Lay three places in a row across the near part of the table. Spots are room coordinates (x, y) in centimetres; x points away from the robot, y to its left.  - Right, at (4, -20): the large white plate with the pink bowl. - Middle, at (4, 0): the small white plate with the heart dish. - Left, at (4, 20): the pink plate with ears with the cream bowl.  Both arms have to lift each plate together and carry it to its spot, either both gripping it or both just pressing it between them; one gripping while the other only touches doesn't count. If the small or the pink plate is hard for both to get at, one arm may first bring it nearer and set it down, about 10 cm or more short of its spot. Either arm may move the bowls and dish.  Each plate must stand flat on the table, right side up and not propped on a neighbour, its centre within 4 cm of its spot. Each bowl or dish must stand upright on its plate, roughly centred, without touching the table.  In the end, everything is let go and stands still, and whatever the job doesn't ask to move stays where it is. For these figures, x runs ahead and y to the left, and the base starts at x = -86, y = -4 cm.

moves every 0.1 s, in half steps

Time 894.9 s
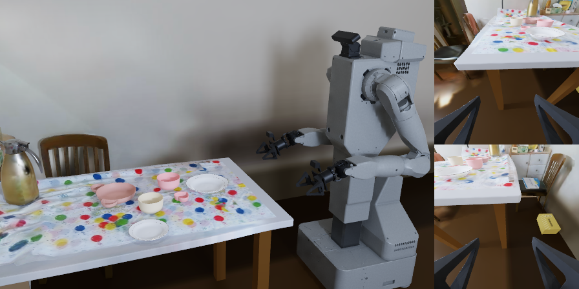C519 R559713803412538470469503595089e711698847 L595708687411534469468502595089e744699743 E500536

R500486500e500486500 L500486500e500486500 B500500502
R497470501e498472499 L497468503e498474499
R497458501e498462499 L497456503e498462499
R500452500e500456500 L497452503e498458499
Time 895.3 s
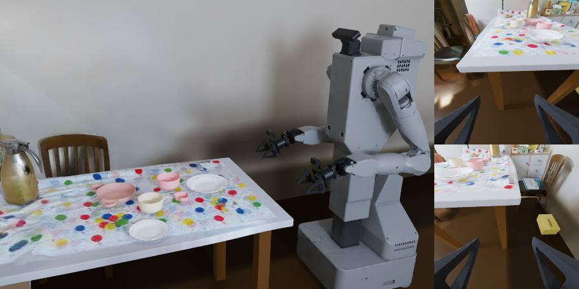C519 R559710803412538470469503595089e711695847 L595704687411534469468502595089e744695744 E500536

R500452500e500454500 L497454501e498456499
R499452502e500454500 L500454500e498454499
R497452501e497456501 L500454500e500454500
R498452499e498456499 L499456502e500456500
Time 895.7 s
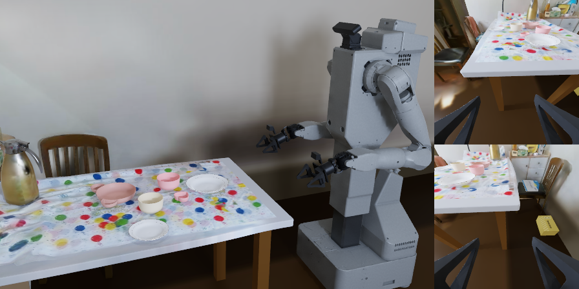C519 R559702803412538470469503595089e711688847 L595697687411534469468502595089e744688744 E500536

R497454501e500456500 L499456502e500456500
R499454502e500456500 L500456500e500456500
R500454500e500454500 L500454500e500454500
R500452500e500454500 L499454502e500454500
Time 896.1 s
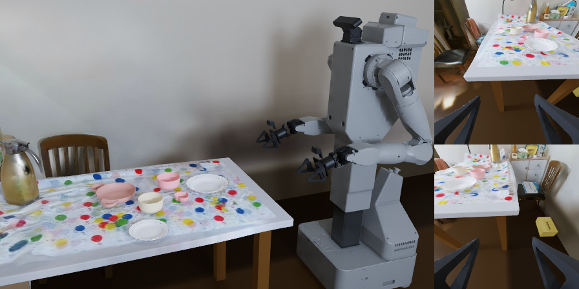C519 R559696803412538470469503595089e711681847 L595690687411534469468502595089e744681744 E500536

R497452501e497454501 L499454502e500454500
R497460501e497464501 L500462500e500464500
R499474502e500478500 L500478500e500478500
R499488502e500488500 L499490502e500488500
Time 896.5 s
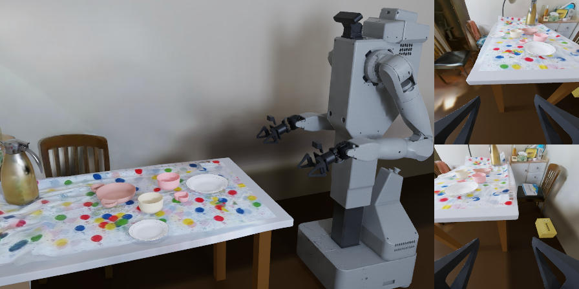C519 R558690803412537470469503595089e711676847 L595685687411534469468502595089e744677744 E500536

Re500492500 Le500492500
Re500492500 Le500492500
Re500492500 Le500492500
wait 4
B505501501
B510502501
B515502501
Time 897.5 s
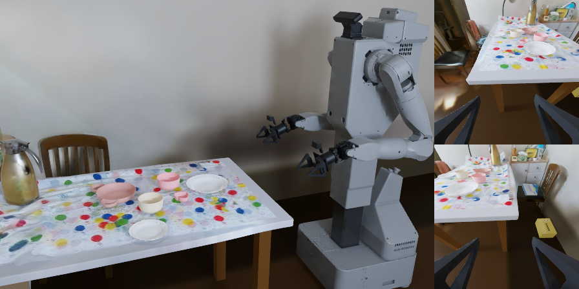C519 R558690803412537470469503595089e710676847 L594685686411535469467502595089e743677743 E500536

B518503501
B520503501
B520503501
B520503501
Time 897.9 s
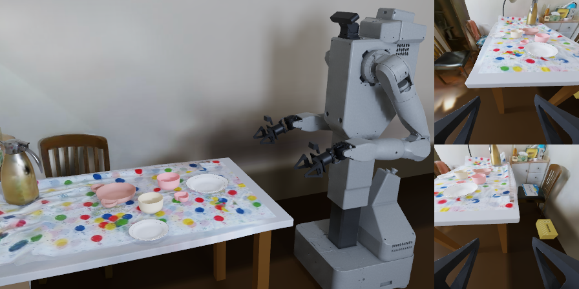C519 R553690801412537470469503595089e706676845 L590685684412535469467502594089e739677742 E500536

B520504501
B520504501
B520504501
B520504501
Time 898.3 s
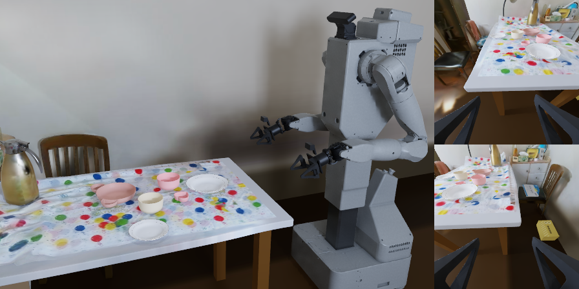C519 R549690798412537470468503595089e701676843 L586685682412535469467502594089e735677739 E500536

B520503501
B520503501
B520503501
B520504501
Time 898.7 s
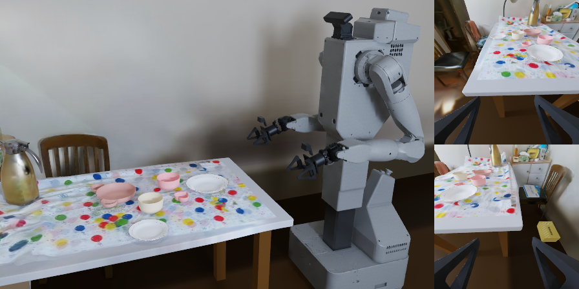C519 R544690796412537470468503595089e696676841 L582685680412534468467502594089e730677738 E500536

B520504501
B520504502
B520504502
B521503501
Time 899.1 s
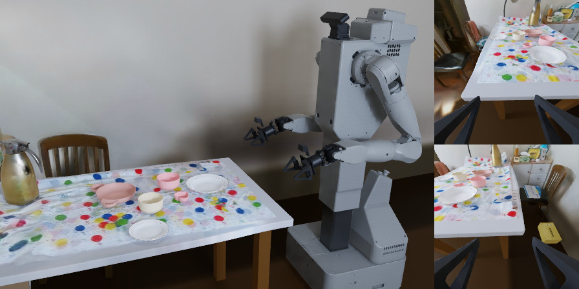C519 R540690793412537469468503595089e692676839 L577685677412534468467502594089e726677735 E500536

B521503501
B521503501
B520504501
B520504501
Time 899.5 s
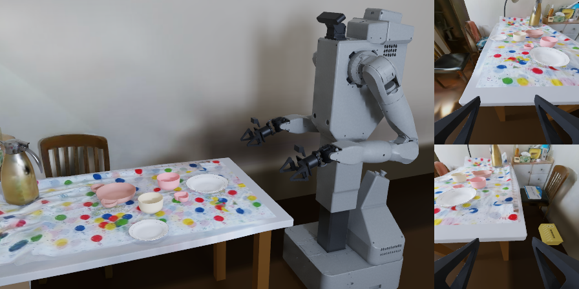C519 R535690791413537469468503595089e687676837 L573685675412534468467502594089e721677733 E500536

B520504501
B520504501
B520503501
B520503501
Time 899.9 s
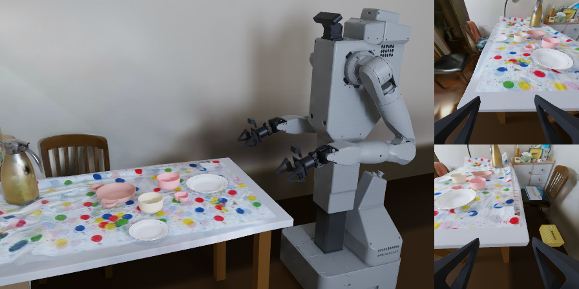C519 R531690789413537469468503595089e683676835 L569685673412534468466502594089e717677731 E500536

B520503501
B520504501
B520504502
B520504502
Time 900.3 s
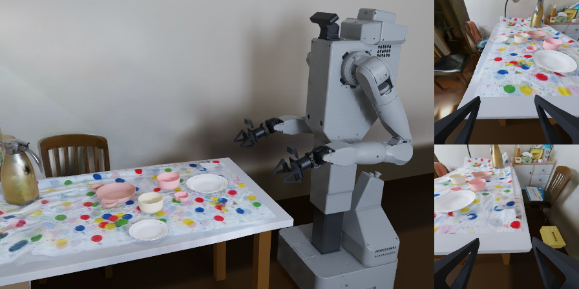C519 R526690786413537469467503594089e678676833 L564685670412534468466502594089e712677729 E500536

B520504501
B520503501
B520503501
B520503501
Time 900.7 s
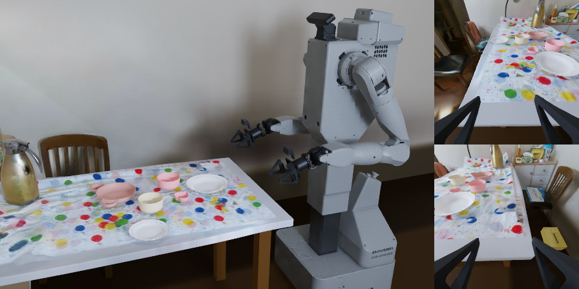C519 R522690784413537469467503594089e673676830 L560685668412534468466502594089e708677727 E500536

B521504501
B521504501
B521504501
B520504501
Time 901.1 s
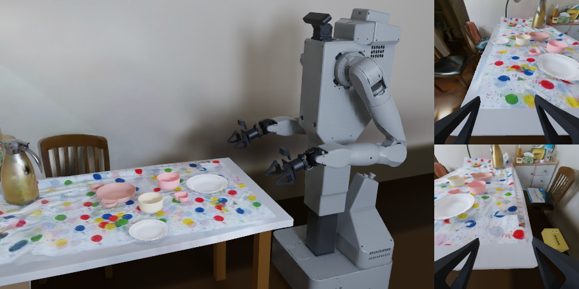C519 R517690781413537469467503594089e669676828 L556685665412534467466502594089e704677725 E500536

B520503501
B520503501
B520503502
B520504502
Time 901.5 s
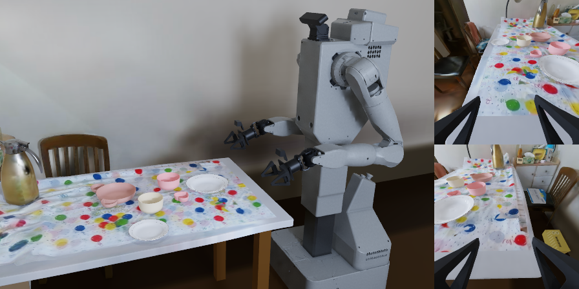C519 R513690779413537468467503594089e664676826 L551685663412534467466502594089e699677723 E500536

B520504501
B520504501
B520504501
B520503501
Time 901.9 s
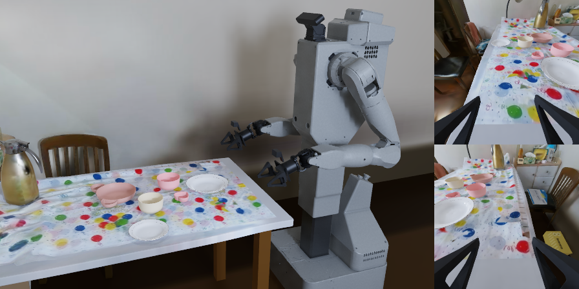C519 R508690776413537468467503594089e660676824 L547685661412534467465502594089e695677721 E500536

B520503501
B520503501
B520504501
B520504501
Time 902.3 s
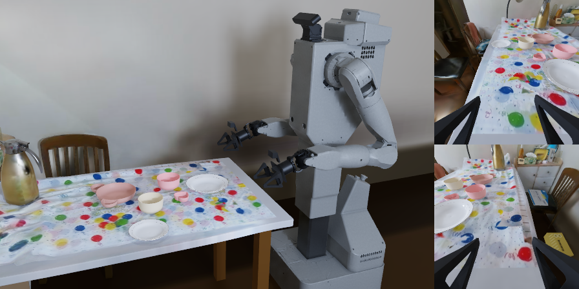C519 R504690774413537468466503594089e655676822 L543685658412534467465502594089e690677719 E500536

B520504501
B521504501
B521503501
B521503501
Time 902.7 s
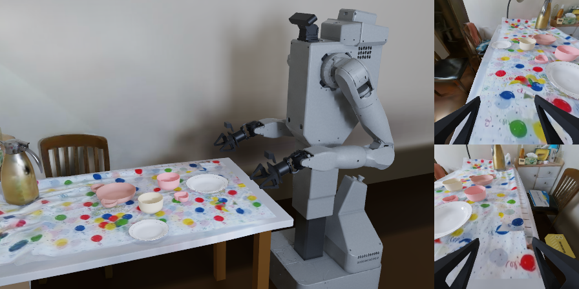C519 R499690771413537468466503594089e650676819 L539685656412534467465502594089e686677716 E500536

B520503501
B520504502
B520504502
B520504501
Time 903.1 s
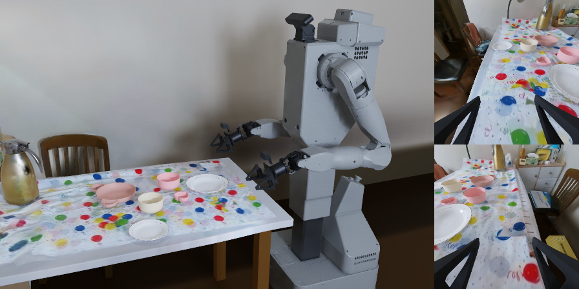C519 R495690769413537468466503594089e646676817 L534685653412534466465502594089e682677714 E500536

B520504501
B520503501
B520503501
B520503501
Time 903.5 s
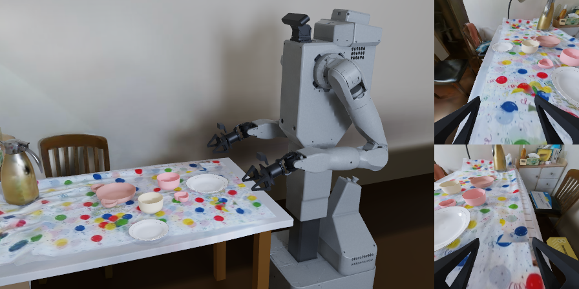C519 R490690766413537467466503594089e641676815 L530685651412534466465502594089e677677712 E500536

B520504501
B520504501
B520504501
B521504501
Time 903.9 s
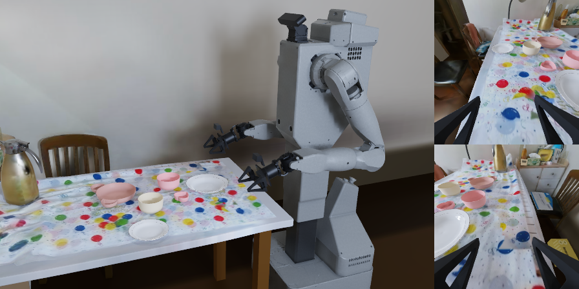C519 R486690764413537467466503594089e637676813 L526685648412534466465502593089e673677710 E500536

B521503501
B521503501
B520503501
B520504501
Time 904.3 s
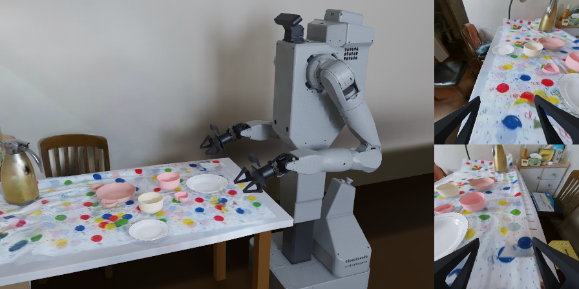C519 R481690761413537467466503594089e632676810 L521685646413534466464502593089e668677708 E500536

B520504502
B520504502
B520504501
B520503501
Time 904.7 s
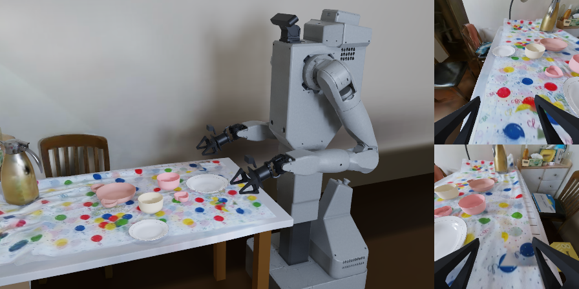C519 R477690758413537467465503594089e627676808 L517685643413534466464502593089e664677706 E500536

B520503501
B520503501
B520504501
B520504501
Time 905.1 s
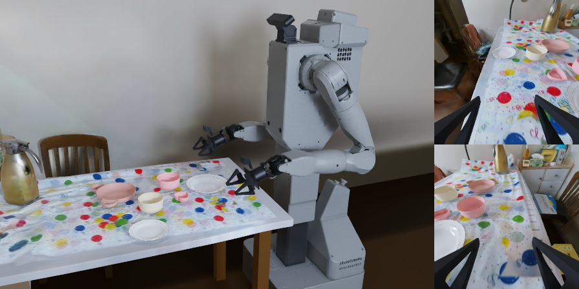C519 R472690756413537467465503594089e623676806 L513685641413534466464502593089e660677703 E500536

B520504502
B520504501
B521503501
B521503501
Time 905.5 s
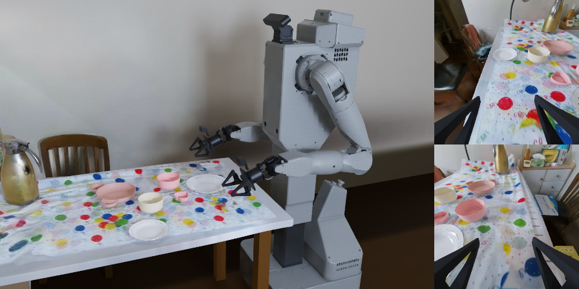C519 R468690753413537467465503594089e618676804 L509685638413534465464502593089e655677701 E500536

B521503501
B520503501
B520504501
B520504501
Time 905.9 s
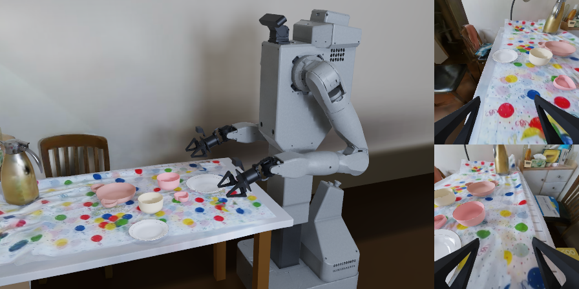C519 R463690751414537466465503594089e614676801 L505685636413534465464502593089e651677699 E500536

B520504502
B520504501
B515503501
B510502501
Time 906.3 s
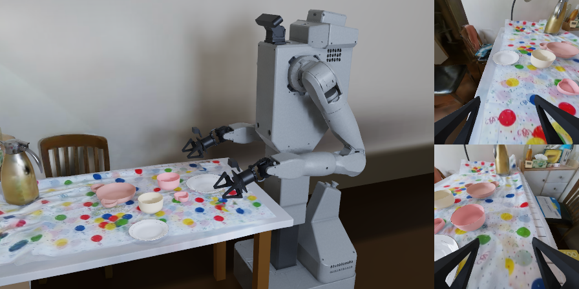C519 R459690748414537466465503593089e610676799 L501685634413534465463502593089e647677697 E500536

B506501501
hold
hold
hold
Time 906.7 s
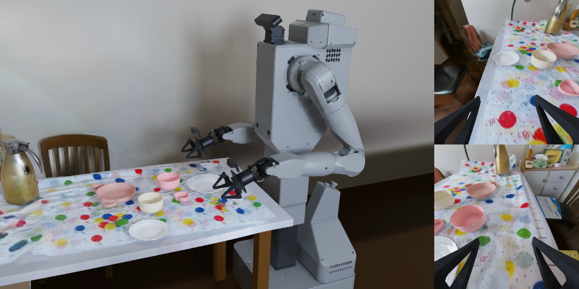C519 R458690748414537466465503593089e609676799 L500685633413534465463502593089e646677697 E500538

E499603
E499603
E500559
E500510
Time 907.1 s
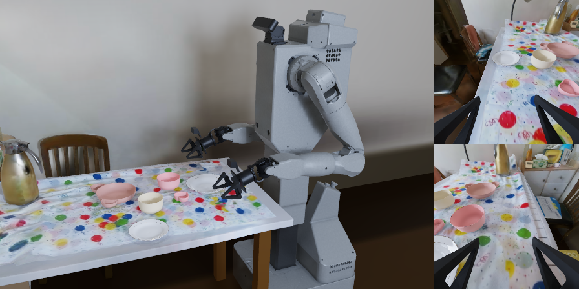C519 R458690748414537466465503593089e609676799 L500685633413534465463502593089e646677697 E500556

hold
hold
R510498497496500494500 L503500510507500498500
R517500494493500489500 L505502521512500496500
R532500489488500481493 L509504540522502493493
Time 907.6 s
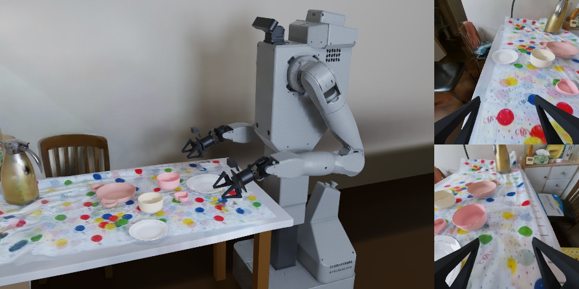C519 R460690747416541465465507593088e610676798 L501686635414538467463498593088e646676698 E500556

R542500484481500476493e522488493 L513506556531502490493e507490522
R553502484479502471490e527484495 L516508566537502488490e508488524
R556504487482502470494 L518508566537502488494
R563502481480500469490 L519508563537502488491
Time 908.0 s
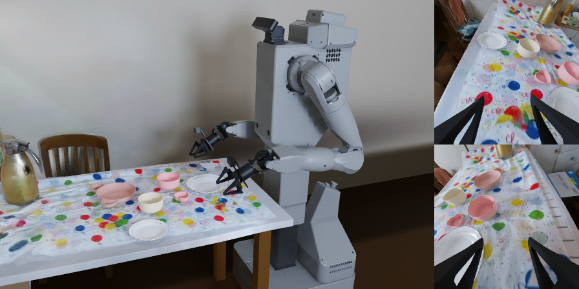C519 R470691744425552459468527591074e614674796 L503688649417552481465478591075e647675703 E500556

R569504477478502468494 L518510565538500489494e501490532
R567508476478502466491e532480495 L519512575538502489490e507486528
R560510478478502466494e524484505 L521514585537504486494
R548510482482498470490 L521518576537502486491
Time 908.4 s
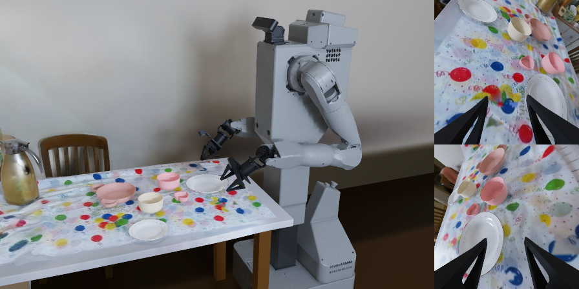C519 R483693739439561450478547585061e620671792 L507691663422562497463458583062e647673710 E500556

R540512485482502470494 L514518578538500489494e508490512
R534512478478504468491e495500513 L507518567538500489490e525504445
R528510476478502468494e473506565 L509524555535506486494
R518516486482498470490e456514588 L507530533534504483491e509516420
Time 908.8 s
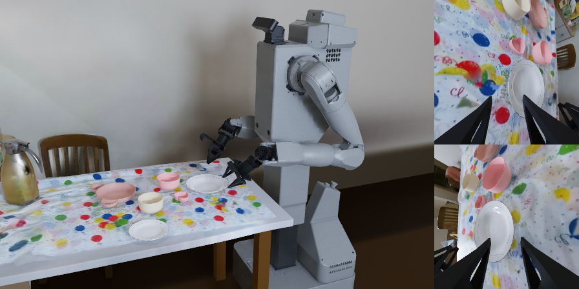C519 R490695734452565441492563577049e620671792 L509695677427567515459440568049e649673707 E500556

R511522493482498468494e452514572 L496528535537504486494e496516432
R503520486484498475494 L487522523529504492493
R494514487489500483500 L487522506520502493500
R493516485495500492500e472506530 L488522504510500495500e493508455
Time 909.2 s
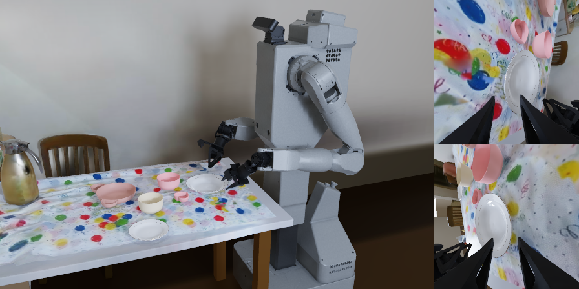C519 R491700733463566435503571571041e614674800 L507700682432567530456430556041e647676699 E500556

R494516483e470502553 L484520509e504506438
R495516492 L490520503
R493512502 L494516493
R497502497e482496536 L494504500e505498459
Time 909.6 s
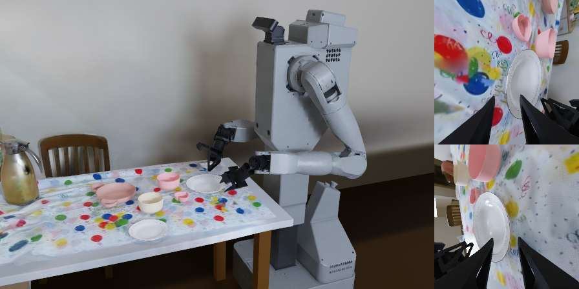C519 R490703731463566435503571571041e610674806 L506703683432567530455430555041e647677692 E500556

R500498496e485496535 L496500500e506498462
R499498504 L502502494
R493500508 L503504486
hold
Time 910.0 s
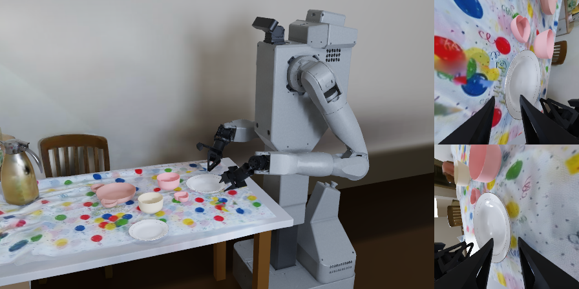C519 R490703731463566435502571571041e608674810 L505703682432567531456430556041e648677687 E500556

R501496498
hold
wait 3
R502512494500500500493 L492508510500500500494
R505528487500500500493 L484518520500500500494
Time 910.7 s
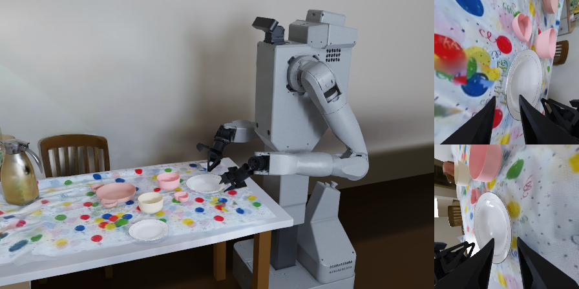C519 R490704730463566435502571570036e608674811 L505705684433568530455430556037e648677686 E500556

R502532484501500498492e471496549 L480524520500500500492e494502448
R497528486e458496561 L480520514502500501495e494502430
R489520494502498501495e454496560 L487518501498502499495e497500424
R487512501 L492516488
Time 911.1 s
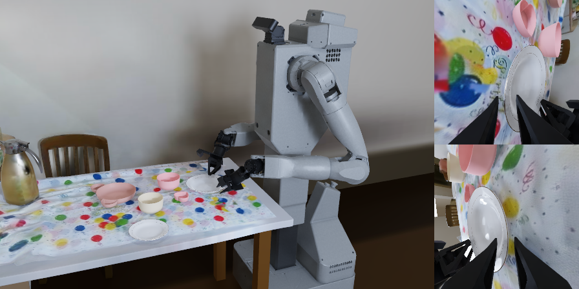C519 R490710727464567435503570571028e602674818 L502709687433568531455430556029e646678678 E500556

R493506497 L493508497
R499504491e479494526 L493504506e497496467
R500502494500502500473e481494527 L495500502501500503472e499496468
R497500503501500503473 L498496495499500502472
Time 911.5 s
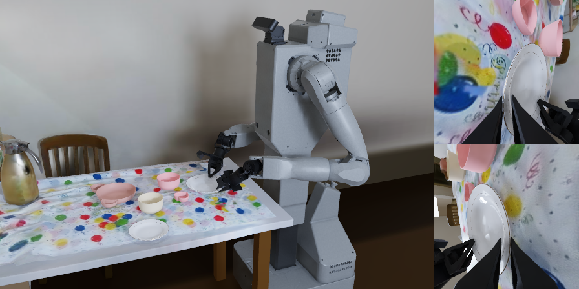C519 R491710724464566433503572569012e600674821 L501710689433566532456429555011e646678674 E500556

R492498510501500503487 L500496489497498501487
R495502509504500501490 L502498490496498499492
R495500509504500501490 L502500490496500499492
R495500509504502501490 L501500492496500499492
R495500509 L501500492
R495500509 L500498494
R497500507 L500498494
R497500507 L500498494
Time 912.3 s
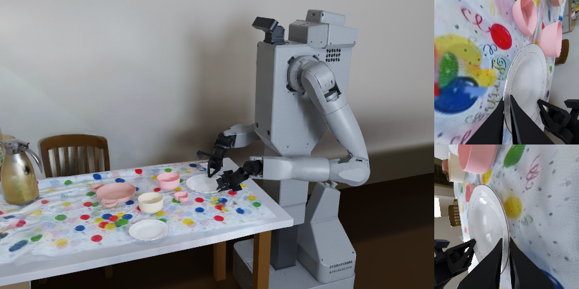C519 R490710724464565433503573569011e599673822 L501710689432566532456429555009e646678674 E500556

R498500506 L500498494
R496500505 L500498494
R496500505 L500498496
R498500506 L500498496
R498500506 L500498496
R497500503 L500498496
R497498503 L500498496
R497498503 L500498496
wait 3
R499482502 L501482498
R499466502 L501466498
R492440510e483494522 L493438506
R487424518e471494532 L486424514e479504488
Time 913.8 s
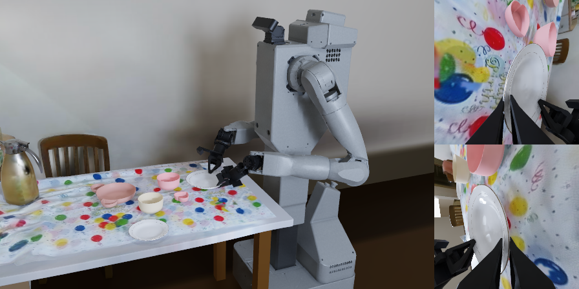C519 R491703725465566434504572569011e599673823 L501703689434568532455430555009e643679674 E500556

R472426547501508503490 L458424538501508503492e444516473
R460436566501518503490 L435434554500518504492
R456454577499524502490 L421448567499524504492
R454466583500524500490e503482527 L419462572499524502492e380522465
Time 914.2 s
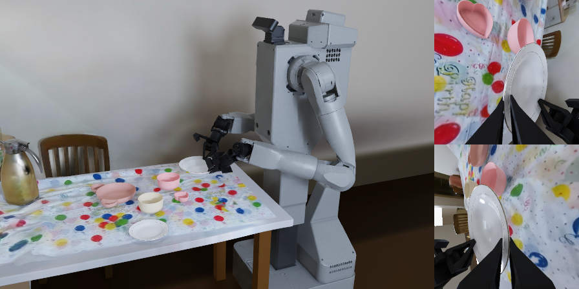C519 R483691737457565438510572569011e597672827 L489691701436566540463429559009e628683671 E500556

R456470584500524500490e499482532 L422468577500522500492e378514456
R454470583500522500491 L419468578500522500492e371508456
R454478583499524502491 L409472577498526499492e360504464
R451486584499528502491 L401478580497528501492e349498469
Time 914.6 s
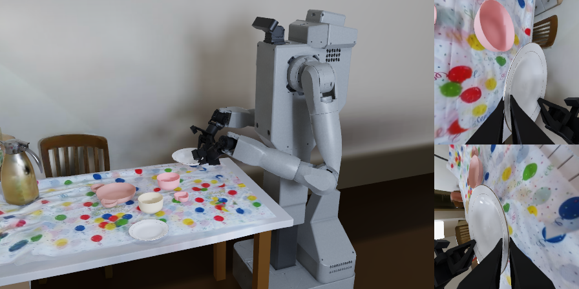C519 R475686752449565444519572567010e598670831 L477687715442565549472427563009e610685665 E500556

R459520570500524500491 L414514570496522499492e375492468
R463550559500518500491 L428546560496518499492e402488465
R478578536501510498491e503492510 L454576536496510499492e448488463
R494588515e504492506 L483584511
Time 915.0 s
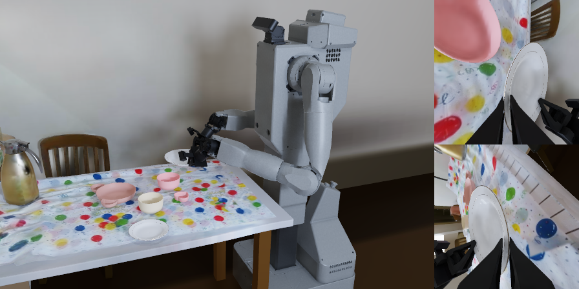C519 R468695762442564450525573564010e599669831 L466696725447566554478428566009e594684660 E500556

R507578498 L500574494
R508570501 L503568499
R506550500 L500548500e501492475
R504536500 L501534498e495490473
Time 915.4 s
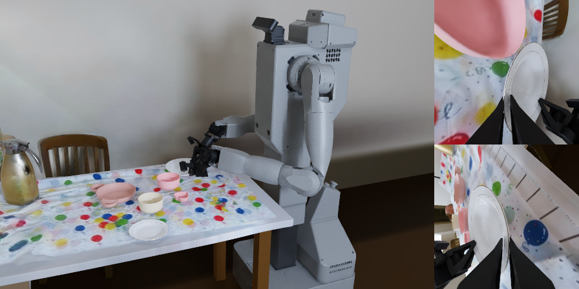C519 R468707763443565450526572565010e599669831 L467708725447566553477429566009e596684658 E500556

R503522497 L500522494
R503514497 L498514495
R503508497500500500514 L498508499502500501515
R503506497498500499514 L499504497500500500515
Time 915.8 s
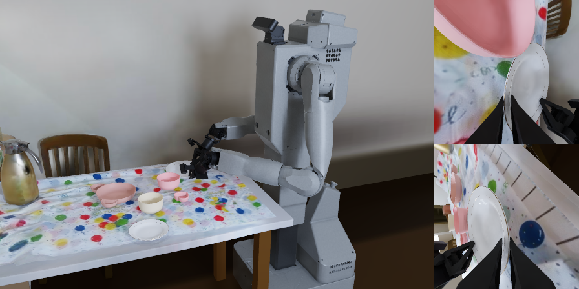C519 R468710765442567454526569567016e600669831 L466710723447568551477431568016e596683656 E500556

R502502494496500499512 L498498499502500501512
R511494472485496499500 L505496521509502499500
R513494466485494499500 L510498531511504500500
R513494464486496497500 L510498531511504500500
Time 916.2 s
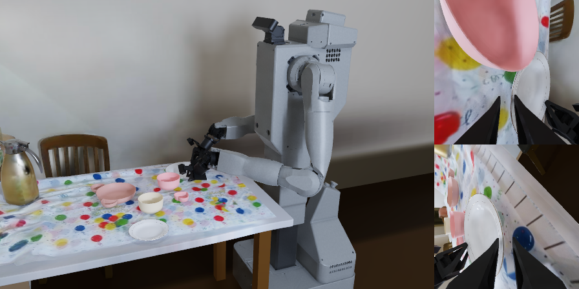C519 R467710766442567454527569567023e599669831 L465710721446568549477432570023e595683655 E500556

R509496476490496498500 L507496526509504499500
R504494484494498500500 L506494519507502498500
R503494493 L502494511
R501496496 L502496507
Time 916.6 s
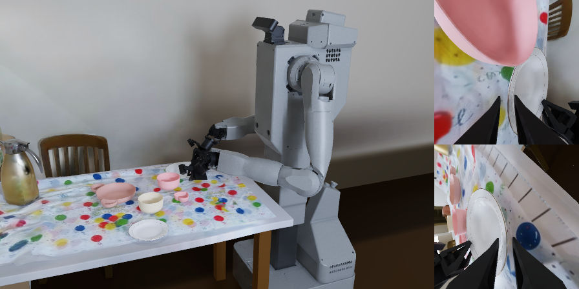C519 R468710764443566452527571566023e600669831 L465710722447567551477430568023e595683655 E500556

R501496496 L501496503
L501498503
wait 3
R511480515 L505488493
R521462529 L510478485
R528454538504492506500 L519468473
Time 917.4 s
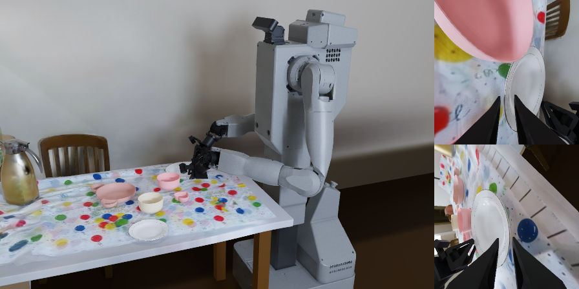C519 R470705767443565451526572565023e602667833 L467708722447567553477429567023e596683654 E500556

R530458535507482509500 L521462461
R517464517510472512500 L519466460490500503506e511484453
R502468505513468516500e474468557 L516470468483502506506e502482449
R486472482513466518505e448480553 L513474464476504508511
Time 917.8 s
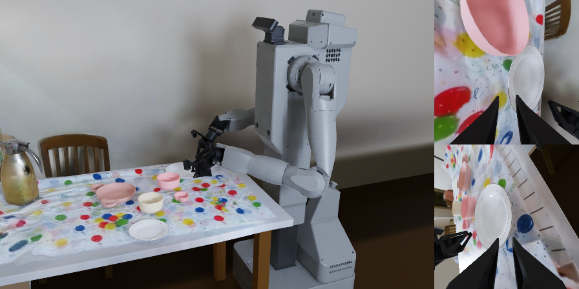C519 R474700769447564445507568573024e600660844 L471703716447569548479434572029e599681647 E500556

R470470465512466519505 L502468454475502510508
R458472448512466519506 L499470451475500510511
R448476440512466519500 L500476449476502508508
R445478437512466519500e371490541 L500482444474504507511e491474445
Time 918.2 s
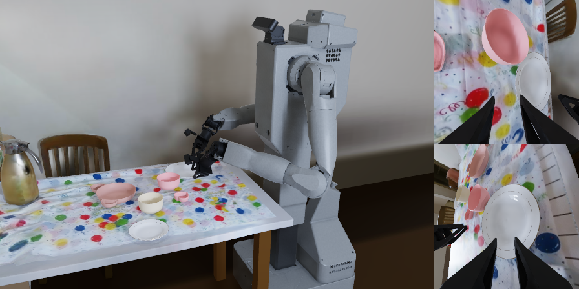C519 R468696758454562437481563576030e584660851 L472699708443573538483445582043e598678640 E500556

R443476440513466522500e366480544 L495482438473502509508e490470441
R441476441515464523500e360476537 L489480427472502511511
R439478441515464523500e360476524 L487482422473500509508
R434472437512464524506e361478512 L485486426474502507511
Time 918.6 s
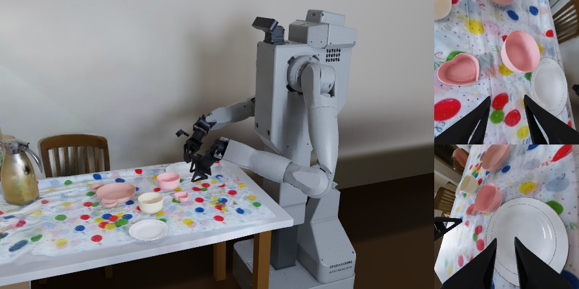C519 R460694746461562432458554573031e562658856 L470697695440575526487459590056e597673630 E500556

R435474433514462525506e358476502 L486488429473502509508
R434476430514458525506e357474493 L486492435473502509512
R428472426515456527500e350472484 L488496440476502508508
R420470417517454530500e340472470 L488500453476502508511e491472462
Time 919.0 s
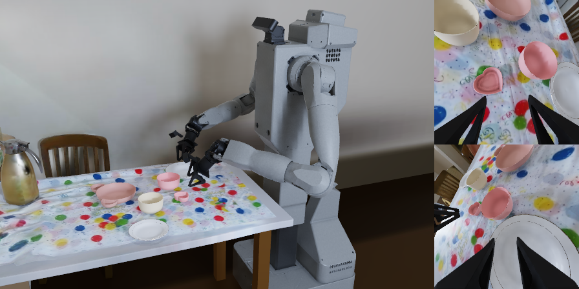C519 R454693737468562429440545566037e545656855 L468696683436575513490475596070e597669624 E500556

R413468403518450530500e329472455 L486502456475502510508e489474466
R406470392520444533505e320470439 L483504459473502509511
R395470381521440536505e309466424 L482506461476500508508
R394476379524436539505e303458415 L485508477478502507509
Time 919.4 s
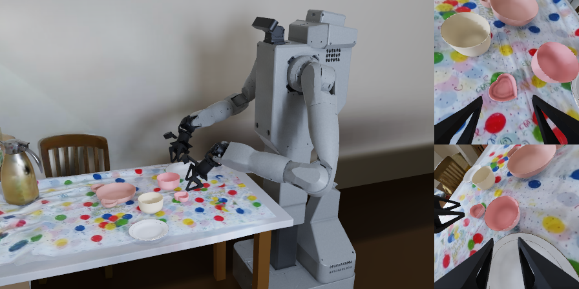C519 R448691727474563427427537558042e531655851 L466699677432573502493491599083e595666619 E500556

R390482377525430541500e300450408 L489510485481502506506
R392492383528426545500e302442406 L489510489485500505506
R396502390530422545500e307436406 L486508491490500505500
R404510402530424545500e320434411 L488510493494500504500
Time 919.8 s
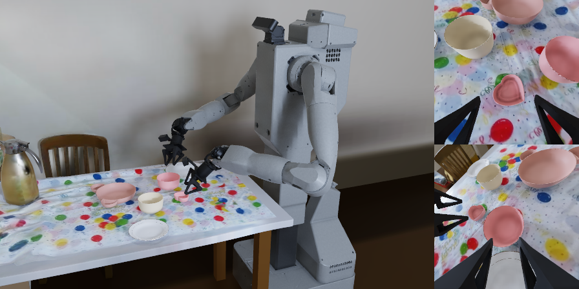C519 R443692718481564426416528546043e518653845 L464702675430571496494500600089e594666619 E500556

R412516416529426543500e337436417 L489512496e502510518
R420524429526438538500e360444424 L490508498e503512520
R429530439522448532500e384456428 L495508502
R439528451518460526500e405464439 L500510506
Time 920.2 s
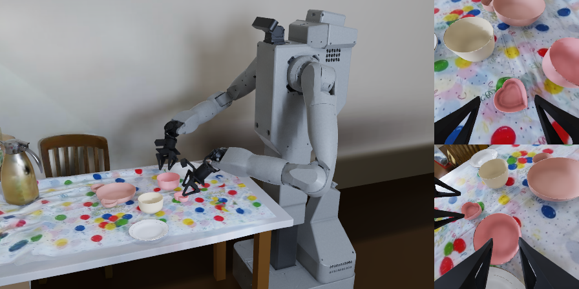C519 R437696712488567427406516530043e507649839 L462704675429570496494500600089e594667621 E500556

R448522463514470520500e429472450 L498506499
R460508476510480514500e451480465
R471494487504492508500e474488479
R484484492 L497494501
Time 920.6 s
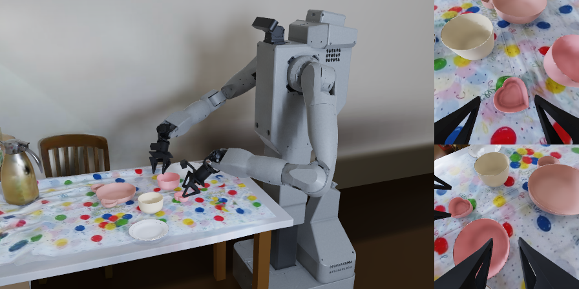C519 R431697708490570430402507521043e499647833 L462705674429571496494500600089e594668621 E500556

R497494497 L497496501
R504500500 L498496499
hold
hold
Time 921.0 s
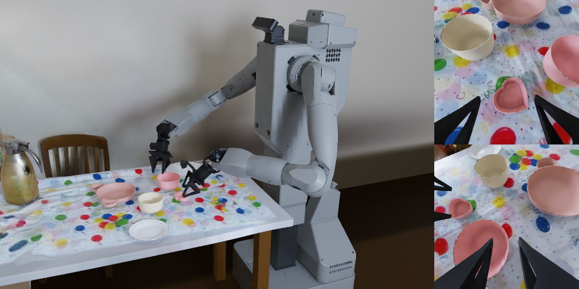C519 R431697707490570430402507521043e499647833 L462705675429570496494500600089e594668622 E500556

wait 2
R501514498 L496512505
R501532498 L491526512
R500542494502500501492 L489530513
R500542489503500499492 L488526510
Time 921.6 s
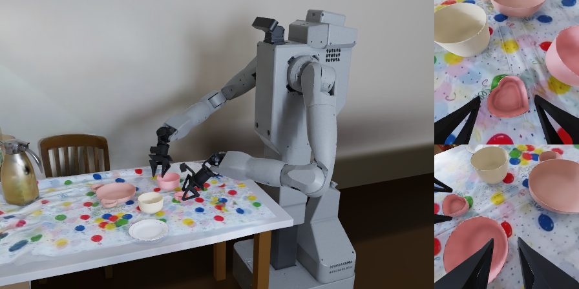C519 R431703707490570430402507521038e499648832 L461711676430571496494500600089e593669624 E500556

R497524486500500500493 L487516500e499510521
R496514488 L489510496e501510520
R495508492 L494506500
R496506494 L502512507
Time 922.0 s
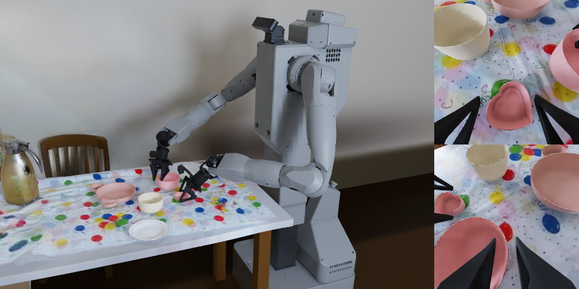C519 R430707706490570429402507521033e499650830 L459712675429570495494501600089e593670626 E500556

R497500497500500500467 L502508505501500498460
R499498497500500500467 L501502503501498498460
R498498499500500500481 L501498503500500500460
R498500499502500501492 L501498503500500500460
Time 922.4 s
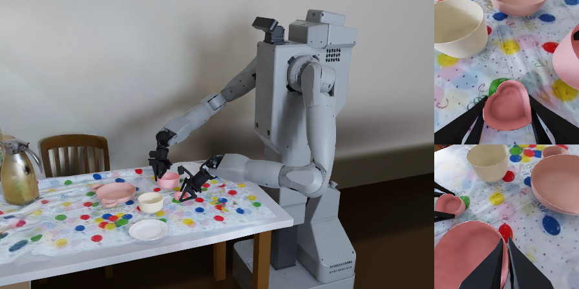C519 R430706705490570429402507520008e499650829 L459713676429570496494500600064e593671627 E500556

R498502499502500501493 L501498498500500500460
R498502499501500503493 L500498500500500500460
hold
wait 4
R502488501 L500478500
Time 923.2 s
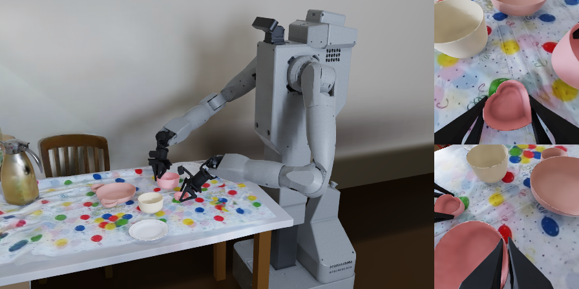C519 R430706704489570429402506520008e499650829 L459713676429571495494500600064e593671626 E500556

R501478503 L500460500
R501458503 L499428497
R500440500 L496406494
R499420504 L485406467499502502490e491484479
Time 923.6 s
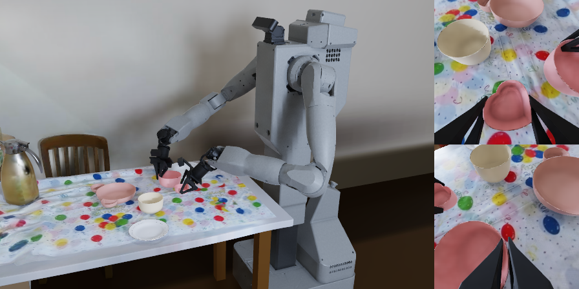C519 R432703705490572431402506521008e499648831 L459701676430571496495500600064e592669625 E500556

R501412509 L475414441499506502490e485468460
R505416527 L464448407499508502490
R511428545 L458476386497510501490
R524460567 L456496372496510500490
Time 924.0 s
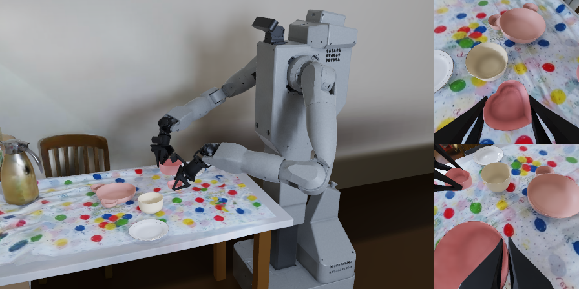C519 R433689710489570430402505521008e500643838 L453693661430571503502498600064e589662615 E500556

R531484578 L456500366496508500490e485424422
R541508584 L455498370496508500490e482424429
R542514582 L452494371496508500490
R537510578 L449490370497508503490
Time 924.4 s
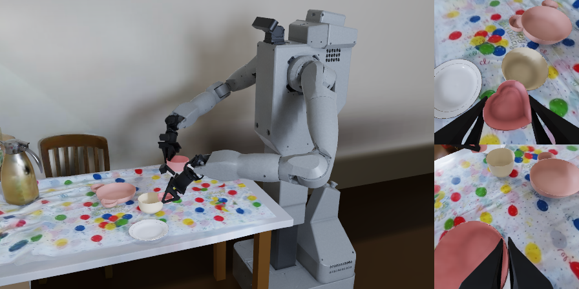C519 R440693726490571430402506521008e507637851 L445695637430571508510499599064e586649603 E500556

R532508578 L451492375497508503490
R529516571 L454498378497508501490
R525524563 L453500380497508501490
R519528541 L457516392497508501490
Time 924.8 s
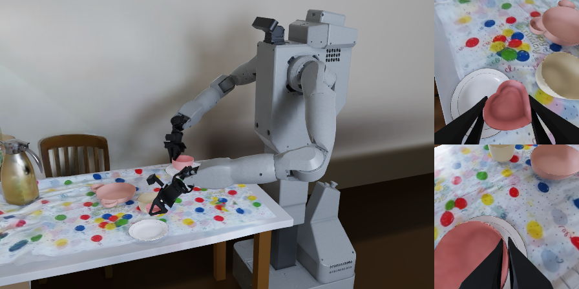C519 R445698739489571431402505521008e512630861 L436698616431571513518499598064e581642598 E500556

R515530523 L462534402497506503490
R507522505 L474550439
R501514496 L483558477
R497502490 L494548511
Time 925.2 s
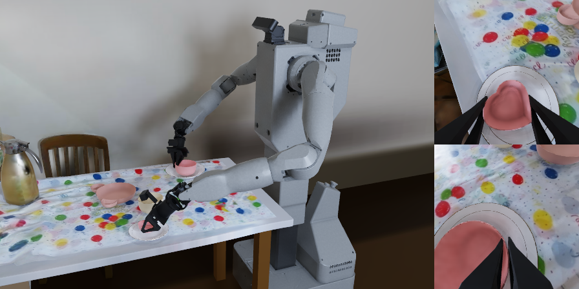C519 R447705742490571431402506521008e514631862 L432707602430571512519502598064e576641599 E500556

R499500491 L494534515
R498500493 L497518507
R498500495 L498512499
R497496497498500499519 L497502501500500500522
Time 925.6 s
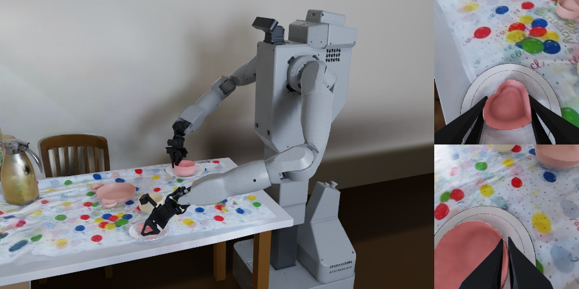C519 R446705741489570430402506521009e514632861 L432711605430570513520501598064e574643601 E500556

R499496497499500497519 L500500500500500500522
R501496496499500497516 L500498500500500500520
R504492495
R505490493
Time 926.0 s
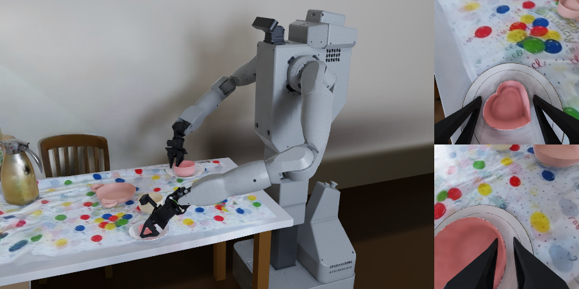C519 R446706741489571430402505521026e514632861 L432711605430570513520501598085e574643601 E500556

R504492495
R501492498
R499494497
R498494499
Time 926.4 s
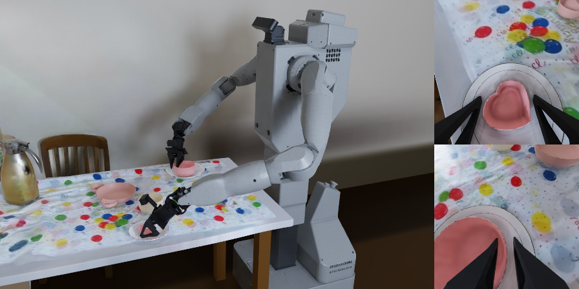C519 R446706741489570430402506521026e514632861 L432711605430570513520501598085e574643601 E500556

R498494499
R498496499
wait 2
R500474511 L509476499
R500450522 L518454496
R497428531500504500500 L526430495503498499500
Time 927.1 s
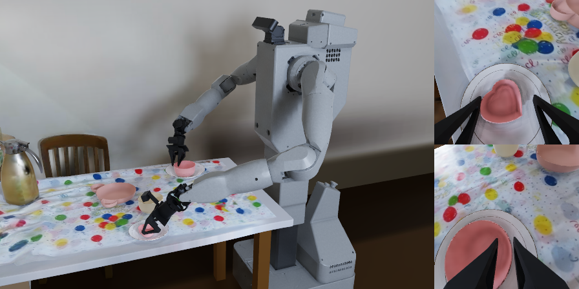C519 R448700741491569429403508521026e514630862 L434707606431571515520500598085e576642600 E500556

R485422539501512498500 L528420483504492500500
R454442508500522496506 L503426514510484497500
R433464475497528490506 L478440552514478492500
R415482436493528489507 L453462596516480491493
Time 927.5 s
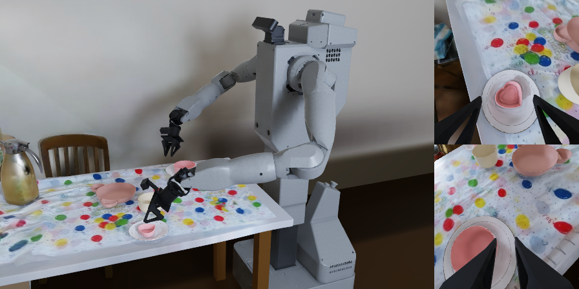C519 R438691743483571431408513537031e513627863 L433693605432573507505495600083e578641598 E500556

R410488415491526490500e465592412 L437474628519486494493
R400488413493528491506e461590400 L433482627518486496492
R394494413493532489505e458582390 L436484613517484494500
R390496412493532489507e451572381 L436478606517482494494
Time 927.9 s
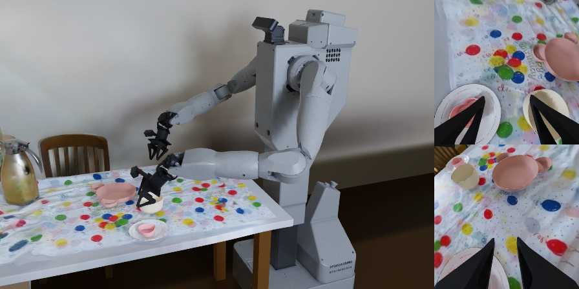C519 R421691730475570433417520552039e506642847 L421689626434575507492484598073e565650611 E500556

R387492404492534488505e446564371 L435478604517480494500
R382490400492534488506e443552363 L433480609517482494495e420510570
R379488401492534488500e440540358 L432482613517482494500e416500569
R377490400493532489506e438526353 L428482605515480495494
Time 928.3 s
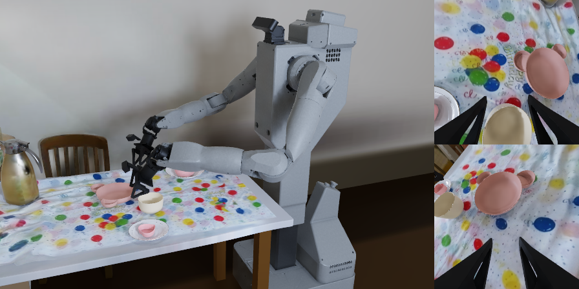C519 R402691717467570437430528566046e498650826 L411689645438578506477475594066e552654625 E500556

R380492399493530489500e437512350 L421478596516478497495
R384504401493534489506e443506346 L432512585519476494492
R388516405492536488500e450500344 L443542577521474491495
R419530425493532489505e469500373 L464554551518478492500e457494558
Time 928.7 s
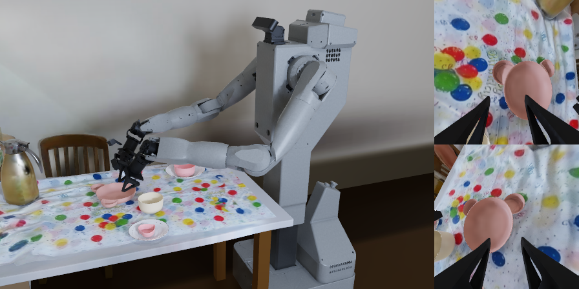C519 R382693703459570442447534578052e490652804 L398692659439579505461465585057e539655641 E500556

R446538444495528490500e482502401 L479556526513484494500e475492533
R475530465496514494500 L488540498503492497500
R492528482 L489520479
R487522506 L490506492
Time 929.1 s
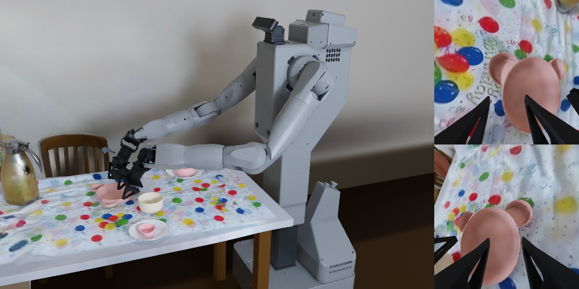C519 R378700695458571443456539581054e487653791 L397701661441581504455463581057e536655645 E500556

R488514508 L493502497
R495504502 L494500498
R497498503e493488508 L496496500
R497498501e493490508 L496492500
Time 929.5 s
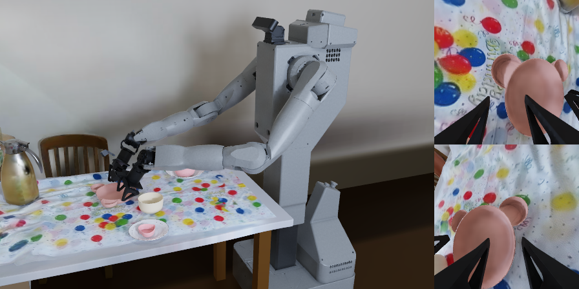C519 R379703695458571444456539581054e487652791 L397703660441581504455463581057e536654645 E500556

R494494504 L497492503
R488490510 L497492503
R490492509 L497492503
R495496507 L497494501
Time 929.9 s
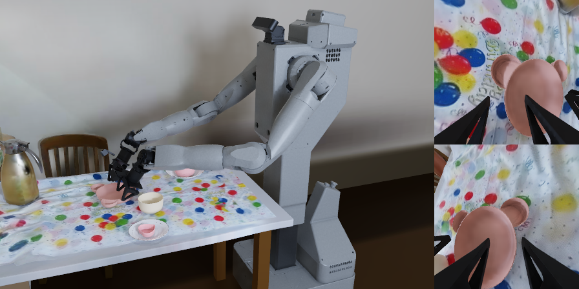C519 R378702696458571444456538581054e487652791 L396702660441581504455463581057e536654645 E500556

L497496501
hold
hold
hold
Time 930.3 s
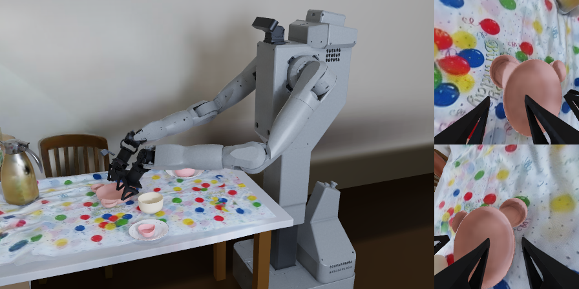C519 R377702696457571444456538581054e487652792 L396702660441581504455463581057e536654646 E500556

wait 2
R497516501500500500491 L496510505500500500488
R497532501500500500491 L493522512500500500488
R496540499501500498486 L492532510501500498485
R495536492501500498492 L493534506501500498492
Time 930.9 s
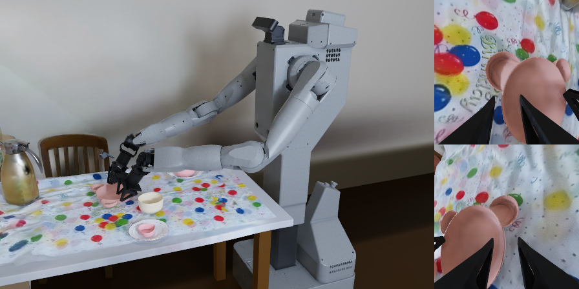C519 R376708699457571445457537582038e486652791 L395707662441581505455463581038e535654648 E500556

R498526482500498500491 L493526497500500500491
R496512481 L494516493
R497504486497500501495 L496510494500500500495
R497504490 L496506499
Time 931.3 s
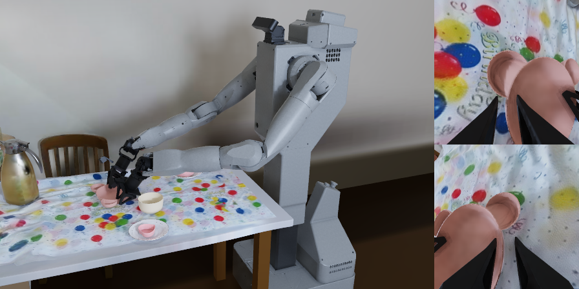C519 R375711697456571445457538582030e486651787 L394710661441581505455463581030e533653649 E500556

R502504494500500500470 L497502501500500500470
R502502494501498498471 L500500500500500500471
R502500494501498498485 L501500498498500499486
R505504498 L499496491
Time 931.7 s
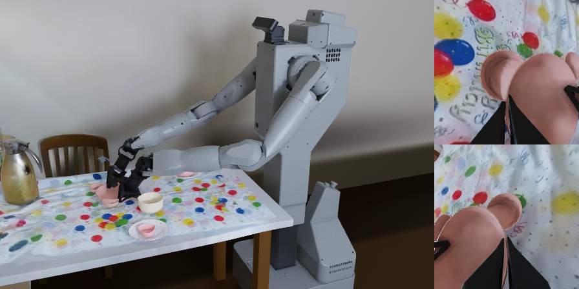C519 R374710695456571445456537582005e485651786 L394711663441581505457464582004e533653650 E500556

R504498495 L498494493
R503500497 L498494493
R503500497 L498494493
R503500497 L498494495
L498496493
L500496496
L500496496
L498496495
L500496496
L500496496
L499496497
L499496497
L499496497
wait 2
R502480501 L501480498
R502460501 L499460497
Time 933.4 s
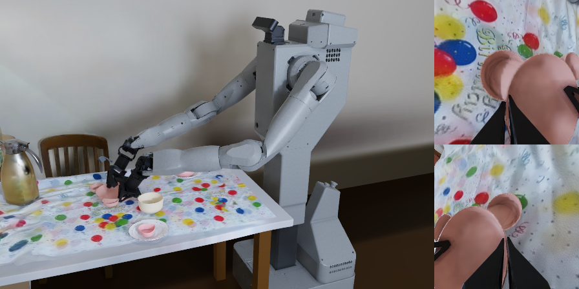C519 R374709695456571444456537582005e485651786 L394710662442581505456463582004e533653649 E500556

R504432500 L501430496
R506412500 L503412499
R528412494 L527410491
R552420486499498502496 L552418488499498502497
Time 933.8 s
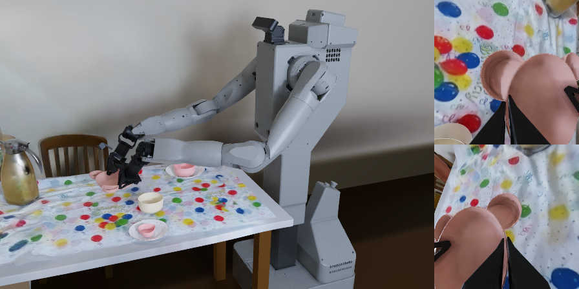C519 R377691694456570444456538582005e486651792 L397692661441581504456463582004e537654644 E500556

R585456474500494500496 L586454475500496500497
R608492470503492499496e530522545 L608486474502494501497
R620512466503492499496e534524545 L620508470
R618514472503494499496 L621512469501494498497
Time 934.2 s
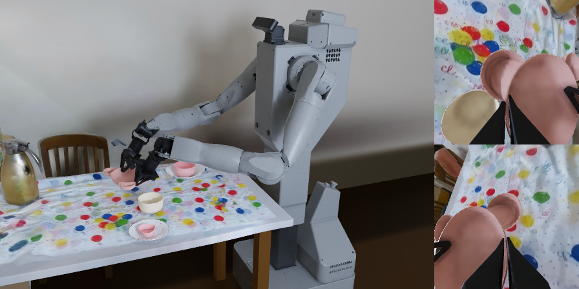C519 R396687688458570443454538580005e491655799 L417688656441581503453463580004e554661634 E500556

R612506469500494500496 L617506467
R611502467 L615500466500494500497e605500426
R611504467502494501496e529518524 L615504466e606474401
R614506464501494498496e526514521 L623502463498494499497e608456389
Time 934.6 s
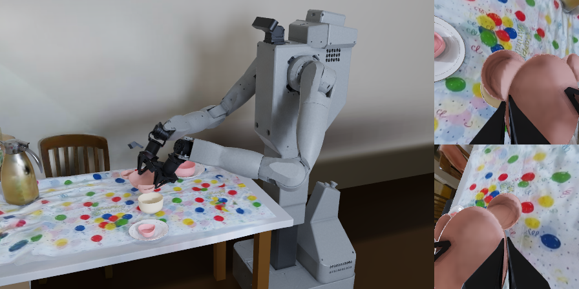C519 R416688682458571443452537580005e499661803 L437689651442581502451463579004e572662622 E500556

R618500459500490500496 L633498458499492502497e620452396
R622500459498490499496 L644494454499492502497e632452404
R633506452499490497496 L653500451499492502497e645446411
R641510450500488496496 L660504449498492499496e652436414
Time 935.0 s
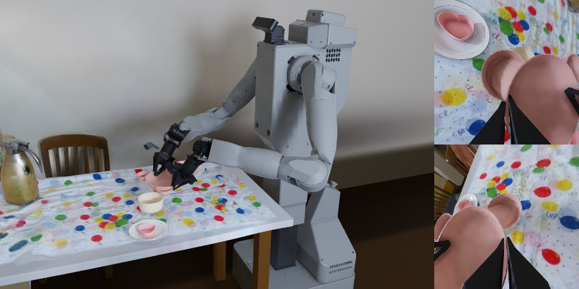C519 R435687677459570442450536579005e504665804 L457689646442581500449463577005e590656609 E500556

R639508450500488496496 L663500448498490499496e653424417
R637502447499488497496 L663496448497490501496e654410421
R637502447499488497496 L663494448499490502496e653394423
R642502447497488497496 L667496448499490502496e652374425
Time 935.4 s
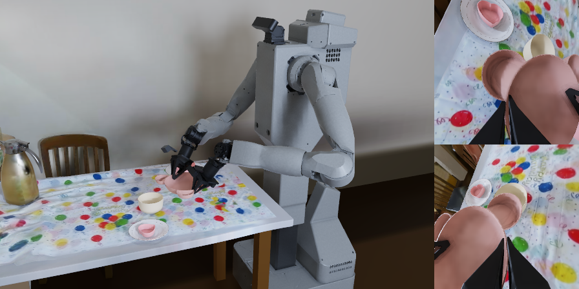C519 R455688670460571441448535578005e511670802 L478689639442582498445464575005e609645598 E500556

R639520450498488495496 L666512451499490502496e648364432
R636534451498486495496 L665526453499490502496e638356439
R611560461498488495496 L640552459499492502496e612386457
R585578472500490496496e557526491 L613574468e588418476
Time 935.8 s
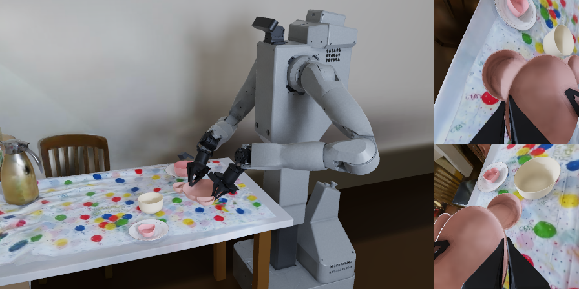C519 R473694662463569437444537574005e518674800 L498694633442582495442464573005e625632591 E500556

R554584488501494496496e551522496 L574584481e555464495
R532584501504498495496 L540588490e527506512
R511560506 L512564496
R495534507 L497538497
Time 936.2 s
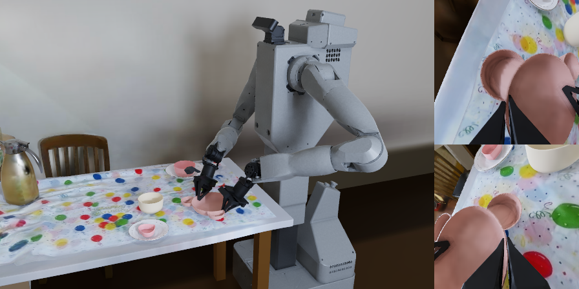C519 R480708660468570436443539572005e525678799 L505708632442582495442463573004e631630592 E500556

R494518504 L494522500
R499514504e516504497 L499518497
R500510504502502501519e516504497 L500512500500500500520
R505508504504502501519 L501508498500500500520
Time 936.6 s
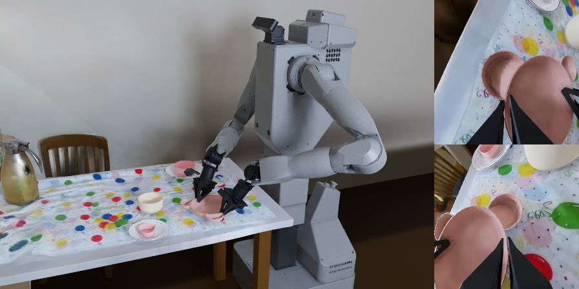C519 R480710660468570436443539572014e526678799 L504709630441580494441462572015e631632593 E500556

R501502503502502501515 L504508501500502500515
R493494502 L508510514
R490492503 L511514515501504496500
R491492501 L511514517502504494500
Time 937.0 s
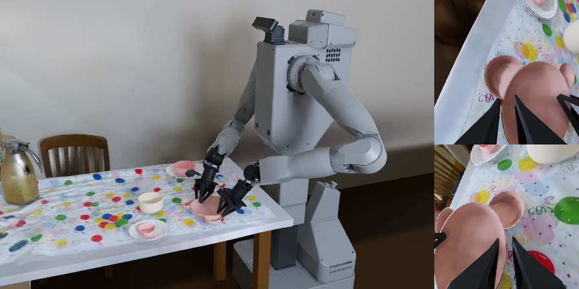C519 R481711660468571437443539572022e527678799 L503709629440580493442462572023e631631593 E500556

R494494500 L510510512
R496494500 L506506507
R497496501 L503502503
R497496501 L503500503
L501500503
hold
R500478511 L508484501
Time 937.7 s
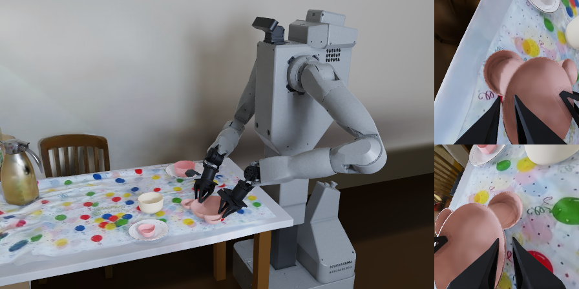C519 R480710661467571437443538573022e527678800 L504710630441580494442463573023e631631592 E500556

R502456522 L514468497
R503436533501494503500 L524448494
R500434540502490505500 L527436485
R468442528503480510506e466478528 L523450485499492504500
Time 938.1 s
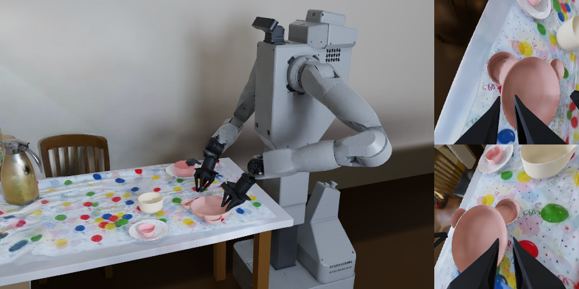C519 R481699666470570436439537570023e524676804 L507700629440580494442462572023e633623589 E500556

R435448514503474514506e433462520 L517468489503484508500
R399460496504474517507 L513480499507478511500
R379462486504476517500 L514484503508476512500
R370470483506476517506 L509482504508476512500
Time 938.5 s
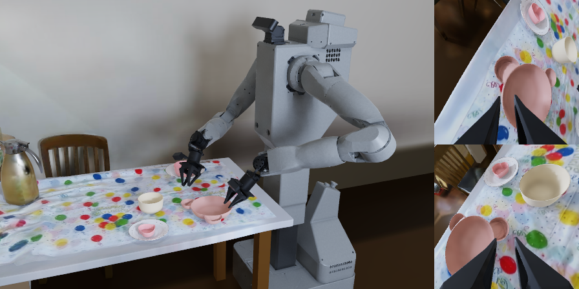C519 R464693665475569432424530558031e510668805 L510697628436576488434455560023e636619588 E500556

R377472479507474515505e382416483 L505478498508474514500
R378476478507472515506e381406481 L504476500508474514500
R364472476506470517500e380396472 L507478503508476512500
R343472475506468519506e383390460 L505478504510476512500
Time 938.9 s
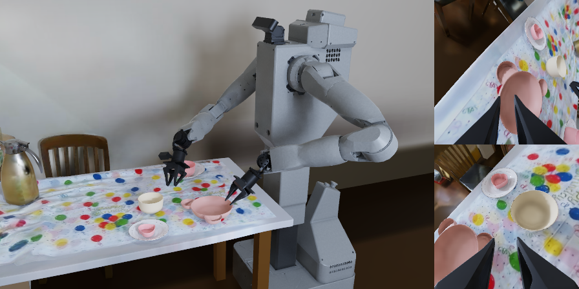C519 R450691661481569430415524546038e494657801 L511693627433571479429446545023e637619589 E500556

R329472472506468519500e385384448 L504476501510476514500
R328480467507464522507e391384433 L504476501508476514500
R332490462508458524505e401386418 L503478503508476512500
R366506464507460522505e422406419 L500478504510476512500
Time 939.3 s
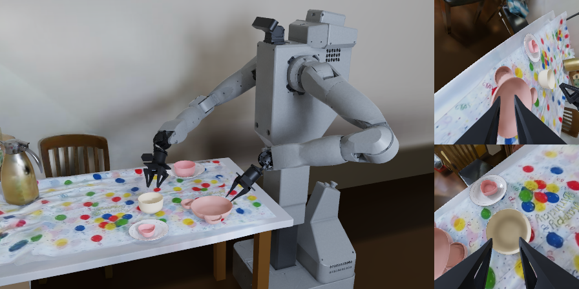C519 R430692658487569429407515533045e482645795 L511689627430566471428437530023e639621590 E500556

R400516464507464520500e442426422 L500478504510476514500
R431518474505478515500e465454440 L502480505507478511500e516534525
R460512481503492508500 L502482507507482509500e519538529
R487502482 L502490507506488507500
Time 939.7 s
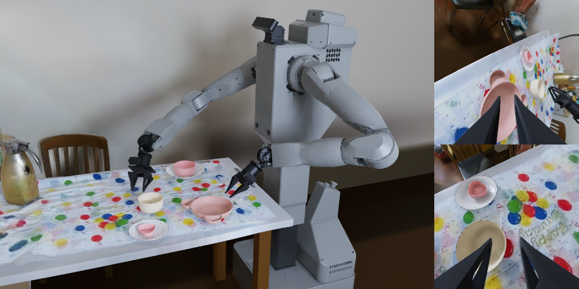C519 R417694653489570429403506522047e475637785 L511685627430561464430430517023e641627594 E500556

R505516491 L506498507506492502500
R510514495 L502494501
R504504500 L500492500e507508509
L500494500e508506507
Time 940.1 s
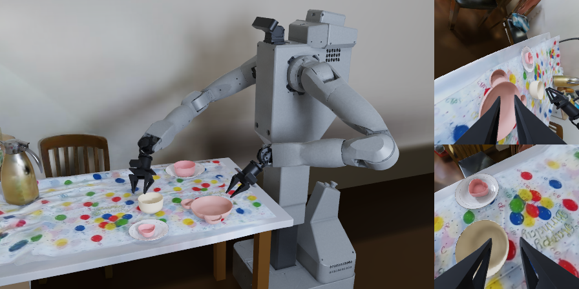C519 R418696652490570430402507521047e475637784 L511685626430561463430430514023e642629595 E500556

L502498505
L504500506
hold
hold
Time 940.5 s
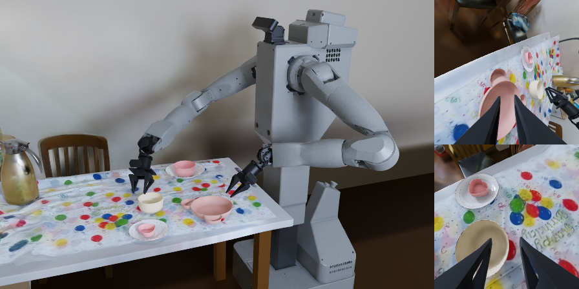C519 R418696652490570430402507521047e475637784 L511685627430562463430430514023e642630596 E500556

hold
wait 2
R502516501500500500495
R502532501500500500495
R502542494500500500491
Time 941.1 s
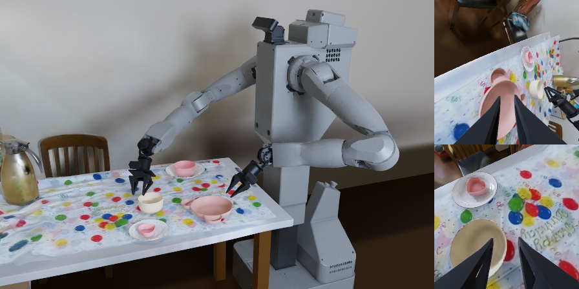C519 R418699653489570430402506521040e476638783 L511685627431562463430430514023e642630596 E500556

R504544489501500498494
R501530485501500498494
R499518485
R500510489
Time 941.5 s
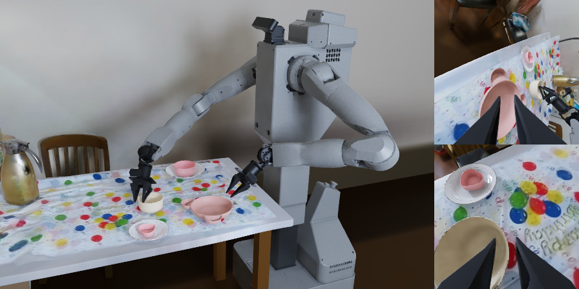C519 R418706651490571430402507521033e477640779 L511685627430562463430430514023e642630596 E500556

R498508495
R499504497500500500467
R500502500500500500467
R501500498499500502482
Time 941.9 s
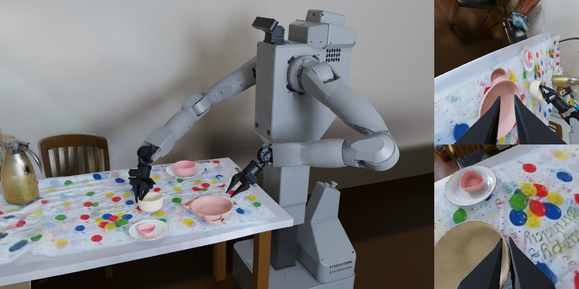C519 R418705650491570429402507520010e477640778 L511685627430562463430430514023e642630596 E500556

R500502500499500502491
R499506504502500501491
R500506504502500501491
R501506503
R499504504
R501504503
R499504502
R501504503
R501504503
R501504503
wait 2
R499484502
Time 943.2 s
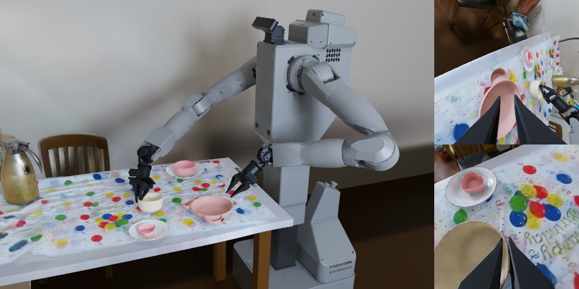C519 R418705649490569429402507520010e477640778 L511685627430562463430430514023e642630596 E500556

R499468502
R516438497
R524410494499498497492
R556410481494484498492
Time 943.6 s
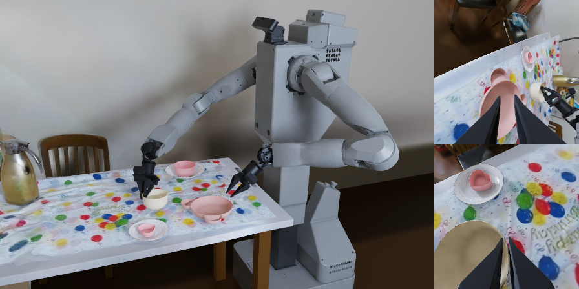C519 R424700650492572432402507519010e477639782 L511685627430562463430430514023e642630596 E500556

R580424468494474500492
R601440465494472500492
R611454467494472498492e502502505
R613458466495472496492e504504500
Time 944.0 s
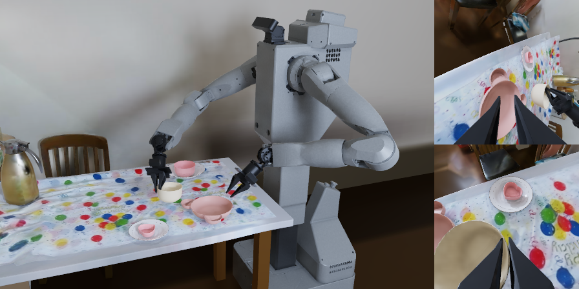C519 R442691645503571430400505501010e475637784 L511685627430562463430430514023e642630596 E500556

R615466468497472497492
R615464467497472497492
R619458463497472497492
R617468461494470498492
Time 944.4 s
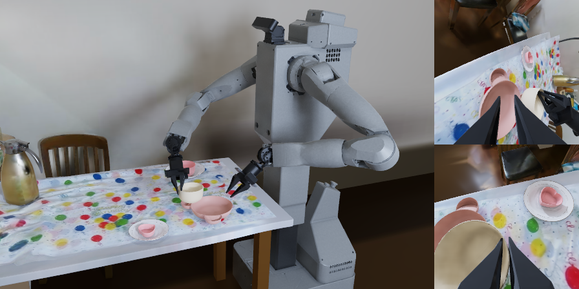C519 R465692641517572433402507482009e476639783 L511685627430562463430430514023e642630596 E500556

R613476461494466498492
R584504470494478498492
R558528477496490499492
R529538485
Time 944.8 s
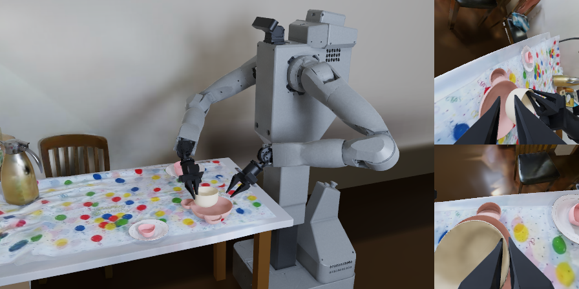C519 R480696636525571434405505470009e477640779 L511685627430562463430430514023e642630596 E500556

R517546494
R507532494
R501514492e514516492
R499500491e511512493
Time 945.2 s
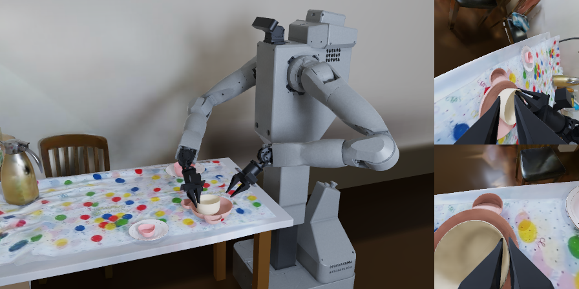C519 R481704637526571434405506469009e480644778 L511685627430562463430430514023e642630596 E500556

R500500494
R505500498499498497518
R503498497499498497518
R505498498499498497515
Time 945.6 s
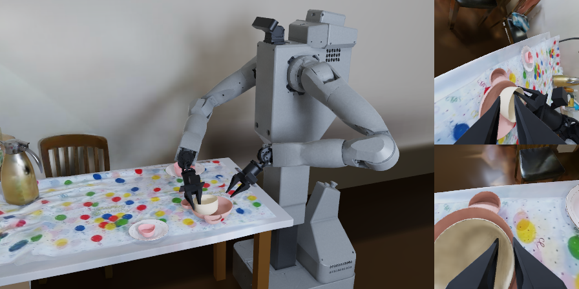C519 R480706637525571434405506469024e481645777 L511685627430562463430430514023e642630596 E500556

R506486496
R500480494
R500480494
R500484496
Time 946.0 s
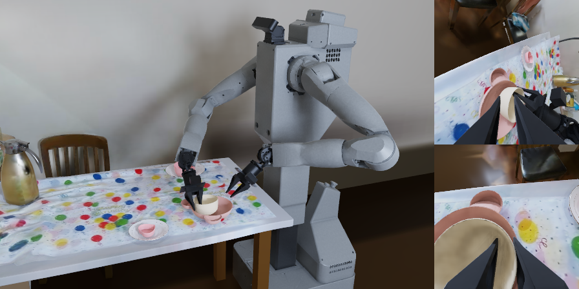C519 R481706637526571435405506469025e481645777 L511685627430562463430430514023e642630596 E500556

R500488496
R499492497
R501494498
R501496498
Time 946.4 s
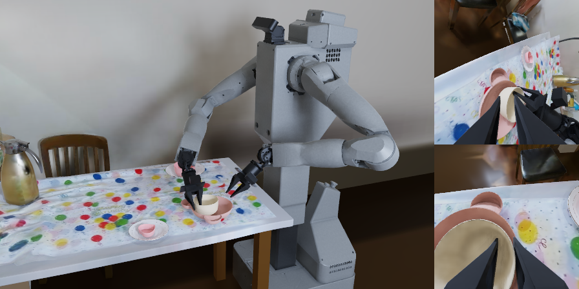C519 R481706637527571434405507469025e481645778 L511685627430562463430430514023e642630596 E500556

hold
R496474509 L493500497
R491448518 L484502492
R487436523501506496500 L475504488
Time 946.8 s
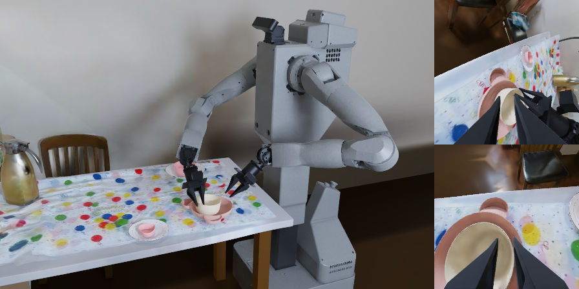C519 R483700637529570434406508468025e480644779 L510685627430562463430430514023e642631597 E500556

R470436527501514496500 L468506482e492536521
R470458523500524489500 L461508479e489544524
R478478518500530483500 L455510479
R481494512501534479500 L451516477
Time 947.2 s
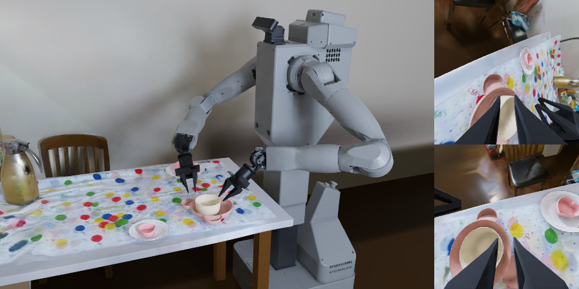C519 R475688639521566428402515486025e481645785 L503688623431562464430430514023e639638600 E500556

R484510513503532475500 L442508472
R474510507501532475500 L439506469499500502506
R459508502501534479500 L440508471499500502506
R452512497501534479505e517518494 L442510472500500500505
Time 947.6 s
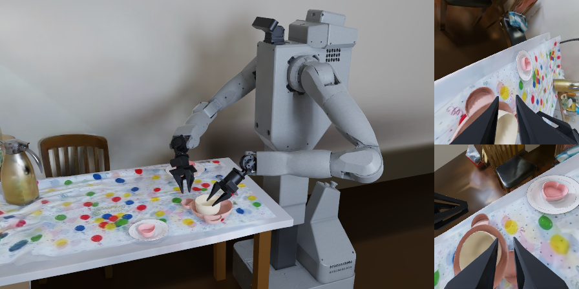C519 R468689641514564424406531510026e487653786 L492690617430561463430430515028e632645602 E500556

R452512491500532478505e514512486 L442510472
R451512488500532478500 L440510471
R447506487499534480500 L442510472
R453512489500534478500 L442510472
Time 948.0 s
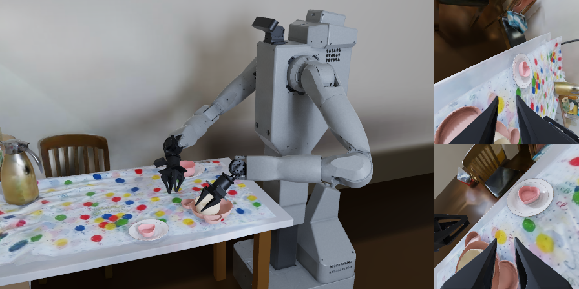C519 R455688638503561421416544531029e490656783 L481692612430562463430430515029e624650604 E500556

R461526490502532477500e513510477 L442510474
R458526486500532477500e508504473 L442512474
R447518487501532479500 L441514476e447512506
R437504485499534480500 L441516476499500502505e447512506
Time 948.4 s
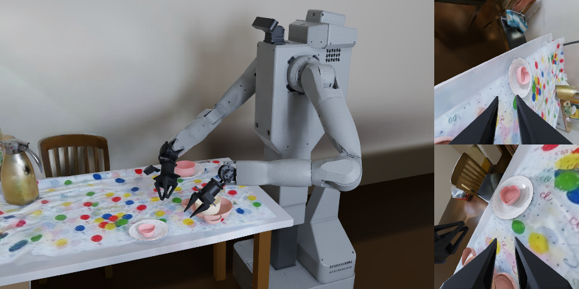C519 R445694637495563422434556550029e494659777 L471696607431562463430430515030e615654606 E500556

R451510482497532480500 L442516474499500502505
R467520479500532478505 L447516476499498502505
R477530483500532477505 L453520484
R484528481500532477500e524512460 L464522493
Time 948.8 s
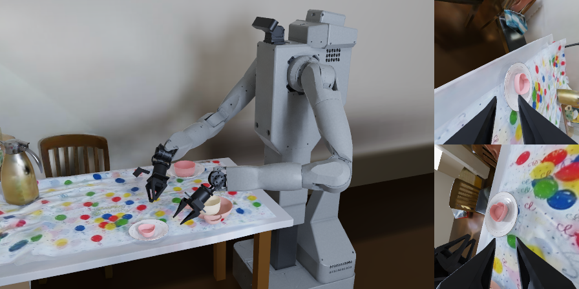C519 R436696633485563424457565562033e498661769 L462700602431562462430430514035e607657608 E500556

R484524481500532478500e524510460 L472522494
R483520483499532480500 L479518494
R487516482499534480500 L484516496
R500518483500526483500 L487512500
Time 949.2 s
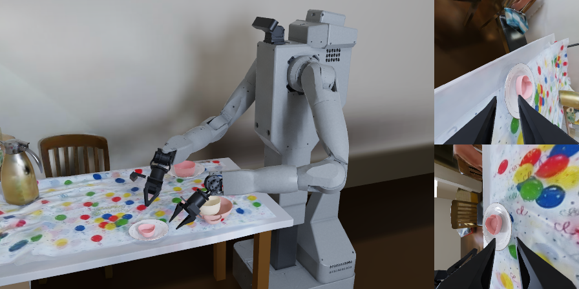C519 R430699631476565428481570569034e502663761 L458704601431562462430430514035e604659610 E500556

R508522484499520485500 L489510500
R508526486499510491500 L490508498
R501528485 L492506499e491494495
R500522489 L492504499e492492493
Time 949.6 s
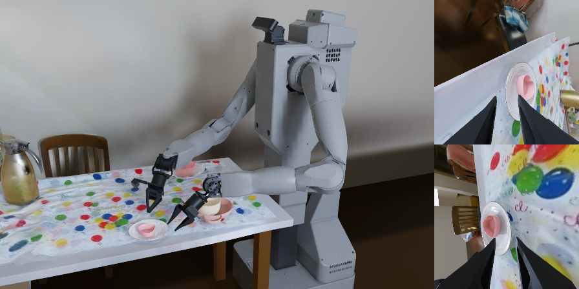C519 R432705628476566429490571569034e505664757 L457707602430562463430430514035e602660611 E500556

R498516495 L494500498
R500506496 L497496492
R500498496 L498496493
R501496498 L498496493
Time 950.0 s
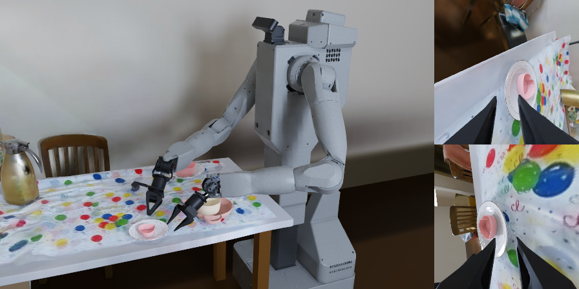C519 R432706627476566429491571570034e506664756 L456707603430562463430430514035e601660611 E500556

L500498496
hold
hold
hold
R505508493 L496506499500500500495
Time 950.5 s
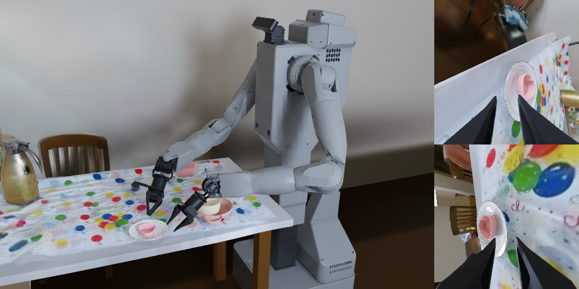C519 R432707627475566429490571570034e506664756 L456707602430561463430430514034e601660611 E500556

R513518488 L493514497500500500495
R512520485501500498493 L490516498503500499494
R508514484501500498493 L490516505
R503510486500500500494 L486512510
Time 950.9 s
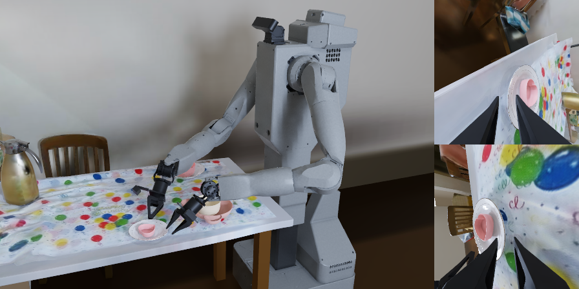C519 R434711625476567430491571570026e507664753 L455709600431562462430430513028e600660612 E500556

R501506485 L484510509
R500500477 L477504510
R503498469 L469500514
R506494472498500499494 L476500512500502500492
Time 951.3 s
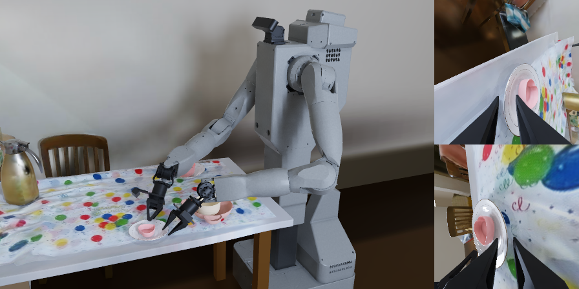C519 R433711621475567430491571570024e507663750 L451711600431562463430430513026e596661613 E500556

R507498481500498500494 L486500510500502500492
R501502496500500500492 L498504506498502499491
R501504503 L502506507498502499495
Re488494510 L503502503
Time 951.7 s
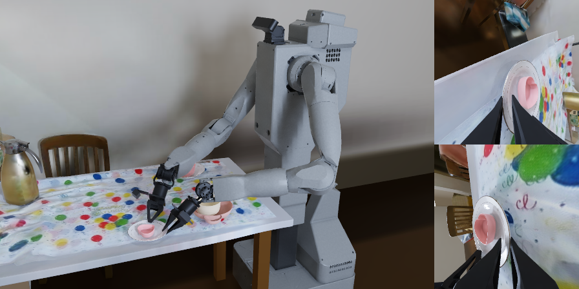C519 R434712620475567430491571570014e507662748 L450711601431562463430430513015e595662614 E500556

R501500503e488492510 L503502503
R499498504500498500486 L500500504500502500486
R489494507500500500486 L499500504500502500486
R493500506502500501491 L499498504499502502494
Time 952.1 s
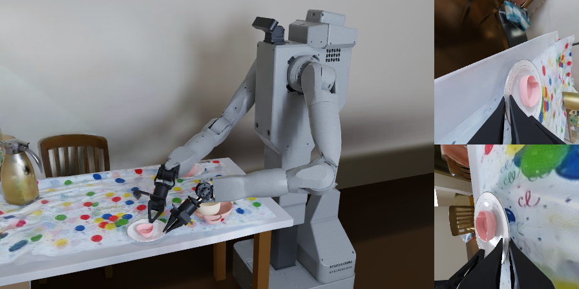C519 R435712619476566429491572569010e506662749 L450712601431562463430430513007e595662614 E500556

R496500505502500501491 L500498504498502499494
R496498505502500501491 L499498502498502499494
R497498503
R497500503
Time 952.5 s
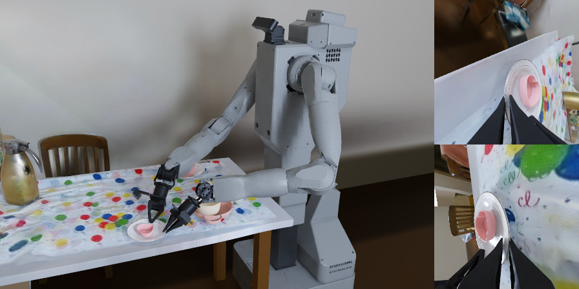C519 R435712619476566429491572569010e505662749 L450712601430562463430430513007e595662614 E500556

R497500503
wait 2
R499478502 L500480500
R499460502 L500460500
R505434510 L505430510
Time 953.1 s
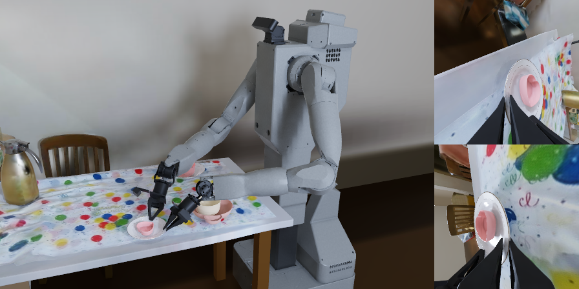C519 R435708621476568430491570571010e505662751 L450708603431562464430430514008e596661613 E500556

R509412516 L511410517
R527422548496508500491 L522420545499506502494
R542442576496516500491 L532438568499514502494
R557472598496518499491 L547470586501518498494
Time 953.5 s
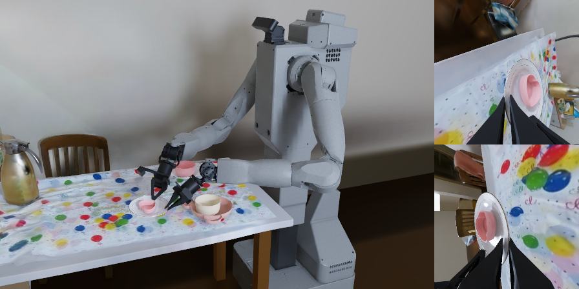C519 R439690630469565431494571570009e507667763 L453691612426559467434428519008e599658609 E500556

R569504607499516497492 L558504597502518494494
R568510609499516497492 L558510601502518494494
R565504610499516497492e569540601 L554502600501518496494
R566502608501516498492e570534599 L549492596501516498493
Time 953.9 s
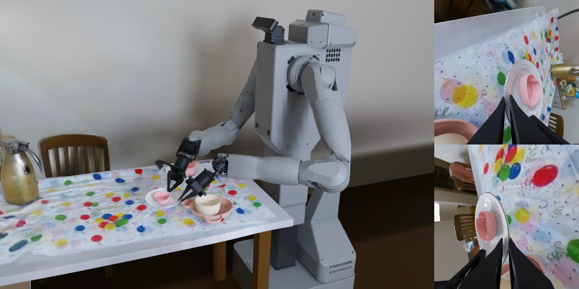C519 R452692652463567435504571570009e519676783 L463693632424562477434429527008e607657608 E500556

R564498608498518499492 L548490595500516500493
R563500609498518499492 L549492597500518500493
R566504608501516498492 L549494597503516499493
R566502608501516498492 L551496598503516497493
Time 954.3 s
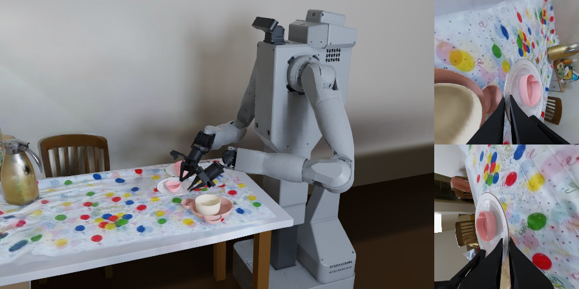C519 R463690673454566441513571569009e531679802 L472691651422561487439429535008e611658609 E500556

R564500608499516497492 L549494597501516498493
R565500610499518497492 L546492599501518498493
R565502610501518498492 L545492601503518499493
R565518606501518498492e566474602 L543506595503518499493
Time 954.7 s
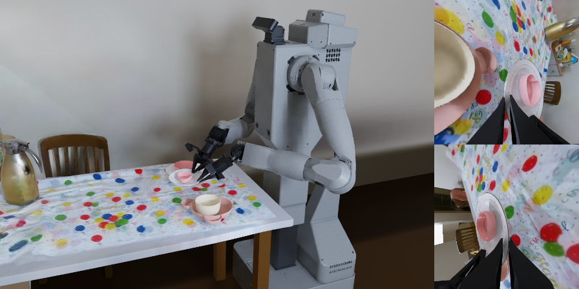C519 R474690694447566447522572566009e544678820 L480690671421561497444429543008e613660611 E500556

R564530601501520498492e570470597 L540520592501520498493
R548558576501512496492 L530548567501512498493
R531576553 L524570545
R518586526 L513578522
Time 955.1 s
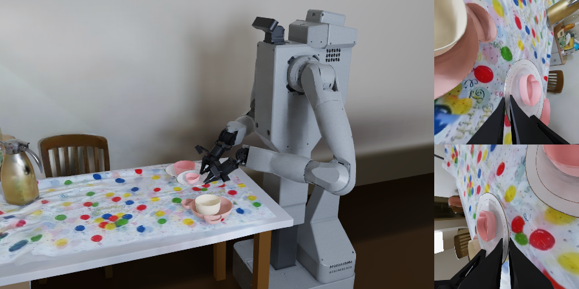C519 R482700707443566451526572565009e554674833 L486701684421562503447430547008e615663616 E500556

R510580512 L503572508
R505558504 L502552501
R502540501 L501536496
R503524499 L500520496
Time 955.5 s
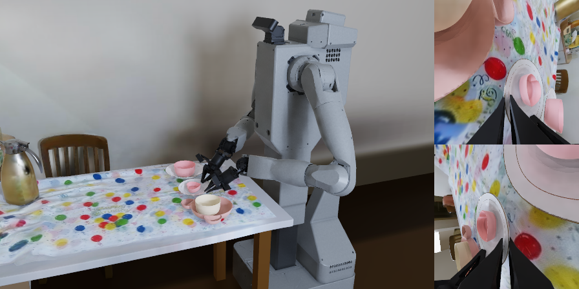C519 R482710707443566451527571565009e556673834 L487711684422562503446430547008e617665619 E500556

R503518499 L499514497
R507508511501500498514 L507504492500498500514
R510502519501500498511 L514494486502498501512
R509500516498500499509 L514496486502498501510
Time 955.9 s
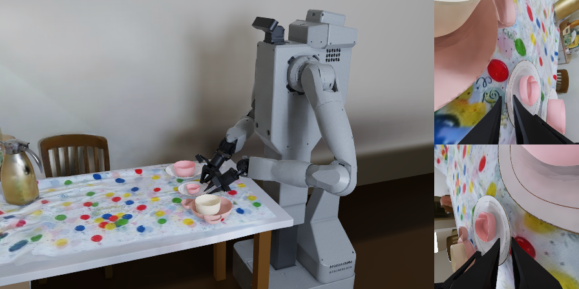C519 R481711710443566452526570566018e556673835 L487711683421561503448430548018e617665618 E500556

R509498505 L510500491
R509500499 L504500500
R508498495
R507498494
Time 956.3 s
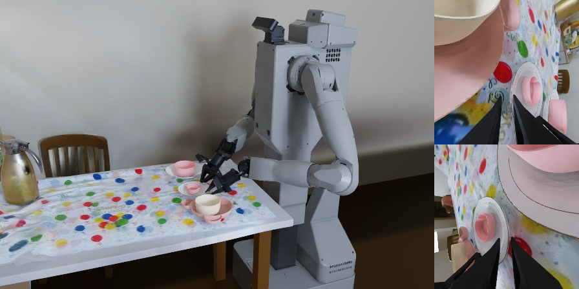C519 R481711711443566451525571566018e556672837 L488712681421562503447430548018e618663617 E500556

R504500495
R503500499
hold
R510482512 L515484495
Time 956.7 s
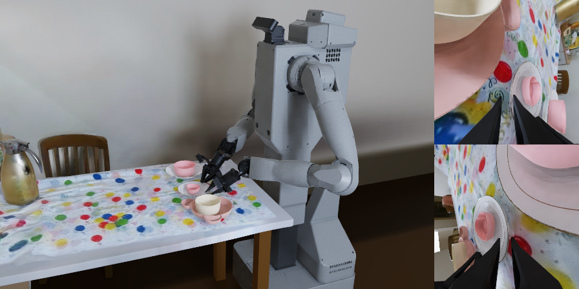C519 R482711710443566451526571565018e557671838 L488711682421561503447430547018e619663616 E500556

R521466525 L530468488
R531450542504496501500 L548452480496504499500
R533448555507492505500 L560450467492506499500
R533436566508488507500 L566440461489512500500
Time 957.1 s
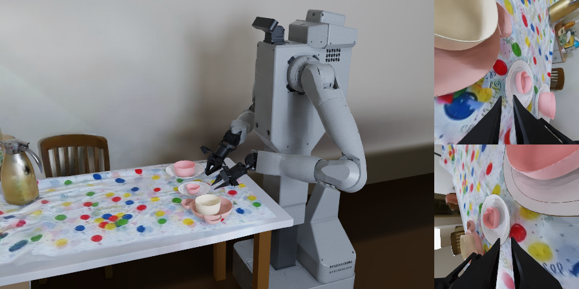C519 R488701717443565449523571567018e557665847 L497701680421561505449430549018e625655610 E500556

R534432575509484510500 L572434457487514500500
R534430581509484510500 L573430453487516500500
R534432581510484508500 L574426451487516500500
R532436578510484508500e475380595 L573432453488514498500e547376432
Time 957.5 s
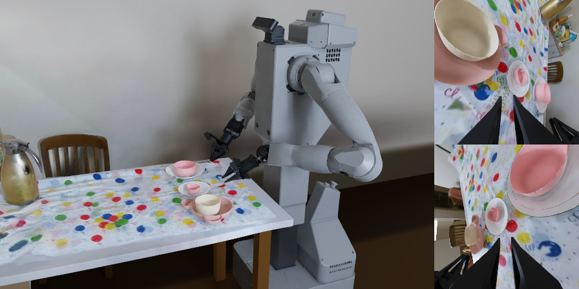C519 R493688731444564448513569571018e555649863 L508689672421560507454432558018e632639598 E500556

R532436574510482508500e467368592 L571434454488514498500e543368437
R526450561509486505500e466382573 L558450464490512498500e532386450
R524464550507488505500e465396558 L549464473493510497500e521402461
R515480529506492502500e477434534 L528482483494506498500
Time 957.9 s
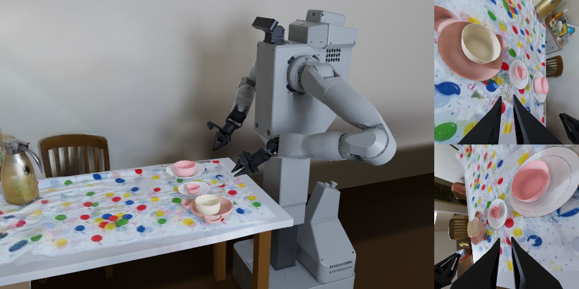C519 R497680740445564446504567574018e550632875 L517680667421561510458436564018e637622590 E500556

R510498512 L510496491
R504502501
hold
hold
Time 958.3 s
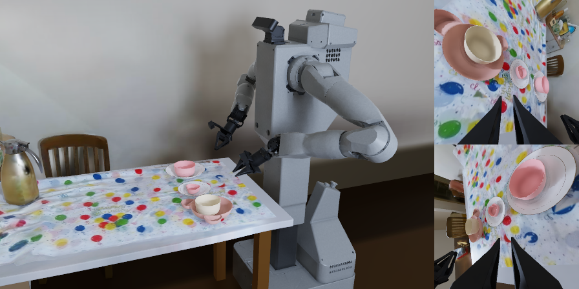C519 R498680741446565446504566575018e549629876 L518680666422561510458436565018e638619589 E500556

hold
hold
hold
hold
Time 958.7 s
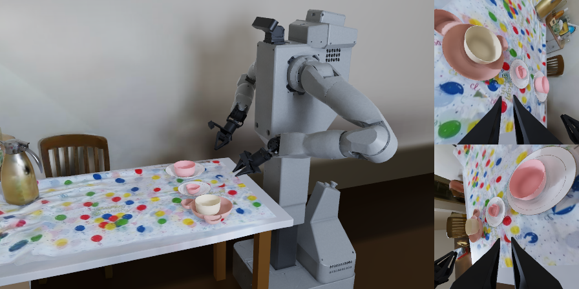C519 R498680741446565446504566575018e549629876 L518680666422561510458436565018e638619589 E500556

hold
hold
hold
hold
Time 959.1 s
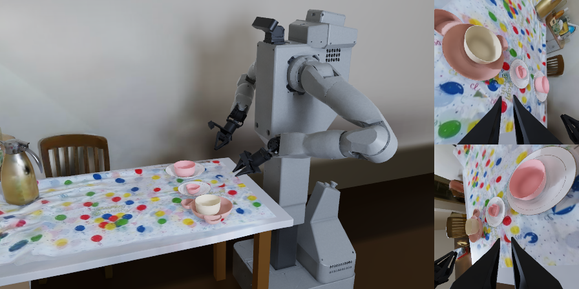C519 R498680741446565446504566575018e549629876 L518680666422561510458436565018e638619589 E500556

hold
hold
hold
hold
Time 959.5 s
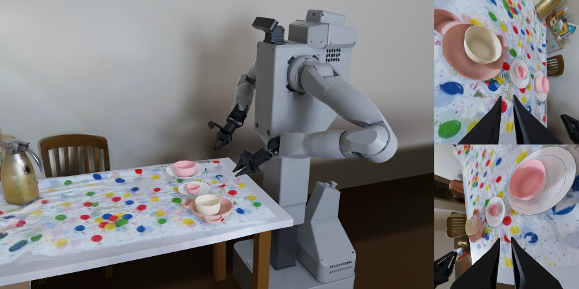C519 R498680741446565446504566575019e549629876 L518680666422561510458436565018e638619589 E500556

done
